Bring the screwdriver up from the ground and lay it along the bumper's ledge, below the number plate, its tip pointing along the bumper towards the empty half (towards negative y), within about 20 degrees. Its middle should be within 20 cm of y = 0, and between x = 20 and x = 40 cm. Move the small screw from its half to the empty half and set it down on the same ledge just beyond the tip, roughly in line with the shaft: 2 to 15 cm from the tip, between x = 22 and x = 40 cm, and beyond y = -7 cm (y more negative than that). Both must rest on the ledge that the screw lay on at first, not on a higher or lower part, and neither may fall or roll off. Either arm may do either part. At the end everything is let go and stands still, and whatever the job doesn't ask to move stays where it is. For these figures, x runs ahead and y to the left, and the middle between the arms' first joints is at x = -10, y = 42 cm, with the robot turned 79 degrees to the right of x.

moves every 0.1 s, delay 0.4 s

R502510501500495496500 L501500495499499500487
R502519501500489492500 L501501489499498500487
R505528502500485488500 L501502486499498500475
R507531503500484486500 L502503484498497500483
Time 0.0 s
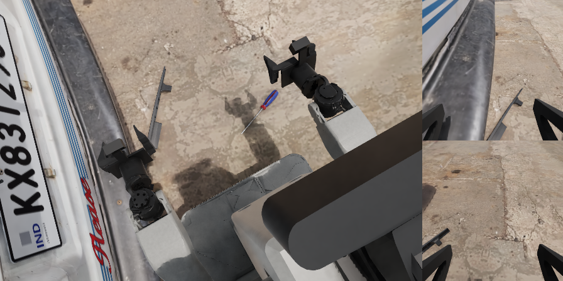C580 R550707351458539582589498546089e617693208 L440706292458537583589497546089e519692154

R506531503500484486500 L502503483498497500473
R506530503500483486500 L502501482498497500483e503491483
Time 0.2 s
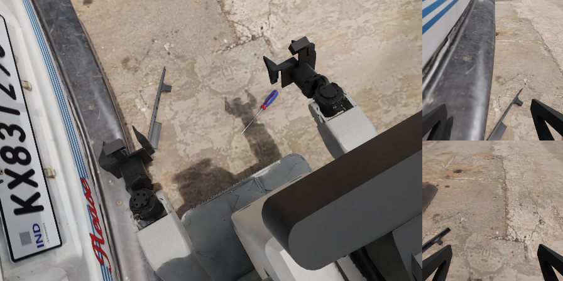C580 R549708351456540580587496550089e620693209 L440706292458537583589498546080e520692153

R505530504500483487494 L501502480498497500477e501490481
R506529506501484487494 L502502480498497500487
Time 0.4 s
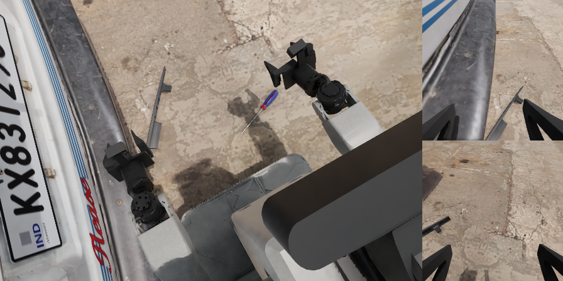C580 R551715351451545575580489558089e628692214 L441706289457538582588498547063e521691152

R506530505501484487494 L502502480498497500493
R505529504500483487500 L502502481499497500500
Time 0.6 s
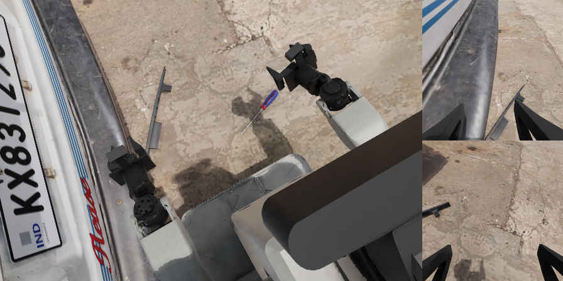C580 R552721351448550569572483567089e636690220 L441706286455539581587499549045e522689149

R507529505500484486500 L501502481499497500500
R507528507501484486500 L501503480498496500500
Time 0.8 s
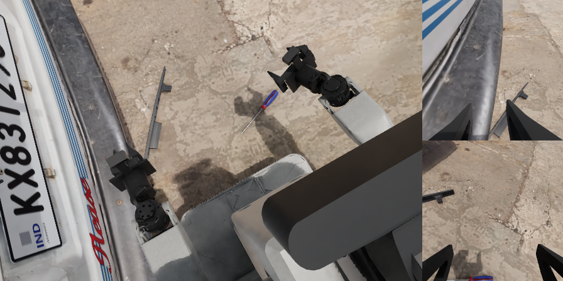C580 R553727351445555563562477575085e643689226 L441706283454540579586500550030e523688146

R506527507501484487500 L501502480498497500500e504488484
R507528507501484487500 L501502480498497500500e502488483
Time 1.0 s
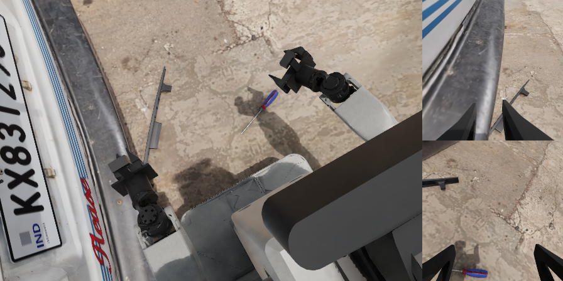C580 R554734351443560556551472581082e648687233 L442706280453541578586501551026e524686144

R508528508501484487495 L501502480498497500500
R507528508500484487495 L501502481498497500500
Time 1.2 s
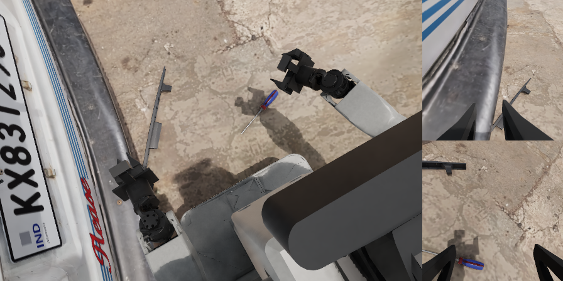C580 R556740351443566550539468586081e653685240 L443707276451541577585501553026e526684141

R507528509500484487495 L501502481
R507527510501484487500 L501502480499497500500
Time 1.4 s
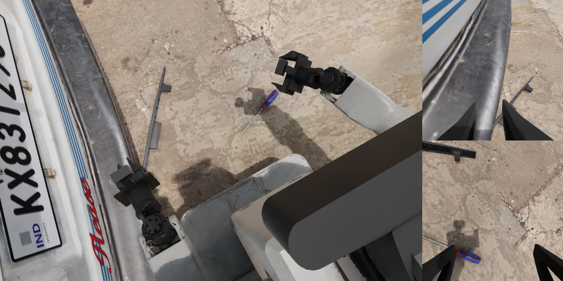C580 R556747351444571543526466590081e656683248 L443707273450542575584502555026e527682139

R507528510501484487500 L500502479498497500500
R507529509501485487500 L501502480498497500500
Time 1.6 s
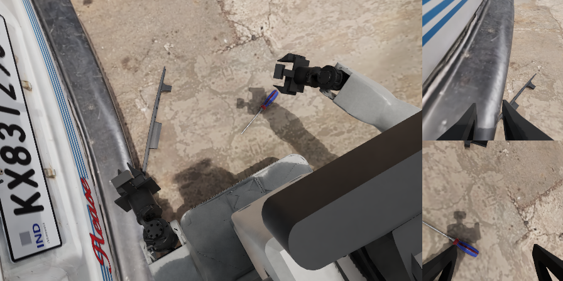C580 R558753351446576536513464593077e658681254 L443707270448543574583504556026e527680136

R506531510501485487495 L500502480499497500500
R506532510500485488495 L500502480e504486486
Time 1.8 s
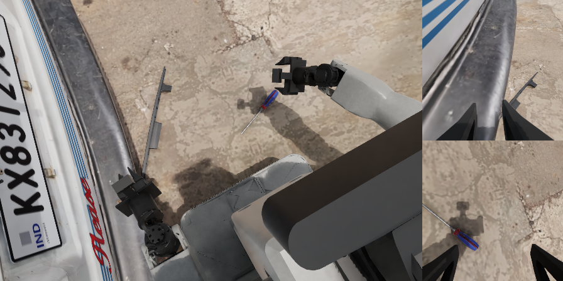C580 R559760351449581530499464593074e658680261 L444707267447544573582504557026e529678134

R505532510500485488495 L500503480498497500500e503486486
R505532511501485488500 L500503481498497500500
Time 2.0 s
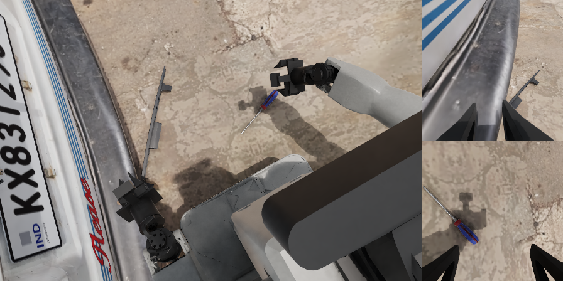C580 R561766352454585524485465593074e657679267 L444707263446545572581505558026e531675132

R501520509501491493500 L499501487
R500520508500492493500 L499501487
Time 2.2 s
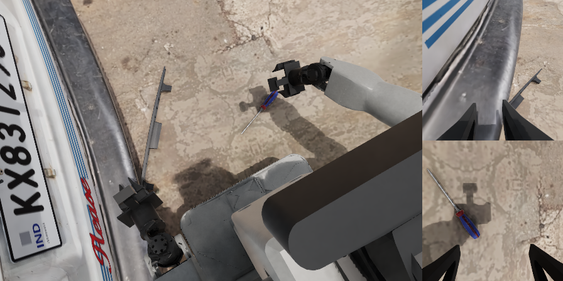C580 R562774352459589519471468590070e655680272 L444708260445545571580505559026e532673130

R501529503500489491500 L499501486499498500500
R500527504500490492500 L499502487
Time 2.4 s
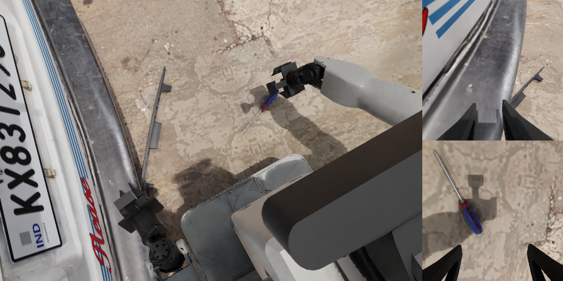C580 R564781353465593515459471586067e652680277 L445708256444546569579506560026e533671127

R497525505500491493500 L500503487
R500530505500490492500 L499502486499498500500
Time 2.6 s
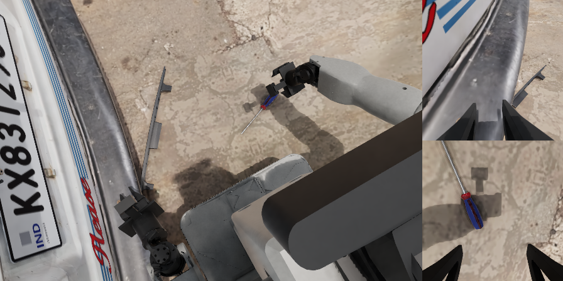C580 R566786354470594513452473583067e649681280 L445708254444546569579506561026e534669126

R499531506500491492500 L499502485
R496528503499492494500 L500501489
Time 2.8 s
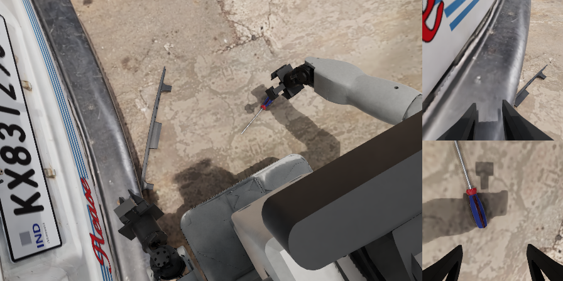C580 R567792354475596510444477579067e646682282 L445708252443546568579507561026e534668125

R496524503500493495500 L499501492
R496520505500495496500 L499500494
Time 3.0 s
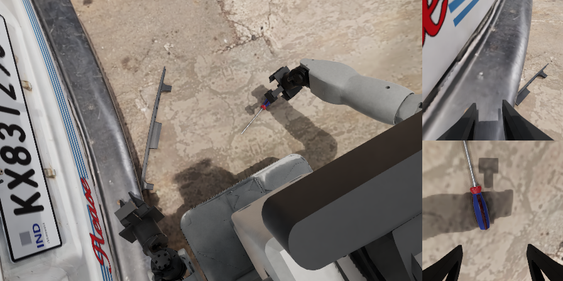C580 R567797354479597509437480575067e642684284 L445708250443546567578507562026e535666124

R496515505500496497500 L498500495
R496512504500496497500 L498500495500498500500
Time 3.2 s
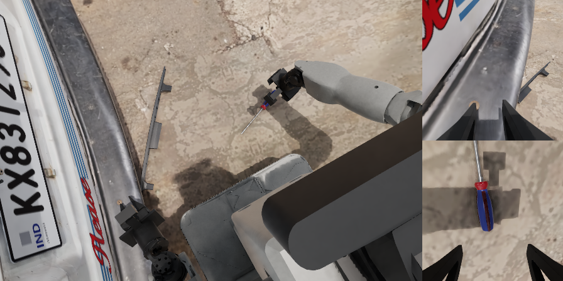C580 R568804354484598507432484571067e636686286 L445709248442547567578508562026e536665123

R496509503501497498500 L498501496
R496507502501498498500 L499501496
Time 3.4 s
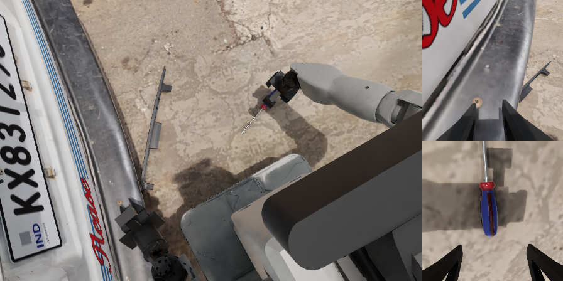C580 R569809354487599506428487568067e632687287 L445709247442547566578508562026e536664122

R496506501500498499500 L499501495
R496506501500497499500 L500501494
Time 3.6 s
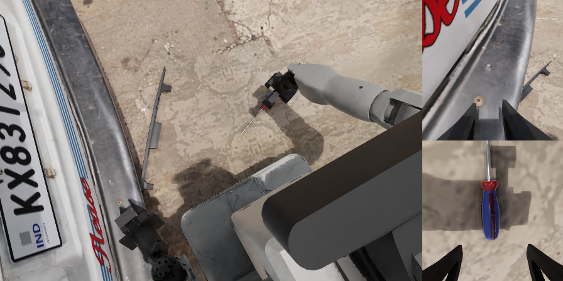C580 R569812355489599505426488566067e628688288 L445709247442547566578508563026e536663122

R497506503 L499501494
R497507503500498498500 L498500494
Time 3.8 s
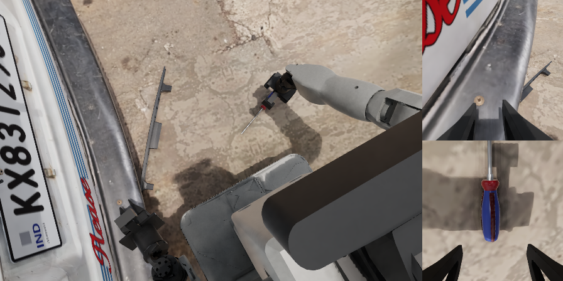C580 R569814355491599506425489565067e626688289 L445709246442547566577507563026e537663122

R496504502 L498500495
R494500501 L499500496
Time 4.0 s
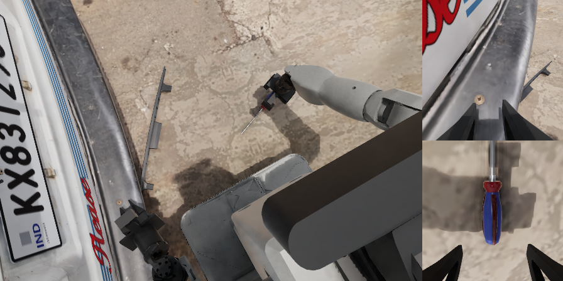C580 R569816355491599505424490564067e625689289 L445709246442547566577508563026e537663122

R496499501 L499501497
R498499502 L499500498
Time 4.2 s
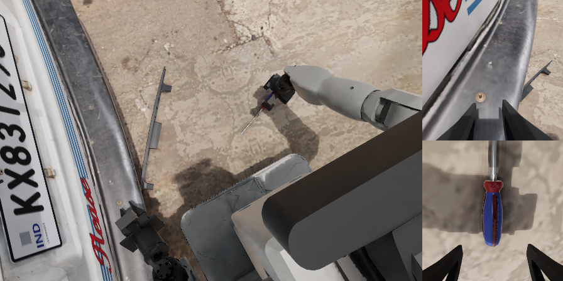C580 R569817355492600505423491563067e623689289 L445709245441547566577508563026e537662121

R498499501 L499500498
R497499501 L499500498
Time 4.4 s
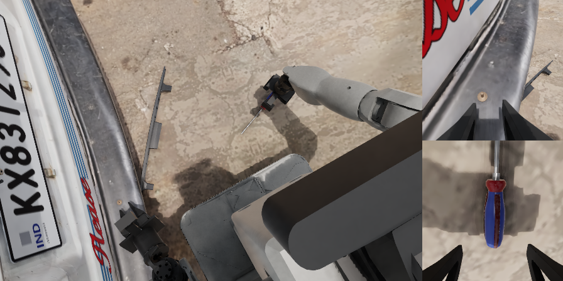C580 R569818355493600505423492563067e622689290 L445709245441547566577508563026e537662121

R498499501 L499501498
R498499501
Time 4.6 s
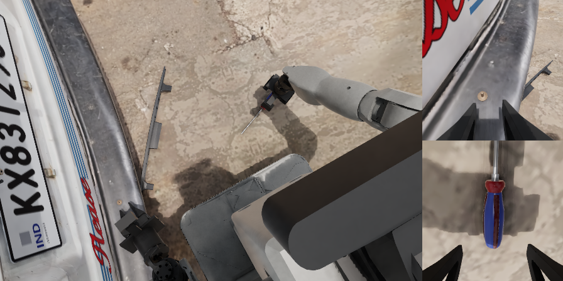C580 R569818355493600505423491563067e622689290 L445709244441547566577508563026e537662121

hold
hold
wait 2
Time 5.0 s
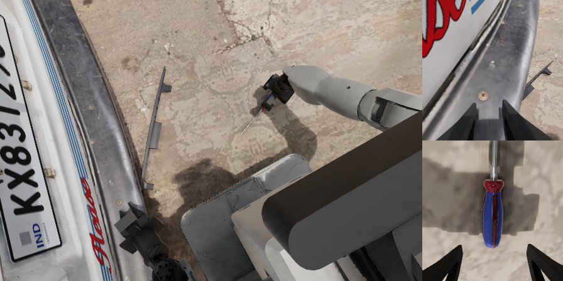C580 R569818355493600505423491563067e622689290 L444709244441547566577508564026e538662121

hold
R499507498500501500495 L493502503499498501500
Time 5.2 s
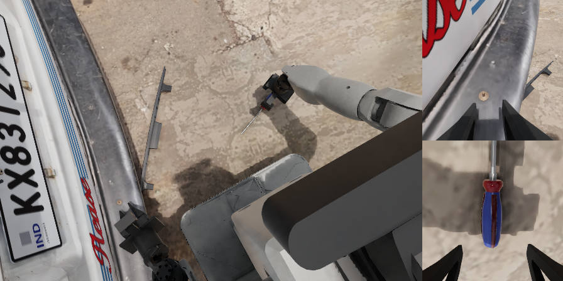C580 R569818355493600505423491563067e621689290 L444709244441547566577508564026e538662121

R498515496500501500495 L487505507499496501500
R496521495500501501492 L482508510500495501500
R494523494500501501495 L480508513501494501500
R495523497500501500492 L484508509500496500500
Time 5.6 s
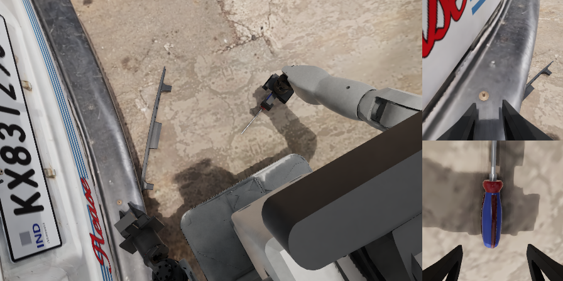C580 R568818355493600505423491563066e621690290 L444709244441547565577508564026e538662121

R495522500500501500495 L490507508e490512507
R494517502500501501494 L494507505e489507502
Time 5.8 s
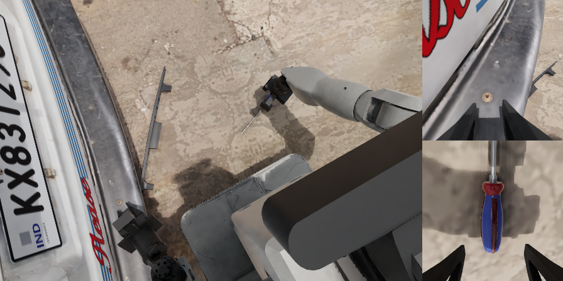C580 R568821355493600506423491563061e618690290 L442710245439547563575508566026e537664123

R494513502 L496508504
R496506502500500500460 L498506502499499500474
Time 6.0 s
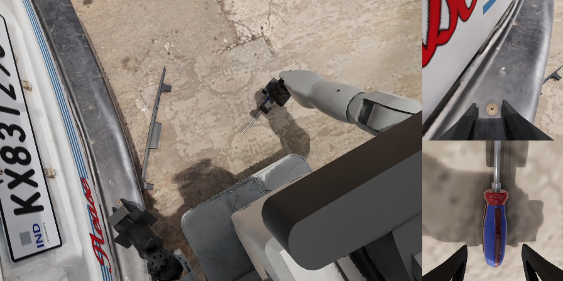C580 R568826354493600506423491564055e613692289 L438712247436547561572508569026e537669127

R498502501500500500460 L499502501500499500474
R499500500500500500466 L500499502500500500487
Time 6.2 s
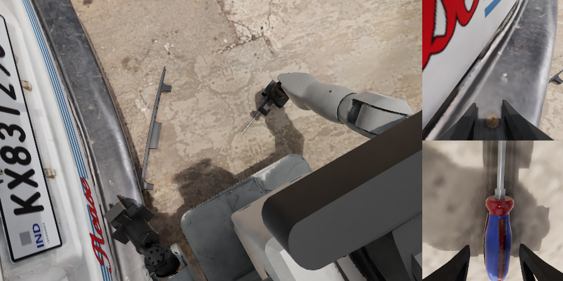C580 R568831353493600505424491564051e606693290 L436713249435546561571508570026e535671129

R501500500500500500470
R501500501500500500470
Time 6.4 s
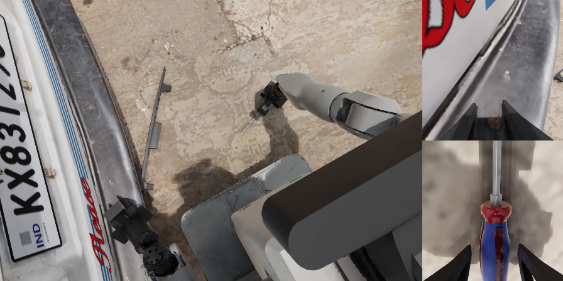C580 R567833354493600505424491564041e601693291 L435715249436547560571509569020e534672129

R502500501500500500470
R501489501 L500498501
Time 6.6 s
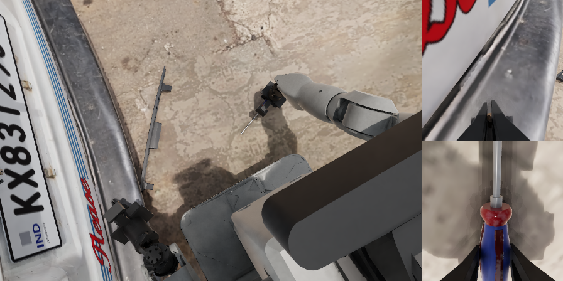C580 R566833353493600505424491564031e599693291 L435715248435547560571509570005e534672129

R500478501 L500496500
R503468502503503502490 L500495500
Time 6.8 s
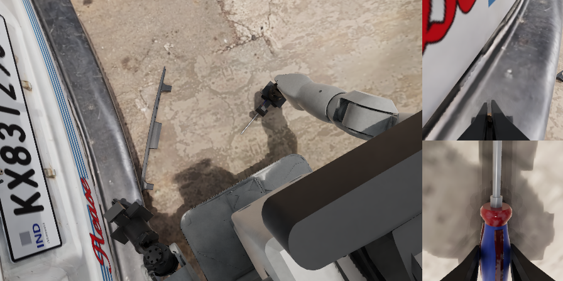C580 R566833353493600505424491564031e599693291 L435715248435547560571509570005e534672129

R509465500504505501490 L500494500
R512474497503503500490 L500496500e495498496
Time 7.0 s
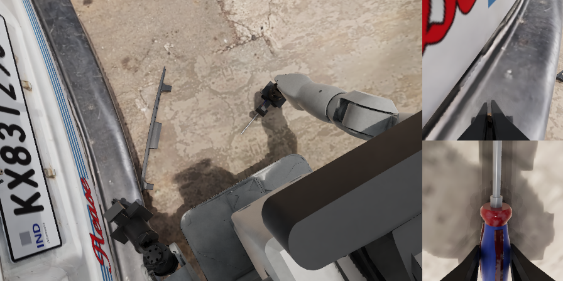C580 R566833353493600505424492564031e601693291 L435715249435547560571509570005e534672129

R507474495503504501490 L501497500e495498495
R501469497505506502490 L500496500
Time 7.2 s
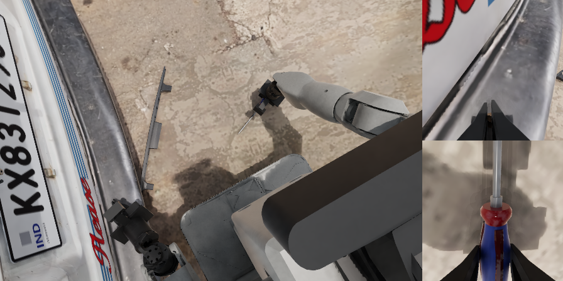C580 R563827354492599506424490564031e608692290 L435715249435547560571509570005e534672129

R494462498507507505490 L501495500
R501464497506507503490 L501495500
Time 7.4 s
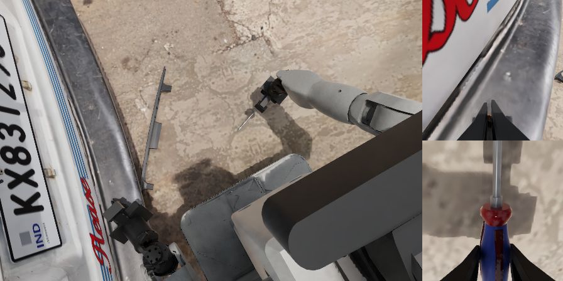C580 R564820354492599509426488566031e618691288 L435714249435547560571509570005e534672129

R505465496505507502490 L500495500
R503465496506507503490 L500495500
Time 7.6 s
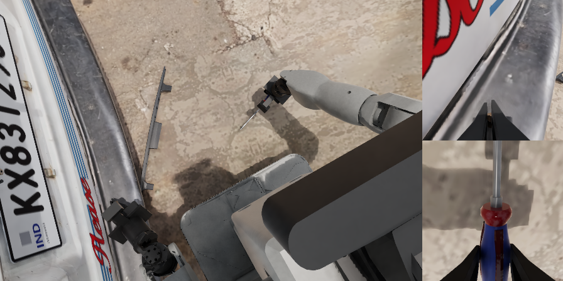C580 R565815354492599512428486568031e624690286 L435713249435547560571509570004e533672129

R500463497506507503490 L501495500
R500464496506506503490 L501496500
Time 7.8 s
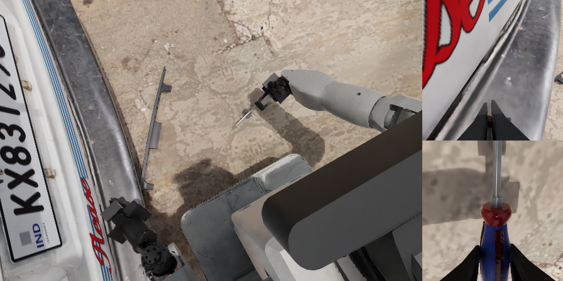C580 R563807354489598518432480571031e631689284 L435711249435547560571509570004e533672128

R500467497506506503490 L501497499
R501479497504504502490 L501498499
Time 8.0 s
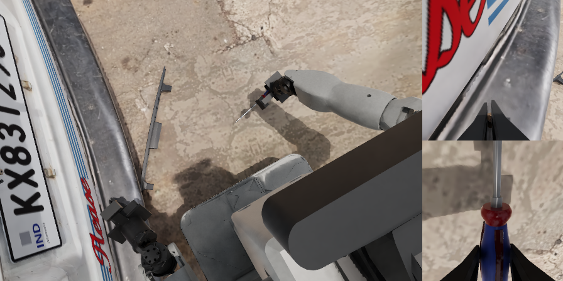C580 R563800354489597522436476573031e637687282 L435711249435547560571509570004e533672128

R502483497503504501490 L501498499
R500482498503504502490 L501498499
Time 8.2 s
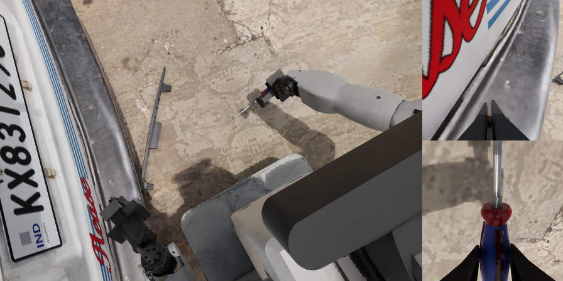C580 R562793354488595527440471575031e642685280 L435710250435547560571509570004e533672128

R500481499503504502490 L500498499
R501484500502503501490
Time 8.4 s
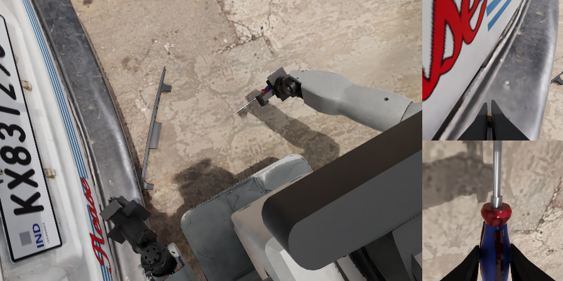C580 R562786354487594531444467576031e645684279 L435709250435547560571509570004e533672128

R501488499502502501490 L501499500
R501490500
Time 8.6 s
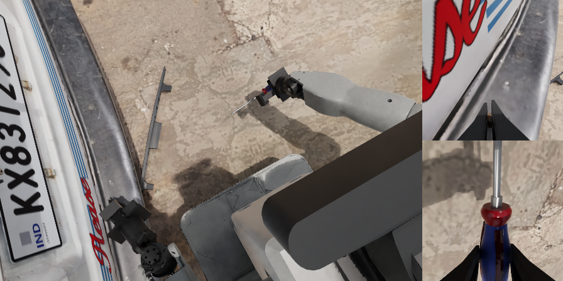C580 R562783353487593534446465577031e647683278 L435709250435547560571509570004e533672128

R502492500501502500490 L501498499
R502492500502502500490 L500498499
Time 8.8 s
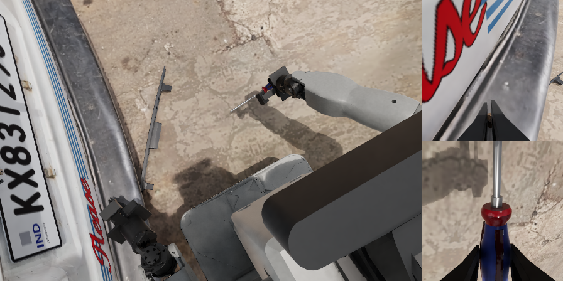C580 R561780353487592536448463577031e649682277 L435708250435547560571509570004e533671128

R501492500502502501490 L501498499
R501493499 L501498500
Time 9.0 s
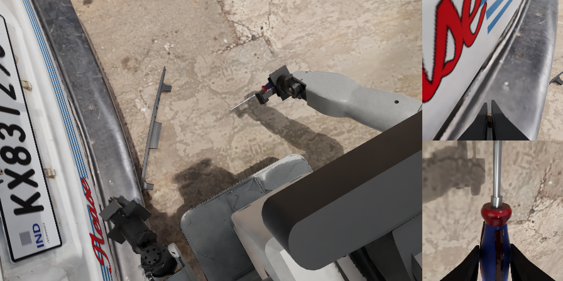C580 R561777353487592537449462577031e650682277 L435708250435547560571509570004e533671128

R502494500501502501490
R502496502
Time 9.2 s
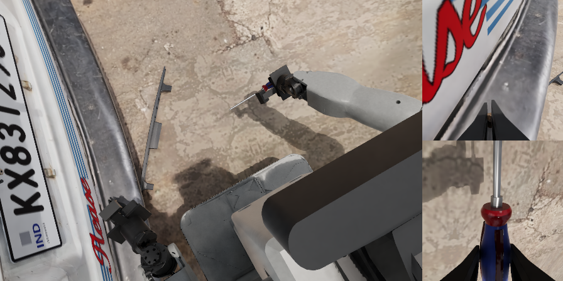C580 R561776353487592538450461577031e650682277 L435708250435547560571509570004e533671128

R502499501
hold
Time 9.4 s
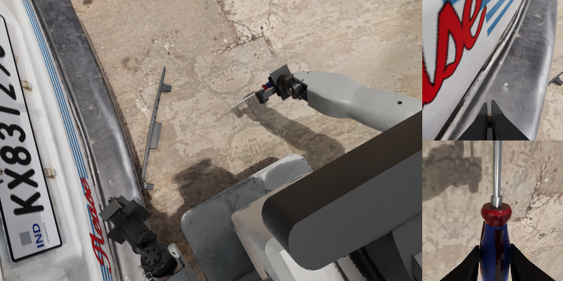C580 R561774353487591539451460578031e651681276 L435707250435547560571509570004e533671128

hold
hold
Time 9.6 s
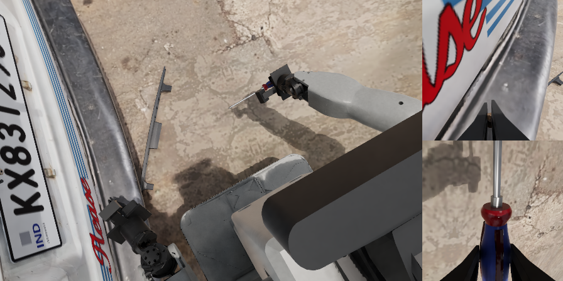C580 R561773353487591539452459578031e651681276 L435707250435547560571509570004e533671128

hold
hold
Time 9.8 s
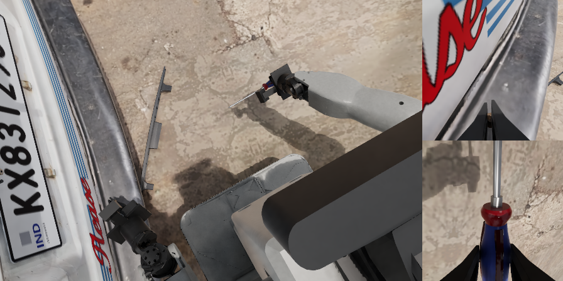C580 R561773353487591540452459578031e651681276 L435707250435547560571509570004e533671128

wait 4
R498499500e499500501
R494499499500500501490e498501501
R488499498499500503490e497501502
R481497497498501506490e495502503
R474495497497501508490e493503504
R469494497497501510490e491504504
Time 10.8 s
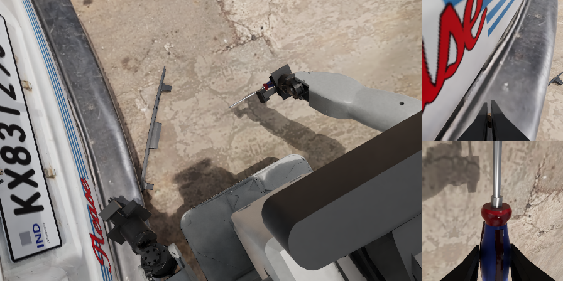C580 R561773353487591540453459578031e652681276 L435707249435547560571509570004e533671128

R461492496497501512490e488506504
R457491494496502513490e487507505
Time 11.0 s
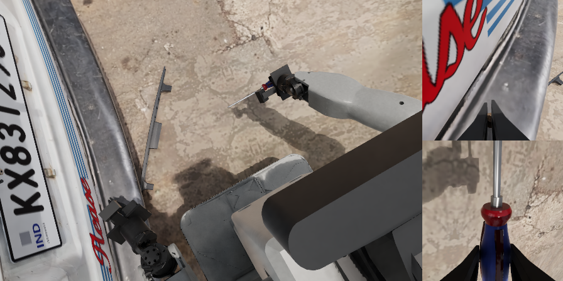C580 R560773352485591539454459579031e651681276 L435707249435547560571509570004e533671128

R453489493495502514490e485507506
R449485494495503516490e484507507
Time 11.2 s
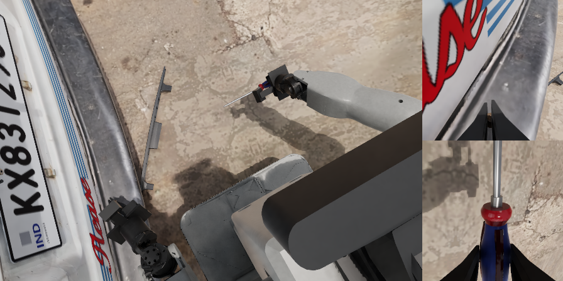C580 R556772352481591538458458580031e650681277 L435707249435547560571509570004e533671128

R446481495495504517490e483507508
R444478495494504518490e481507508
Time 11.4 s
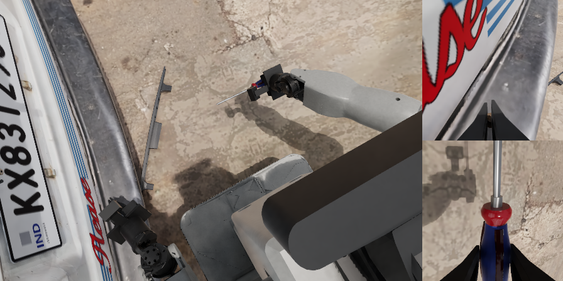C580 R549771351474590536463456582031e649682278 L435707249435547560571509570004e533671128

R442475494494504519490e480507509
R440472494493505519490e478507510
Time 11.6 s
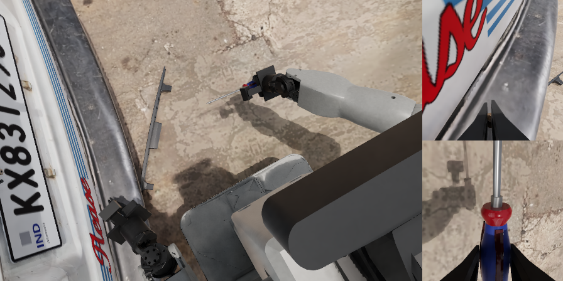C580 R540769349465588533469456584031e646683279 L435707249435547560571509570004e533671128

R440469494492506519490e477506511
R439465496492507520490e475506511
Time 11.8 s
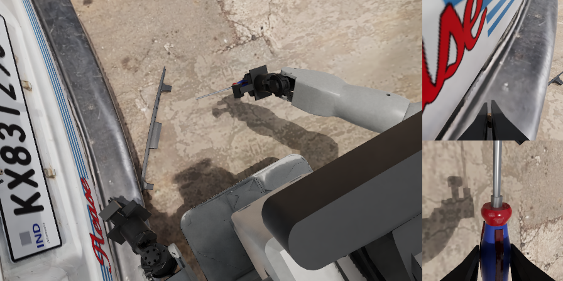C580 R530766349456584531478456587031e643685280 L435707249435547560571509570004e533671128

R440462497491508520490e475506512
R441461497490508519490e474505512
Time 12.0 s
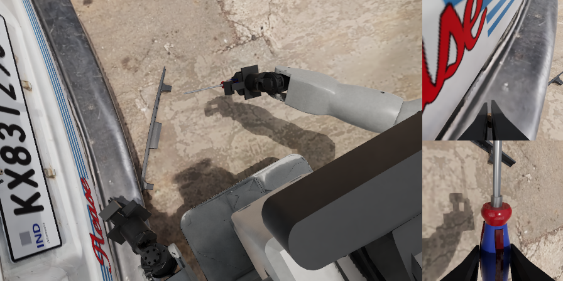C580 R520761347447579529487458590031e640686282 L435707249435547560571509570004e533671128

R442459496490508519490e473504513
R443458497489509519490e472503513
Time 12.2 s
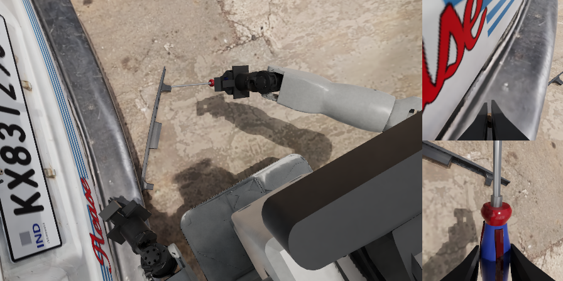C580 R509756346438574528498463593031e636687284 L435707249435547560571509570004e533671128

R446458497488510517490e472503514
R449458497487510516490e471502514
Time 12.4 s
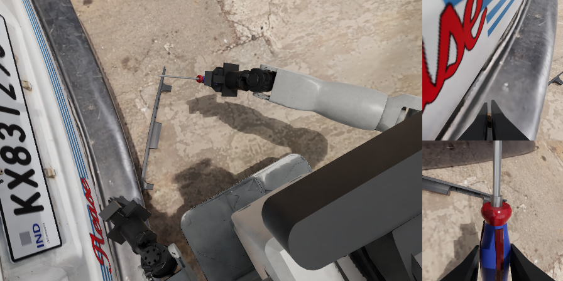C580 R498749346431567528509470595031e632688286 L435707249435547560571509570004e533671128

R451459496486509515490e471501514
R453460495485509514490e471500514
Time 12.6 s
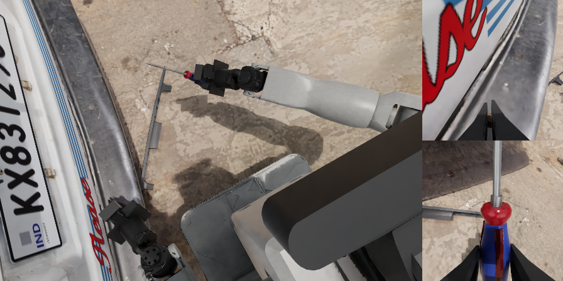C580 R488742345425560528519479596031e627689288 L435707249435547560571509570004e533671128

R455463494484510512490e470499514
R457465492484509511490e470498514
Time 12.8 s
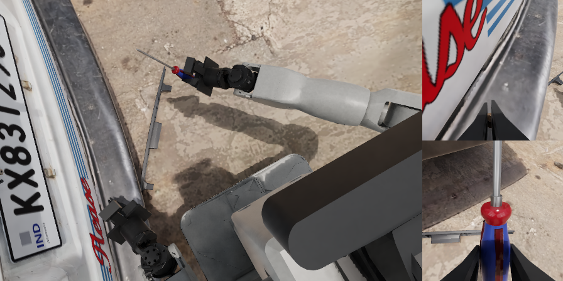C580 R479735345421554529529491595031e622689291 L435707249435547560571509570004e533671128

R459466490484508510490e470497515
R461469488483508508490e470495515
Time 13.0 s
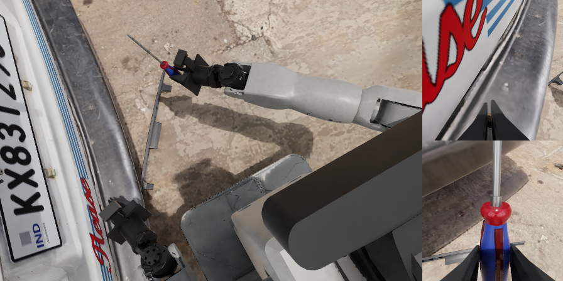C580 R470729344418549530536504593031e617689293 L435707249435547560571509570004e533671128

R463472485482507505490e470495514
R465474483482506504490e470494514
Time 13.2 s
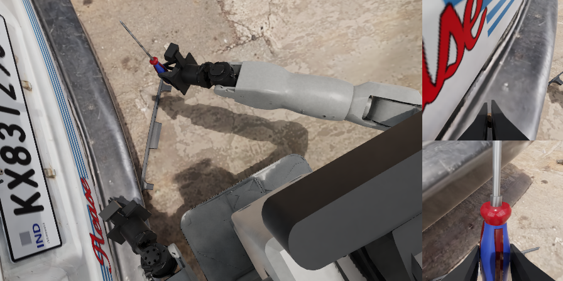C580 R463723343417547530543518589031e612689296 L435707249435547560571509570004e533671128

R467476480483505502490e471493513
R470479477483505501490e472492513
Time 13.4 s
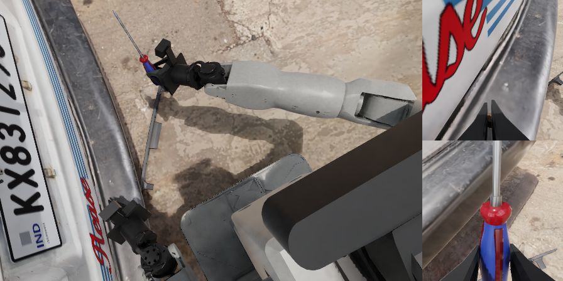C580 R456718341417546530547532582031e607688298 L435707249435547560571509570004e533671128

R472480474483504500490e472492512
R474482471483502498490e473491511
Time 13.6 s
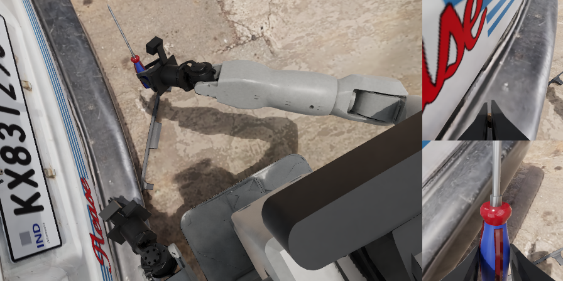C580 R450715338417548528551544574031e602687301 L435707249435547560571509570004e533671128

R477483470484501497490e474491511
R479483470485500497490e475490511
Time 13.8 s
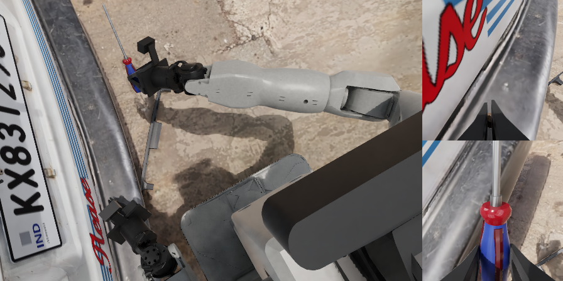C580 R445712334418552525554553565031e597686303 L435707249435547560571509570004e533671128

R482485469486500496490e476490510
R484486468486499495490e477490509
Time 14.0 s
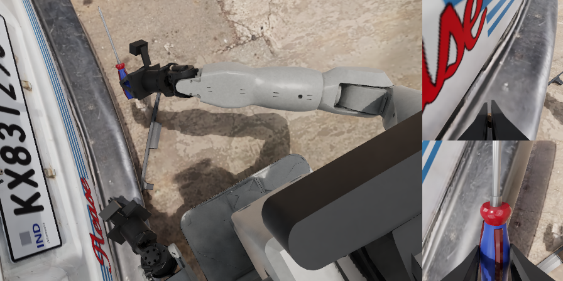C580 R441710329420557521557560556031e592685306 L435707249435547560571509570004e533671128

R486486467487498494490e478490508
R489487468489498494490e479490508
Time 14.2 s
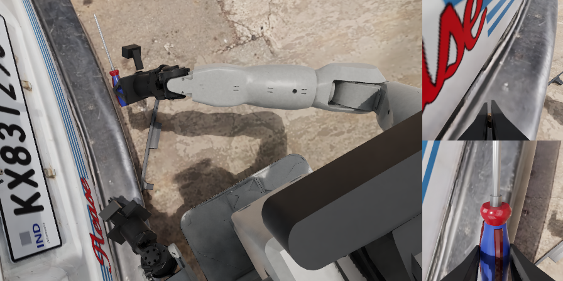C580 R437708323422561514560564548031e587683308 L435707249435547560571509570004e533671128

R491488470490498494490e481490507
R493489471490497495490e483491506
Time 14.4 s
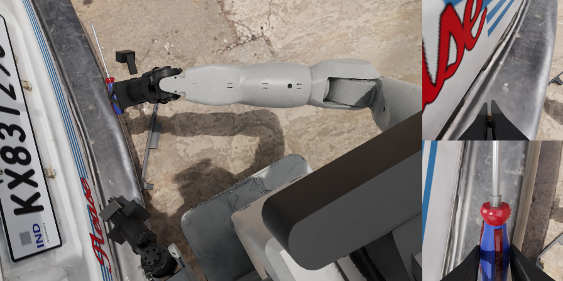C580 R435707317425566507563566541031e584681309 L435707249435547560571509570004e533671128

R494489473491497495490e485492506
R496490477493498495490e486492505
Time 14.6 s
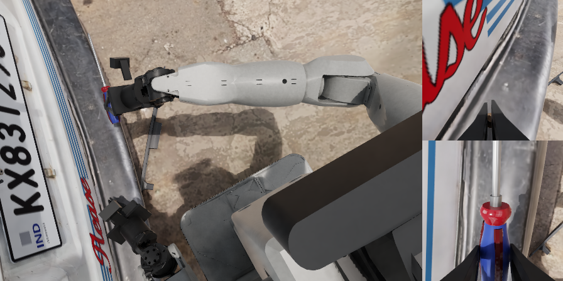C580 R433706310429570500566567535031e580680311 L435707249435547560571509570004e533671128

R496491480494498496490e487493504
R497492482495498497490e490494503
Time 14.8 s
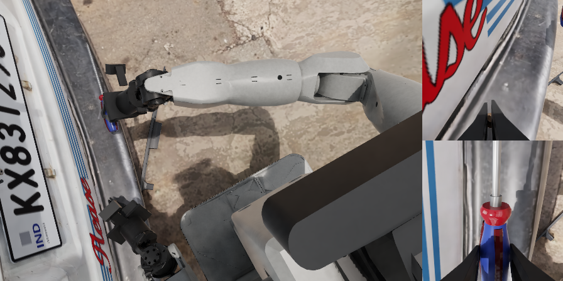C580 R433704304432573493569566531031e577678312 L435707249435547560571509570004e533671128

R498493485496498497490e491495503
R497494489498498498490e493496502
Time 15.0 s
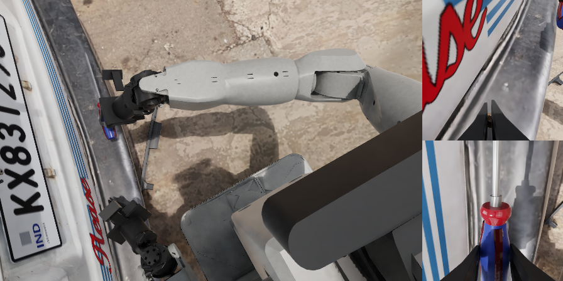C580 R432703299436576487571565528031e574677313 L435707249435547560571509570004e533671128

R496494493e494497501
R497496496e497498501
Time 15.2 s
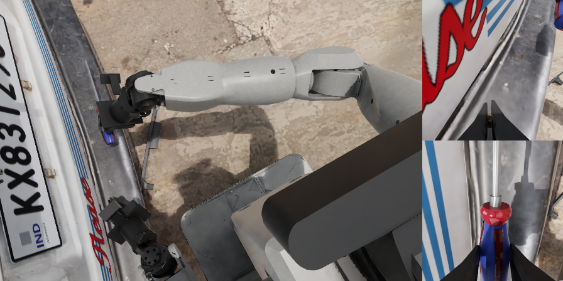C580 R432702295439577483573564526031e573675314 L435707249435547560571509570004e533671128

R498497498
R498497498
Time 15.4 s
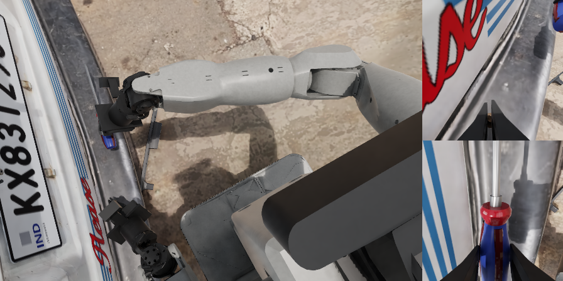C580 R433702293441578480574562525031e571675314 L435707249435547560571509570004e533671128

R497498499
R497498499
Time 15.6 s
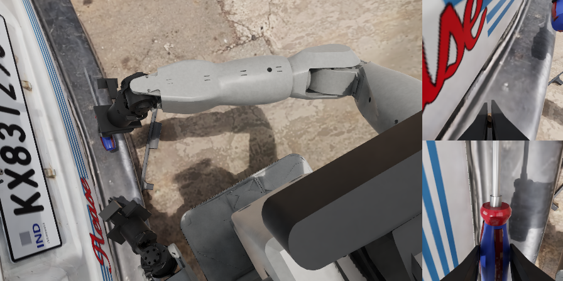C580 R432701292441578480574562526031e571674315 L435707249435547560571509570004e533671128

R498498499
R498498499
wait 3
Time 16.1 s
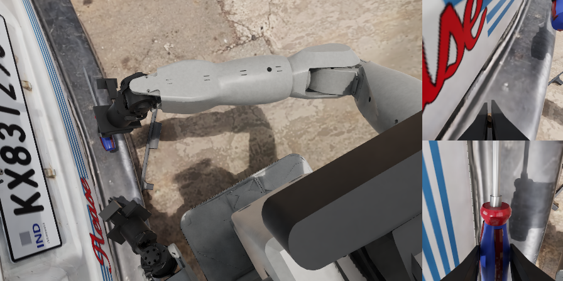C580 R432701292441578480574562526031e571674315 L435707249435547560571509570004e533671128

hold
R498503499
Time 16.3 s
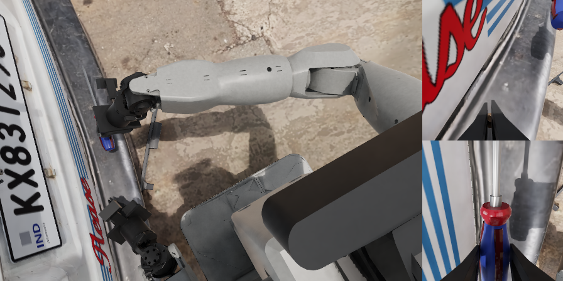C580 R432701292441578480574562526031e570674315 L435707249435547560571509570004e533671128

R497505499
R496506498
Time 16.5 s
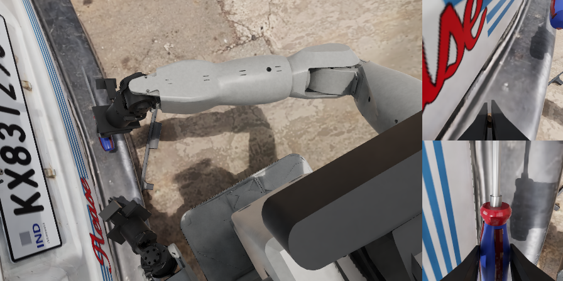C580 R432700291441578480574563526031e570674315 L435707249435547560571509570004e533671128

R496507498
R496508498e497508490
R496508498e497509488
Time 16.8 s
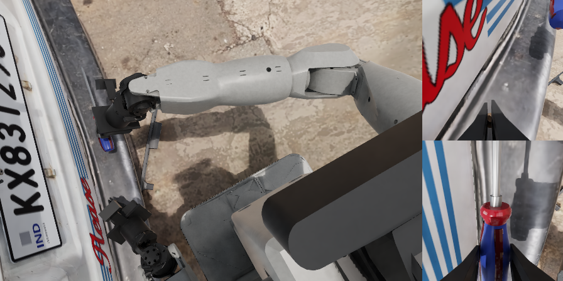C580 R431700291441578479573563526031e570674315 L435707249435547560571509570004e533671128

R497509495
R498509496
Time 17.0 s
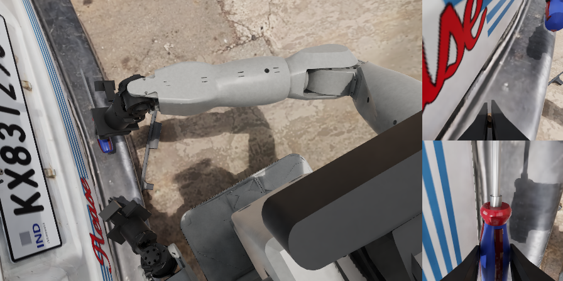C580 R430701290441578479573563526031e569674314 L435707249435547560571509570004e533671128

R498507498
R497506499
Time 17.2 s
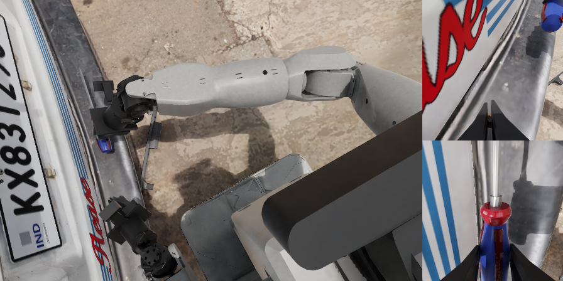C580 R429702291440578480573563526031e568675313 L435707249435547560571509570004e533671128

R497507498499500500490
R497507498e497507490
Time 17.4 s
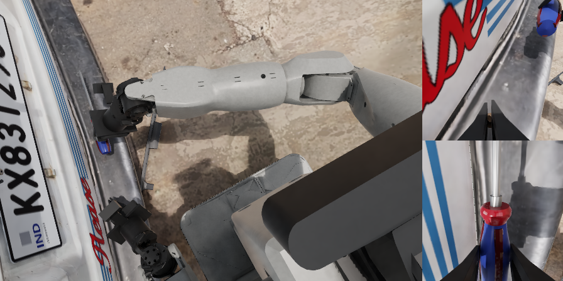C580 R429704289441578479573563526031e568676311 L435707249435547560571509570004e533671128

R497508497e497507489
R497509496
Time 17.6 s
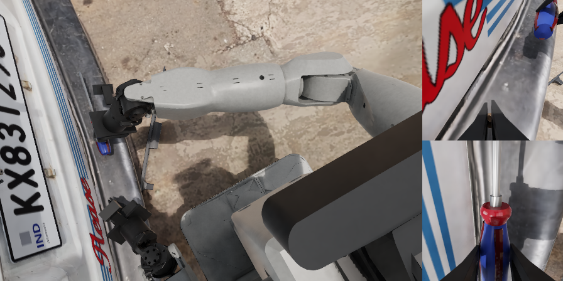C580 R428705289441578479573563525031e567676311 L435707249435547560571509570004e533671128

R497509496
R496508498
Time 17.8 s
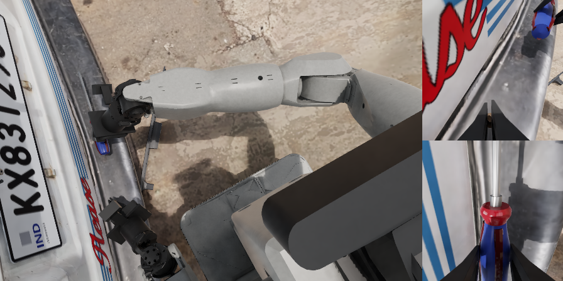C580 R427706290440577479573563525031e567677310 L435707249435547560571509570004e533671128

R496508498
R497506498
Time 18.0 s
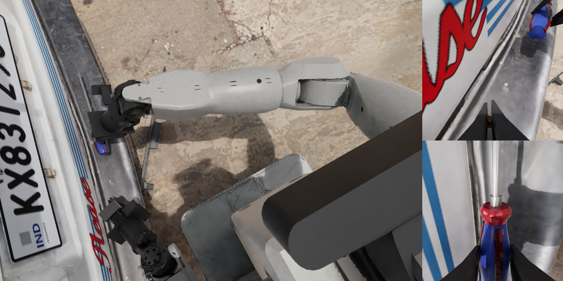C580 R426707289440577479573563525031e566678308 L435707249435547560571509570004e533671128

R499506498e499506491
R499508498e499507490
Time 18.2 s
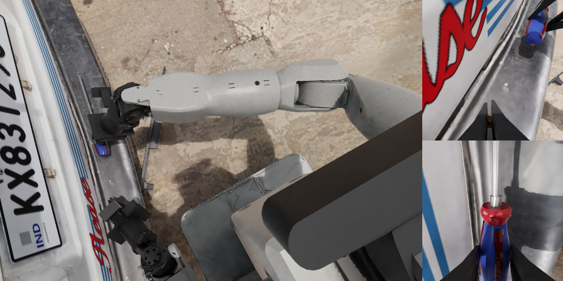C580 R426708289441578479573563525031e566678307 L435707249435547560571509570004e533671128

R500511497
R500511498
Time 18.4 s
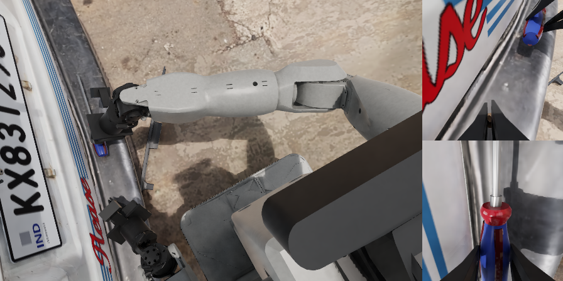C580 R425709289440577479573563525031e565678307 L435707249435547560571509570004e533671128

R500507499
R500506499
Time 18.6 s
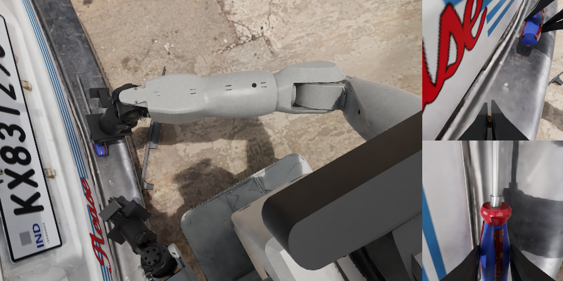C580 R424710289440577479573563525031e564679306 L435707249435547560571509570004e533671128

R500506498
R501507498
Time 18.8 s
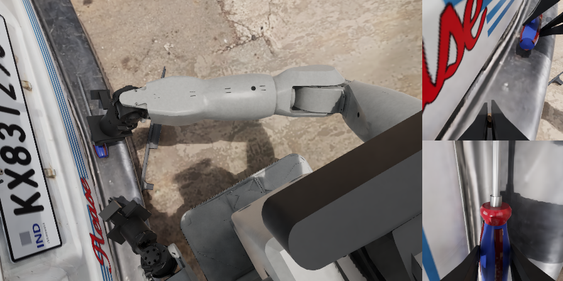C580 R424712288440577479573563525031e564680305 L435707249435547560571509570004e533671128

R501507498
R501508499e501506492
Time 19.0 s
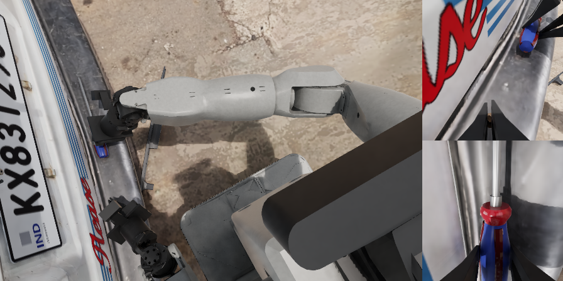C580 R424713289440578479574563525031e564680304 L435707249435547560571509570004e533671128

R501508499e501506491
R500500500
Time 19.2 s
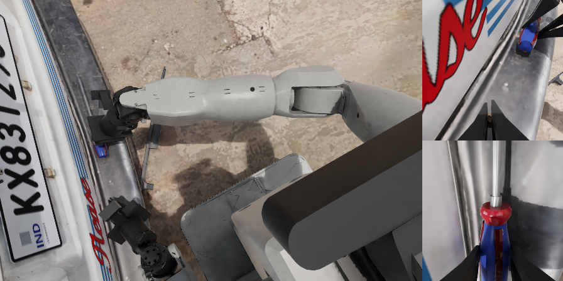C580 R424713289440577479573563525031e564680304 L435707249435547560571509570004e533671128

R500500500
hold
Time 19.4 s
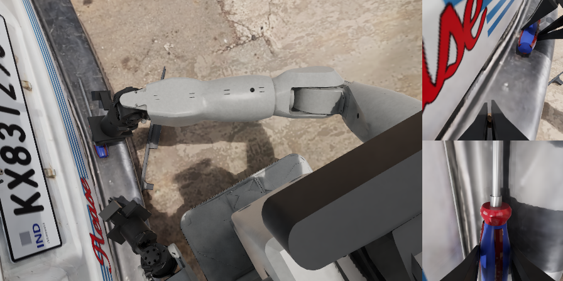C580 R424714289440577479573563525031e564681304 L435707249435547560571509570004e533671128

R501502499
R501502499500500500514
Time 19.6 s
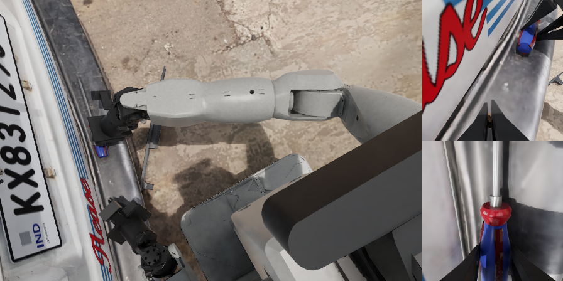C580 R423715289440577479573564525031e564681302 L435707249435547560571509570004e533671128

R501502499500500500506
R502502500500500500505
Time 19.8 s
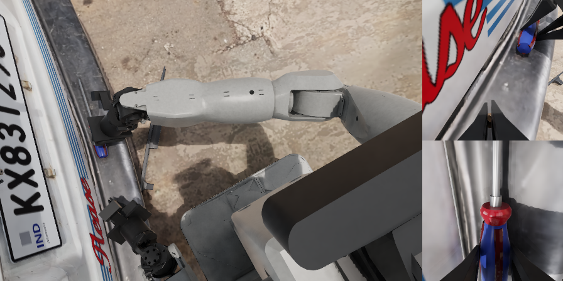C580 R423715289440577479573564525031e564681302 L435707249435547560571509570004e533671128

R501502500
R501502500
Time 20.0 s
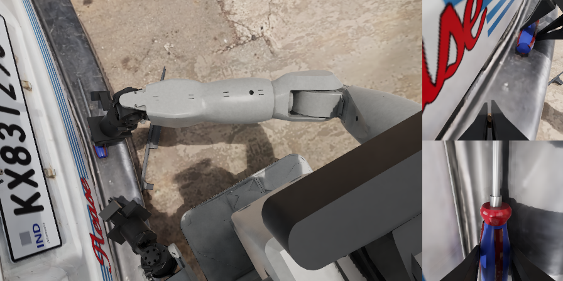C580 R423715289440577479573564525031e564681302 L435707249435547560571509570004e533671128

hold
R501500501500500500505
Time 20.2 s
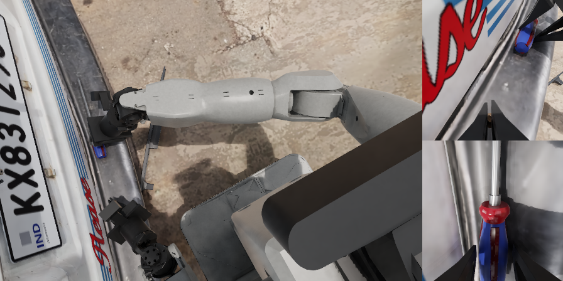C580 R423715289440577479573564525037e564681302 L435707249435547560571509570004e533671128

R501498501500500500505
R501498500500500500505
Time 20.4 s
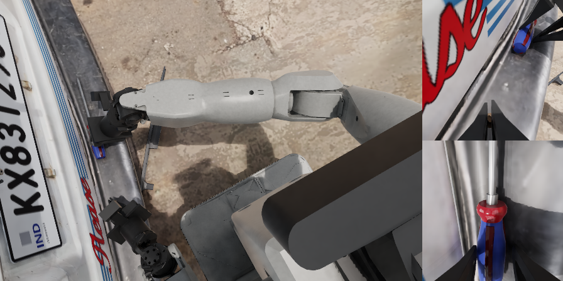C580 R423715288440577479573564525037e564682302 L435707249435547560571509570004e533671128

hold
hold
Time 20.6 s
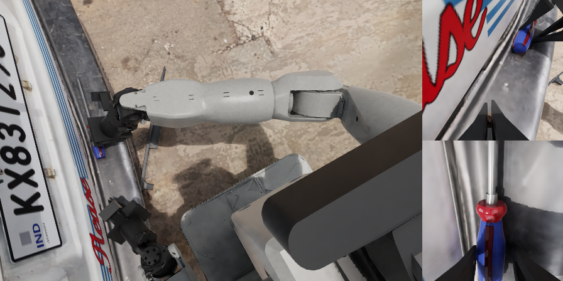C580 R423715288440577479573564525037e564682302 L435707249435547560571509570004e533671128

hold
hold
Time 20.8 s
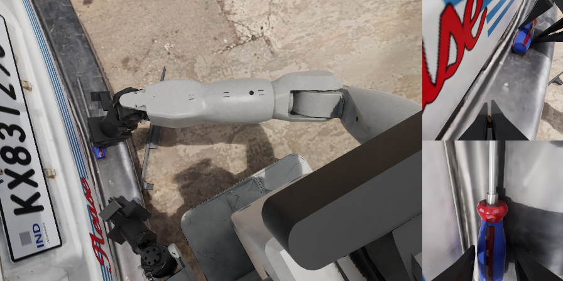C580 R423715288440577479573564525041e564682302 L435707249435547560571509570004e533671128

hold
R507490503
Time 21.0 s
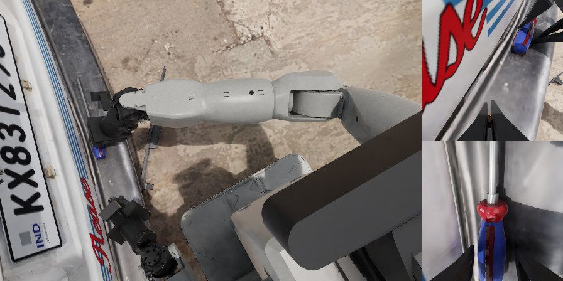C580 R423715288440577479573564525042e564682302 L435707249435547560571509570004e533671128

R514482506
R523478511
R529481514
R528485513
R531491512 L498499508
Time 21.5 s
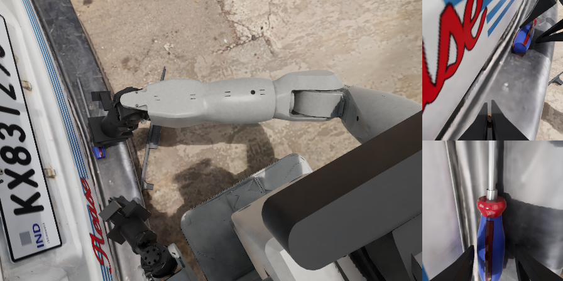C580 R425712288440577478573563525042e565682303 L435707249435547560571509570004e533671128

R534494511 L497497517
R537495515 L496495522
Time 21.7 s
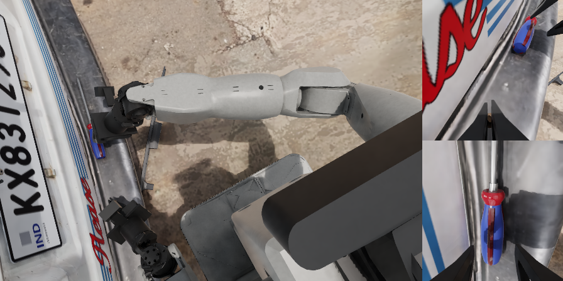C580 R429708290440577478573564525042e569681305 L435707249435547560571509570004e533671128

R524498513 L497494518
R523497511 L494495521
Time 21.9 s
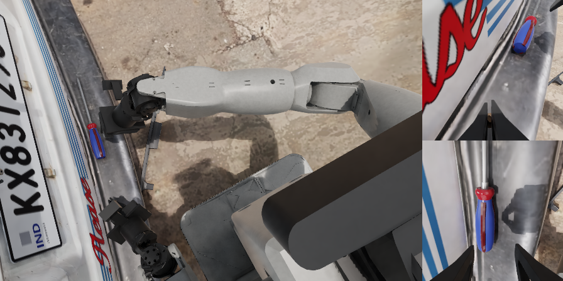C580 R435705292440577479573564525042e574681307 L435707249435547560571509570004e533672128

R526494508 L493495530
R533492510 L494494538
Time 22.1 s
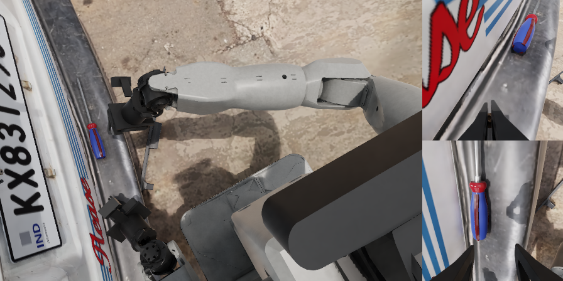C580 R441703294440577478573564525042e580680310 L435707252435548559571509570004e532673130

R526498512 L493490531e482520522
R526498512e527489513 L492492529e481519521
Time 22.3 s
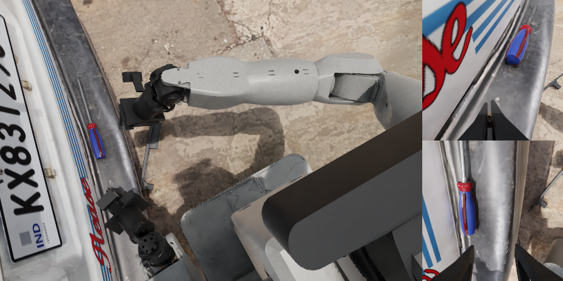C580 R447703297440577479573563525042e586679312 L434705256435547560571508570004e530677133

R529496509e530486514 L491496532
R534493512 L490498538
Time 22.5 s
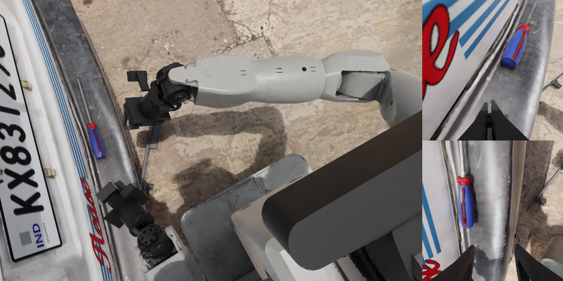C580 R451701297440577478572564525042e590679314 L434706261436549559571509570004e528681138

R524495515 L491494530
R522496512 L490495528
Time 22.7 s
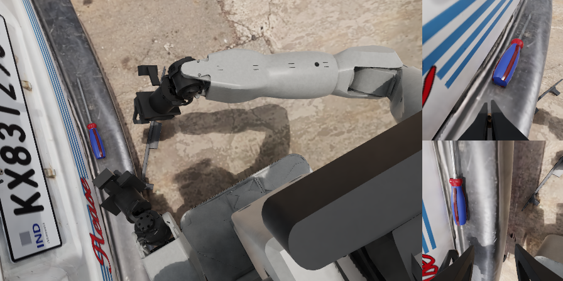C580 R457701300440577479573563525042e597677315 L432703268435547559570509570004e525685143

R523495507 L488497531
R528496505 L487501537e477516533
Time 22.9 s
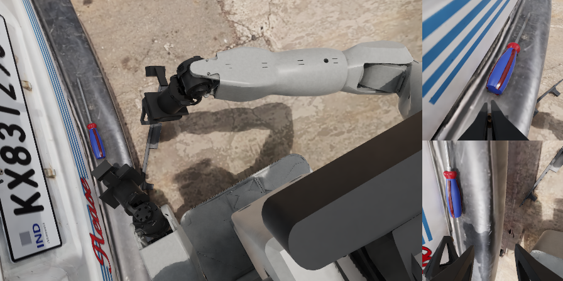C580 R463700300440577478573564525042e602675317 L431704273435548559571509570004e521688147

R523502505 L490497529e480512524
R516503503 L490496529
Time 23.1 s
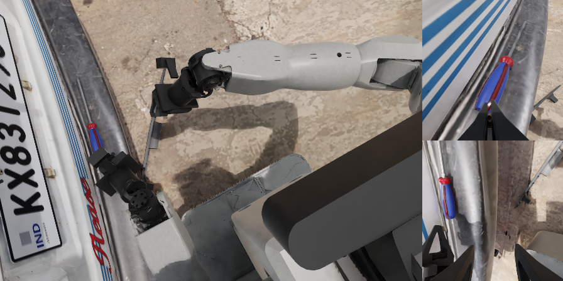C580 R468699304440578480574563525042e607673318 L429703279435547560571509570004e518692154

R511500501 L487498531
R510497502 L486501536
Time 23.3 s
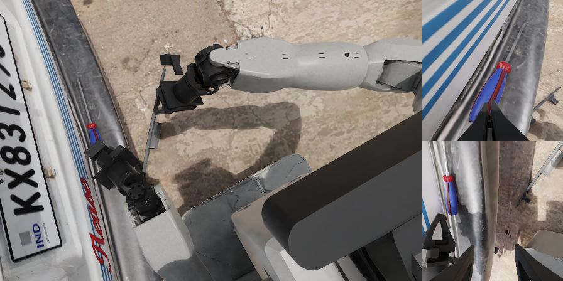C580 R471697305439577479572564525042e611674317 L427704284435548559571509570004e516695159

R508498502 L489496529
R504501502 L489497527
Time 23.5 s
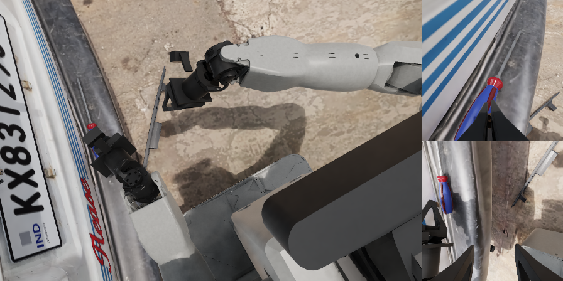C580 R476698307440577480573564525042e615674316 L425703291435547560571508570004e512697165

L488498532e480506528
L487503537e478505532
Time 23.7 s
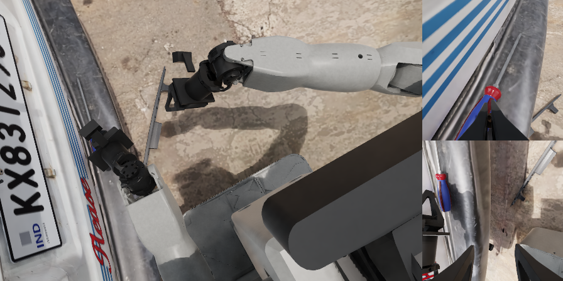C580 R477697306440577479573564525042e617674315 L423705296435548559571509570004e510699170

L491498529
L488495527
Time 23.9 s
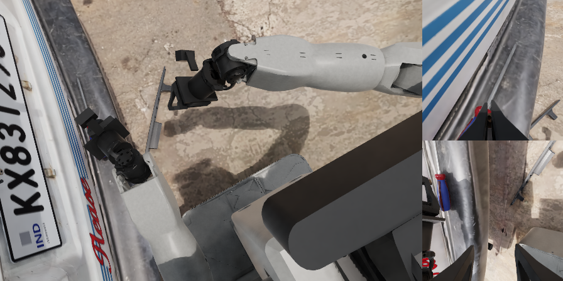C580 R479697307440577480573564525042e618674315 L420703302435547560571509570004e507701176

L487497531
L485502536
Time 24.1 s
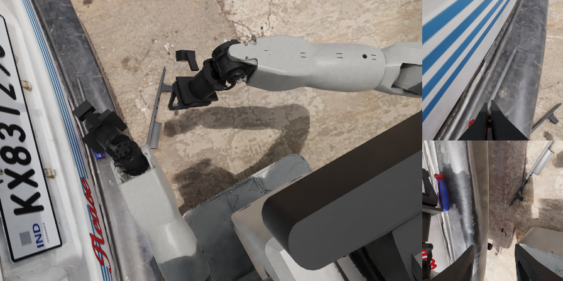C580 R479697307440577480573564525042e619674315 L419705307435548559570509570004e504701181

L489498528
L491497529
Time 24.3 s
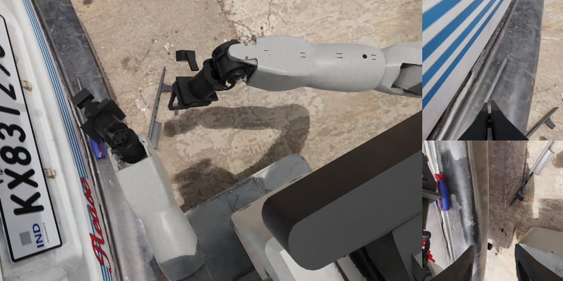C580 R479697307440577480573564525042e619674315 L417704314435547560571508570004e501702186

L488498532e481498526
L486503536e478497530
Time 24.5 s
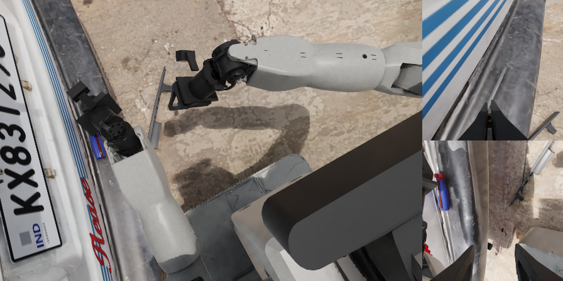C580 R479697307440577479573564525042e619674315 L414705318435548559571509570004e498703191

L491501527
L487498526
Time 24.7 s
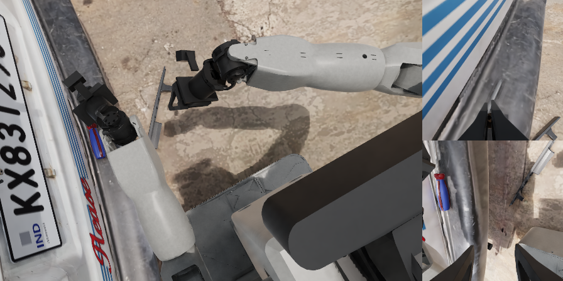C580 R479697307440577479573564525042e619674315 L412704324435547560571508570004e496703197

L486502531
L485508532
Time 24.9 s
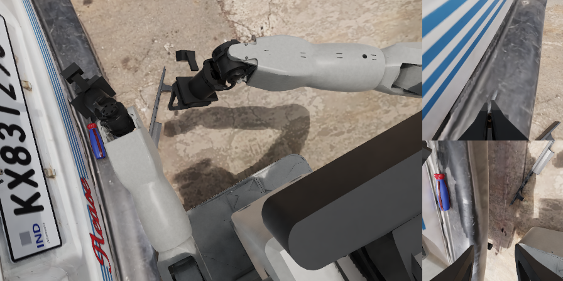C580 R479697307440577479573564525042e619674315 L411706330435548559571509570004e493702202

L487507529
L490504525
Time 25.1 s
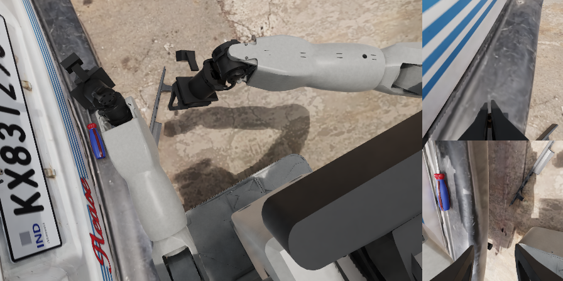C580 R479697307440577479573564525042e619674315 L409706336436548560571508570004e490702207

L492504521
L494504517
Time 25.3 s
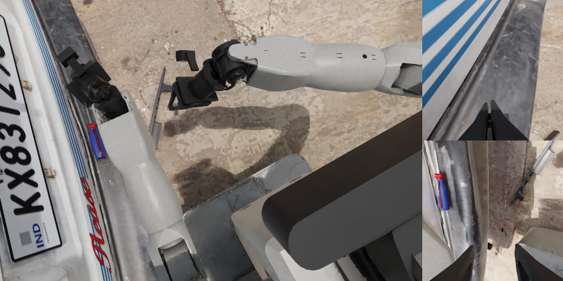C580 R479697307440577479573564525042e619674315 L405708340435548559570509570004e488701212

L496503514
L498501510
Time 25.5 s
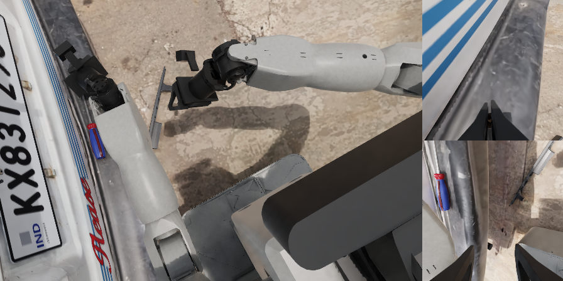C580 R479697307440577479573564525042e619674315 L403710345435548559570509571004e485700216

L499501509e492498504
L498501508e492498503
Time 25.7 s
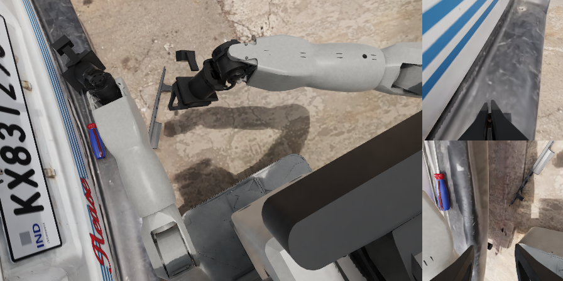C580 R479697307440577479573564525042e619674315 L401710349434548559570509571004e484699220

L498502509
L495501507
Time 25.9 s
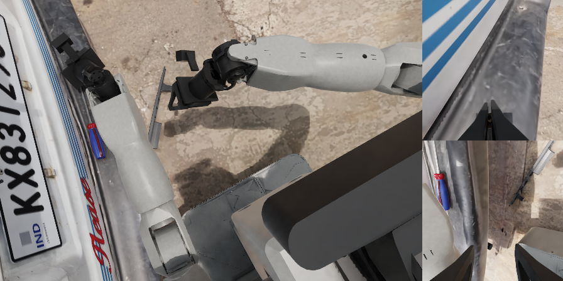C580 R479697307440577479573564525042e619674315 L400712350435548559570509571004e483698221

L495502507
L496500505
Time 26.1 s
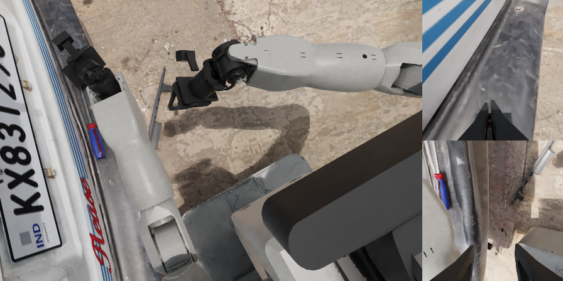C580 R479697307440577479573564525042e619674315 L401712353435548559571509570004e483698222

L498499503
L499498502
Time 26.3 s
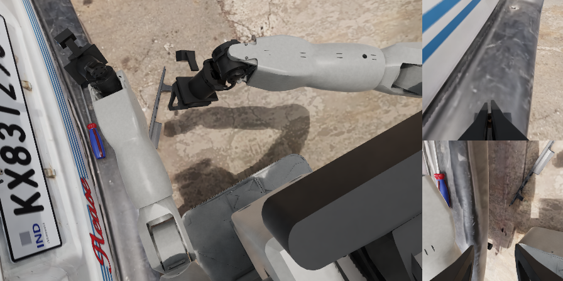C580 R479697307440577479573564525042e619674315 L401713354436548560571509570004e482697223

L499498501
hold
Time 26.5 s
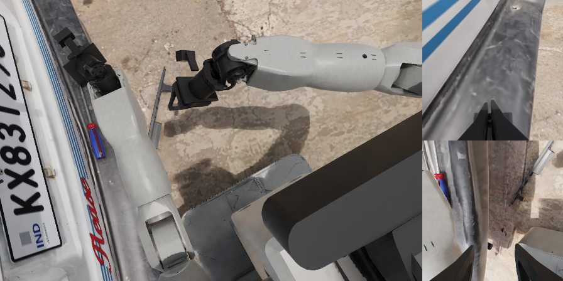C580 R479697307440577479573564525042e619674315 L400713355435548560571509570004e481697224

hold
L500502500
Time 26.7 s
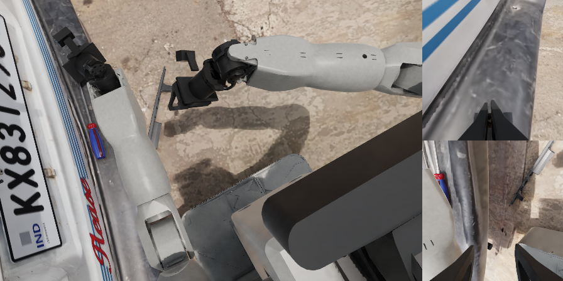C580 R479697307440577479573564525042e619674315 L400713355435548560571509570004e481697225

L500504500
L500506500
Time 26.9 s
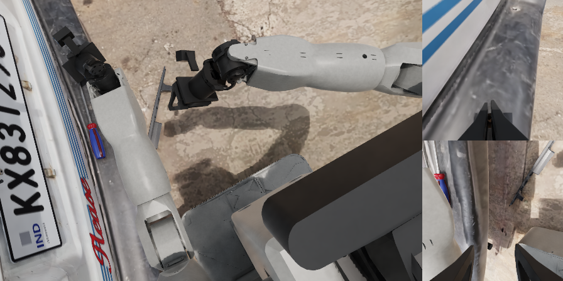C580 R479697307440577479573564525042e619674315 L400713356435548560571509570004e481697225

L500507500
L500506500
L500506499
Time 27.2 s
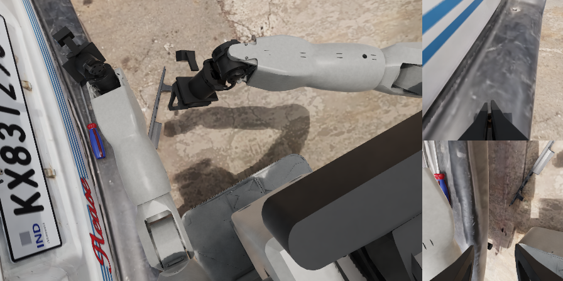C580 R479697307440577479573564525042e619674315 L400713356435547560571509570004e481697225

L500505500
L500506500
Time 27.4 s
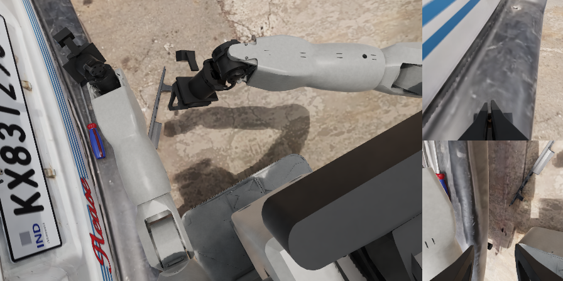C580 R479697307440577479573564525042e619674315 L400714356435547560571509570004e481697225

L501508499
L501509499
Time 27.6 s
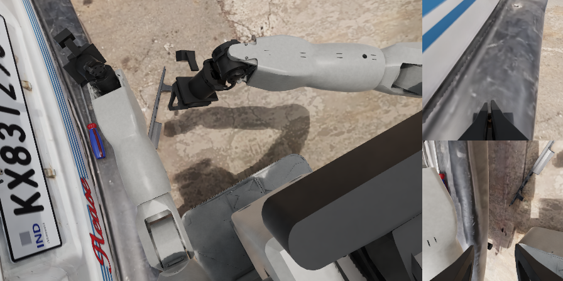C580 R479697307440577479573564525042e619674315 L400715356435547559570509570004e481697225

L501508499
L500500500
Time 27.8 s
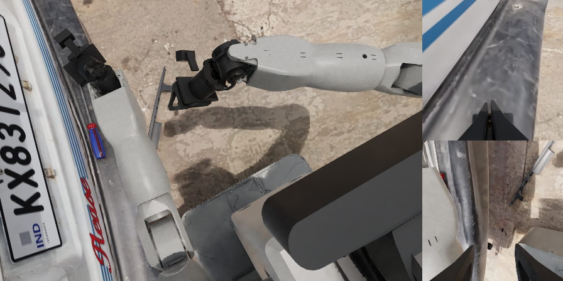C580 R479697307440577479573564525042e619674315 L399715356435547560570508571004e481697225

L500500500500500500497
hold
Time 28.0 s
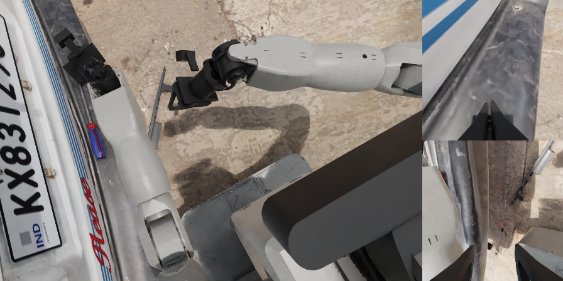C580 R479697307440577479573564525042e619674315 L399715356434546560570508571004e481697225

hold
L501501500500500500524
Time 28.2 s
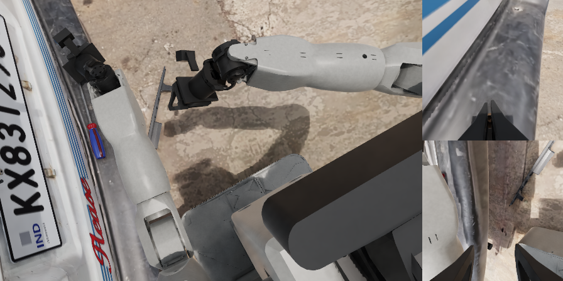C580 R479697307440577479573564525042e619674315 L399715357434546560570508571004e480697225

L501502500500500500524
L500502499500500500518
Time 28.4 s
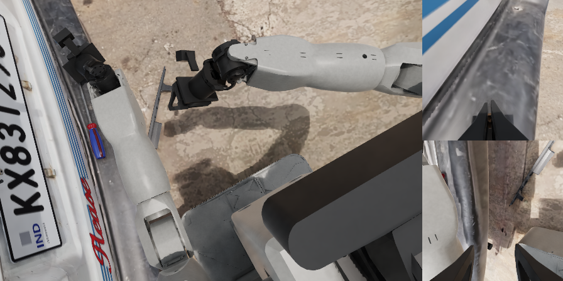C580 R479697307440577479573564525042e619674315 L399715356434546560570508571004e480697225

hold
hold
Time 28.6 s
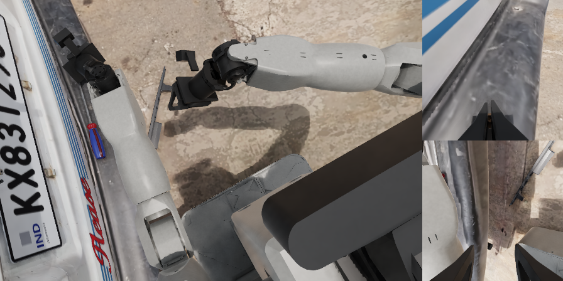C580 R479697307440577479573564525042e619674315 L399715357434546560570508571006e480697225

hold
hold
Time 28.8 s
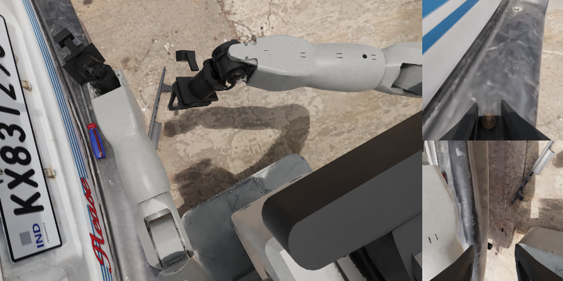C580 R479697307440577479573564525042e619674315 L399715356434546560570508571025e480697225

hold
hold
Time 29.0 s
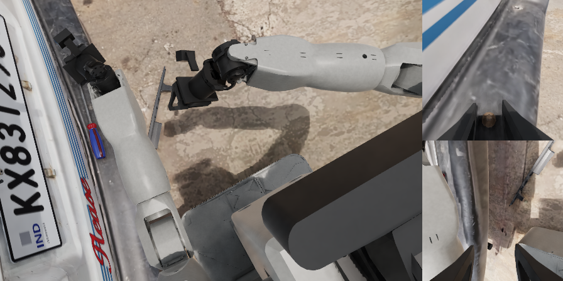C580 R479697307440577479573564525042e619674315 L399716356434546560570508571026e481697225

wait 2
L501490499
L503481498
L511469492
L519463488
L523465485
L525473485
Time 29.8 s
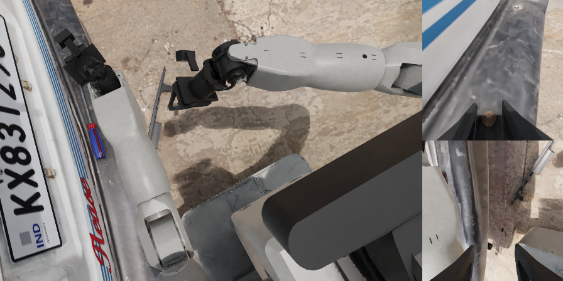C580 R479697307440577479573564525042e619674315 L399715356435546560571508570026e481697225

L518483488
L512490491
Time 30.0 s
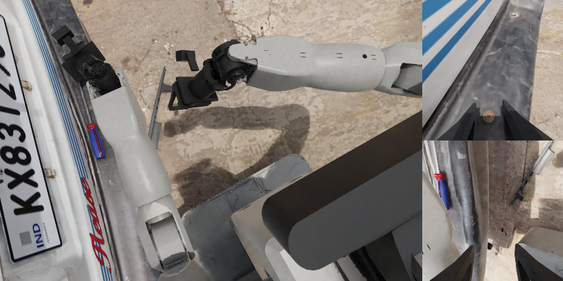C580 R479697307440577479573564525042e619674315 L402708355435546560571509570026e482697223

L505496496e496501495
L502499499e494500497
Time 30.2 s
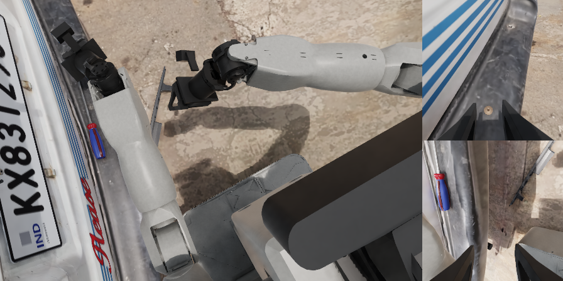C580 R479697307440577479573564525042e619674315 L406700352434545561571508570026e484698221

hold
hold
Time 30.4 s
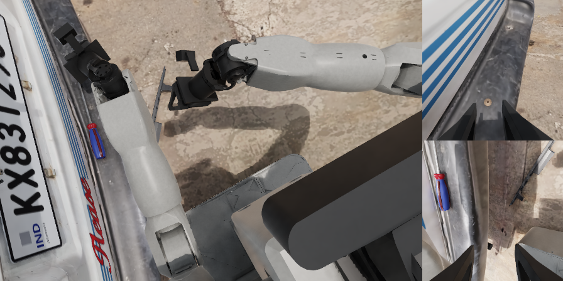C580 R479697307440577479573564525042e619674315 L409697349435545561571508570026e486699220

hold
hold
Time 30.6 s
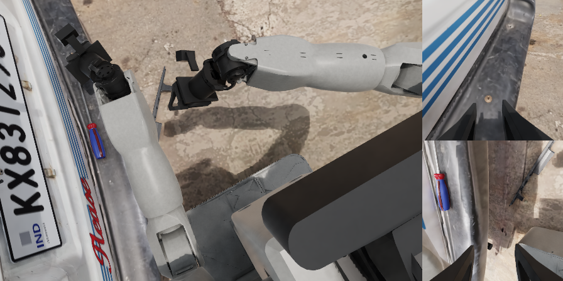C580 R479697307440577479573564525042e619674315 L410697349434546560570508571026e487699219

hold
hold
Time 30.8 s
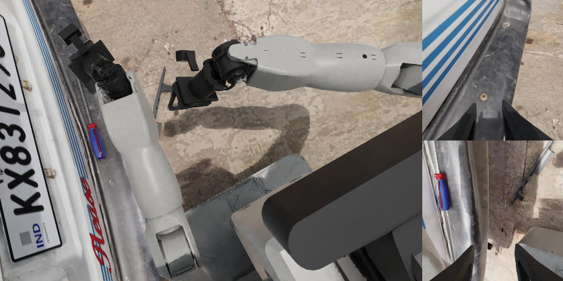C580 R479697307440577479573564525042e619674315 L411697349435546561571508570026e486699218

hold
hold
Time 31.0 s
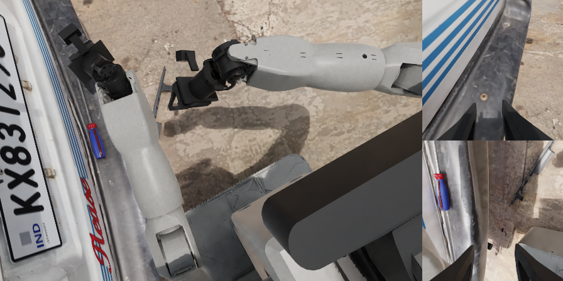C580 R479697307440577479573564525042e619674315 L411697349435546561571508570026e486699218

hold
hold
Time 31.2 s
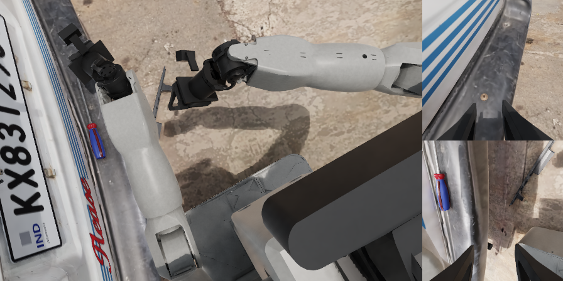C580 R479697307440577479573564525042e619674315 L411697349435546561571508570026e486699218

hold
hold
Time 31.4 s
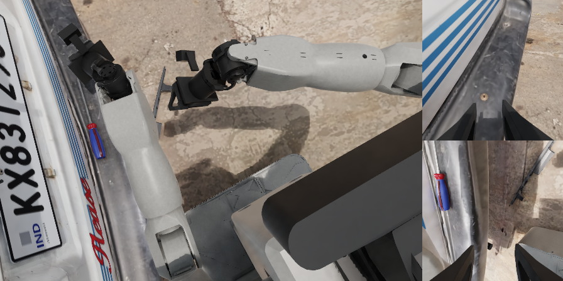C580 R479697307440577479573564525042e619674315 L411697349435546561571508570026e486699218

hold
hold
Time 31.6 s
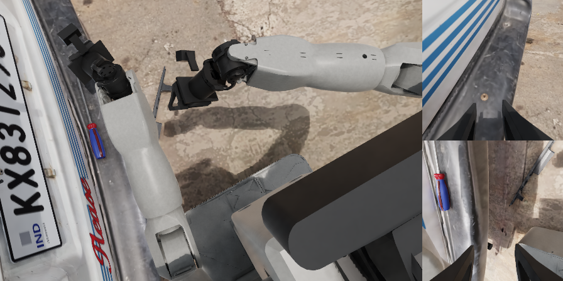C580 R479697307440577479573564525042e619674315 L411697349435546561571508570026e486699218

done
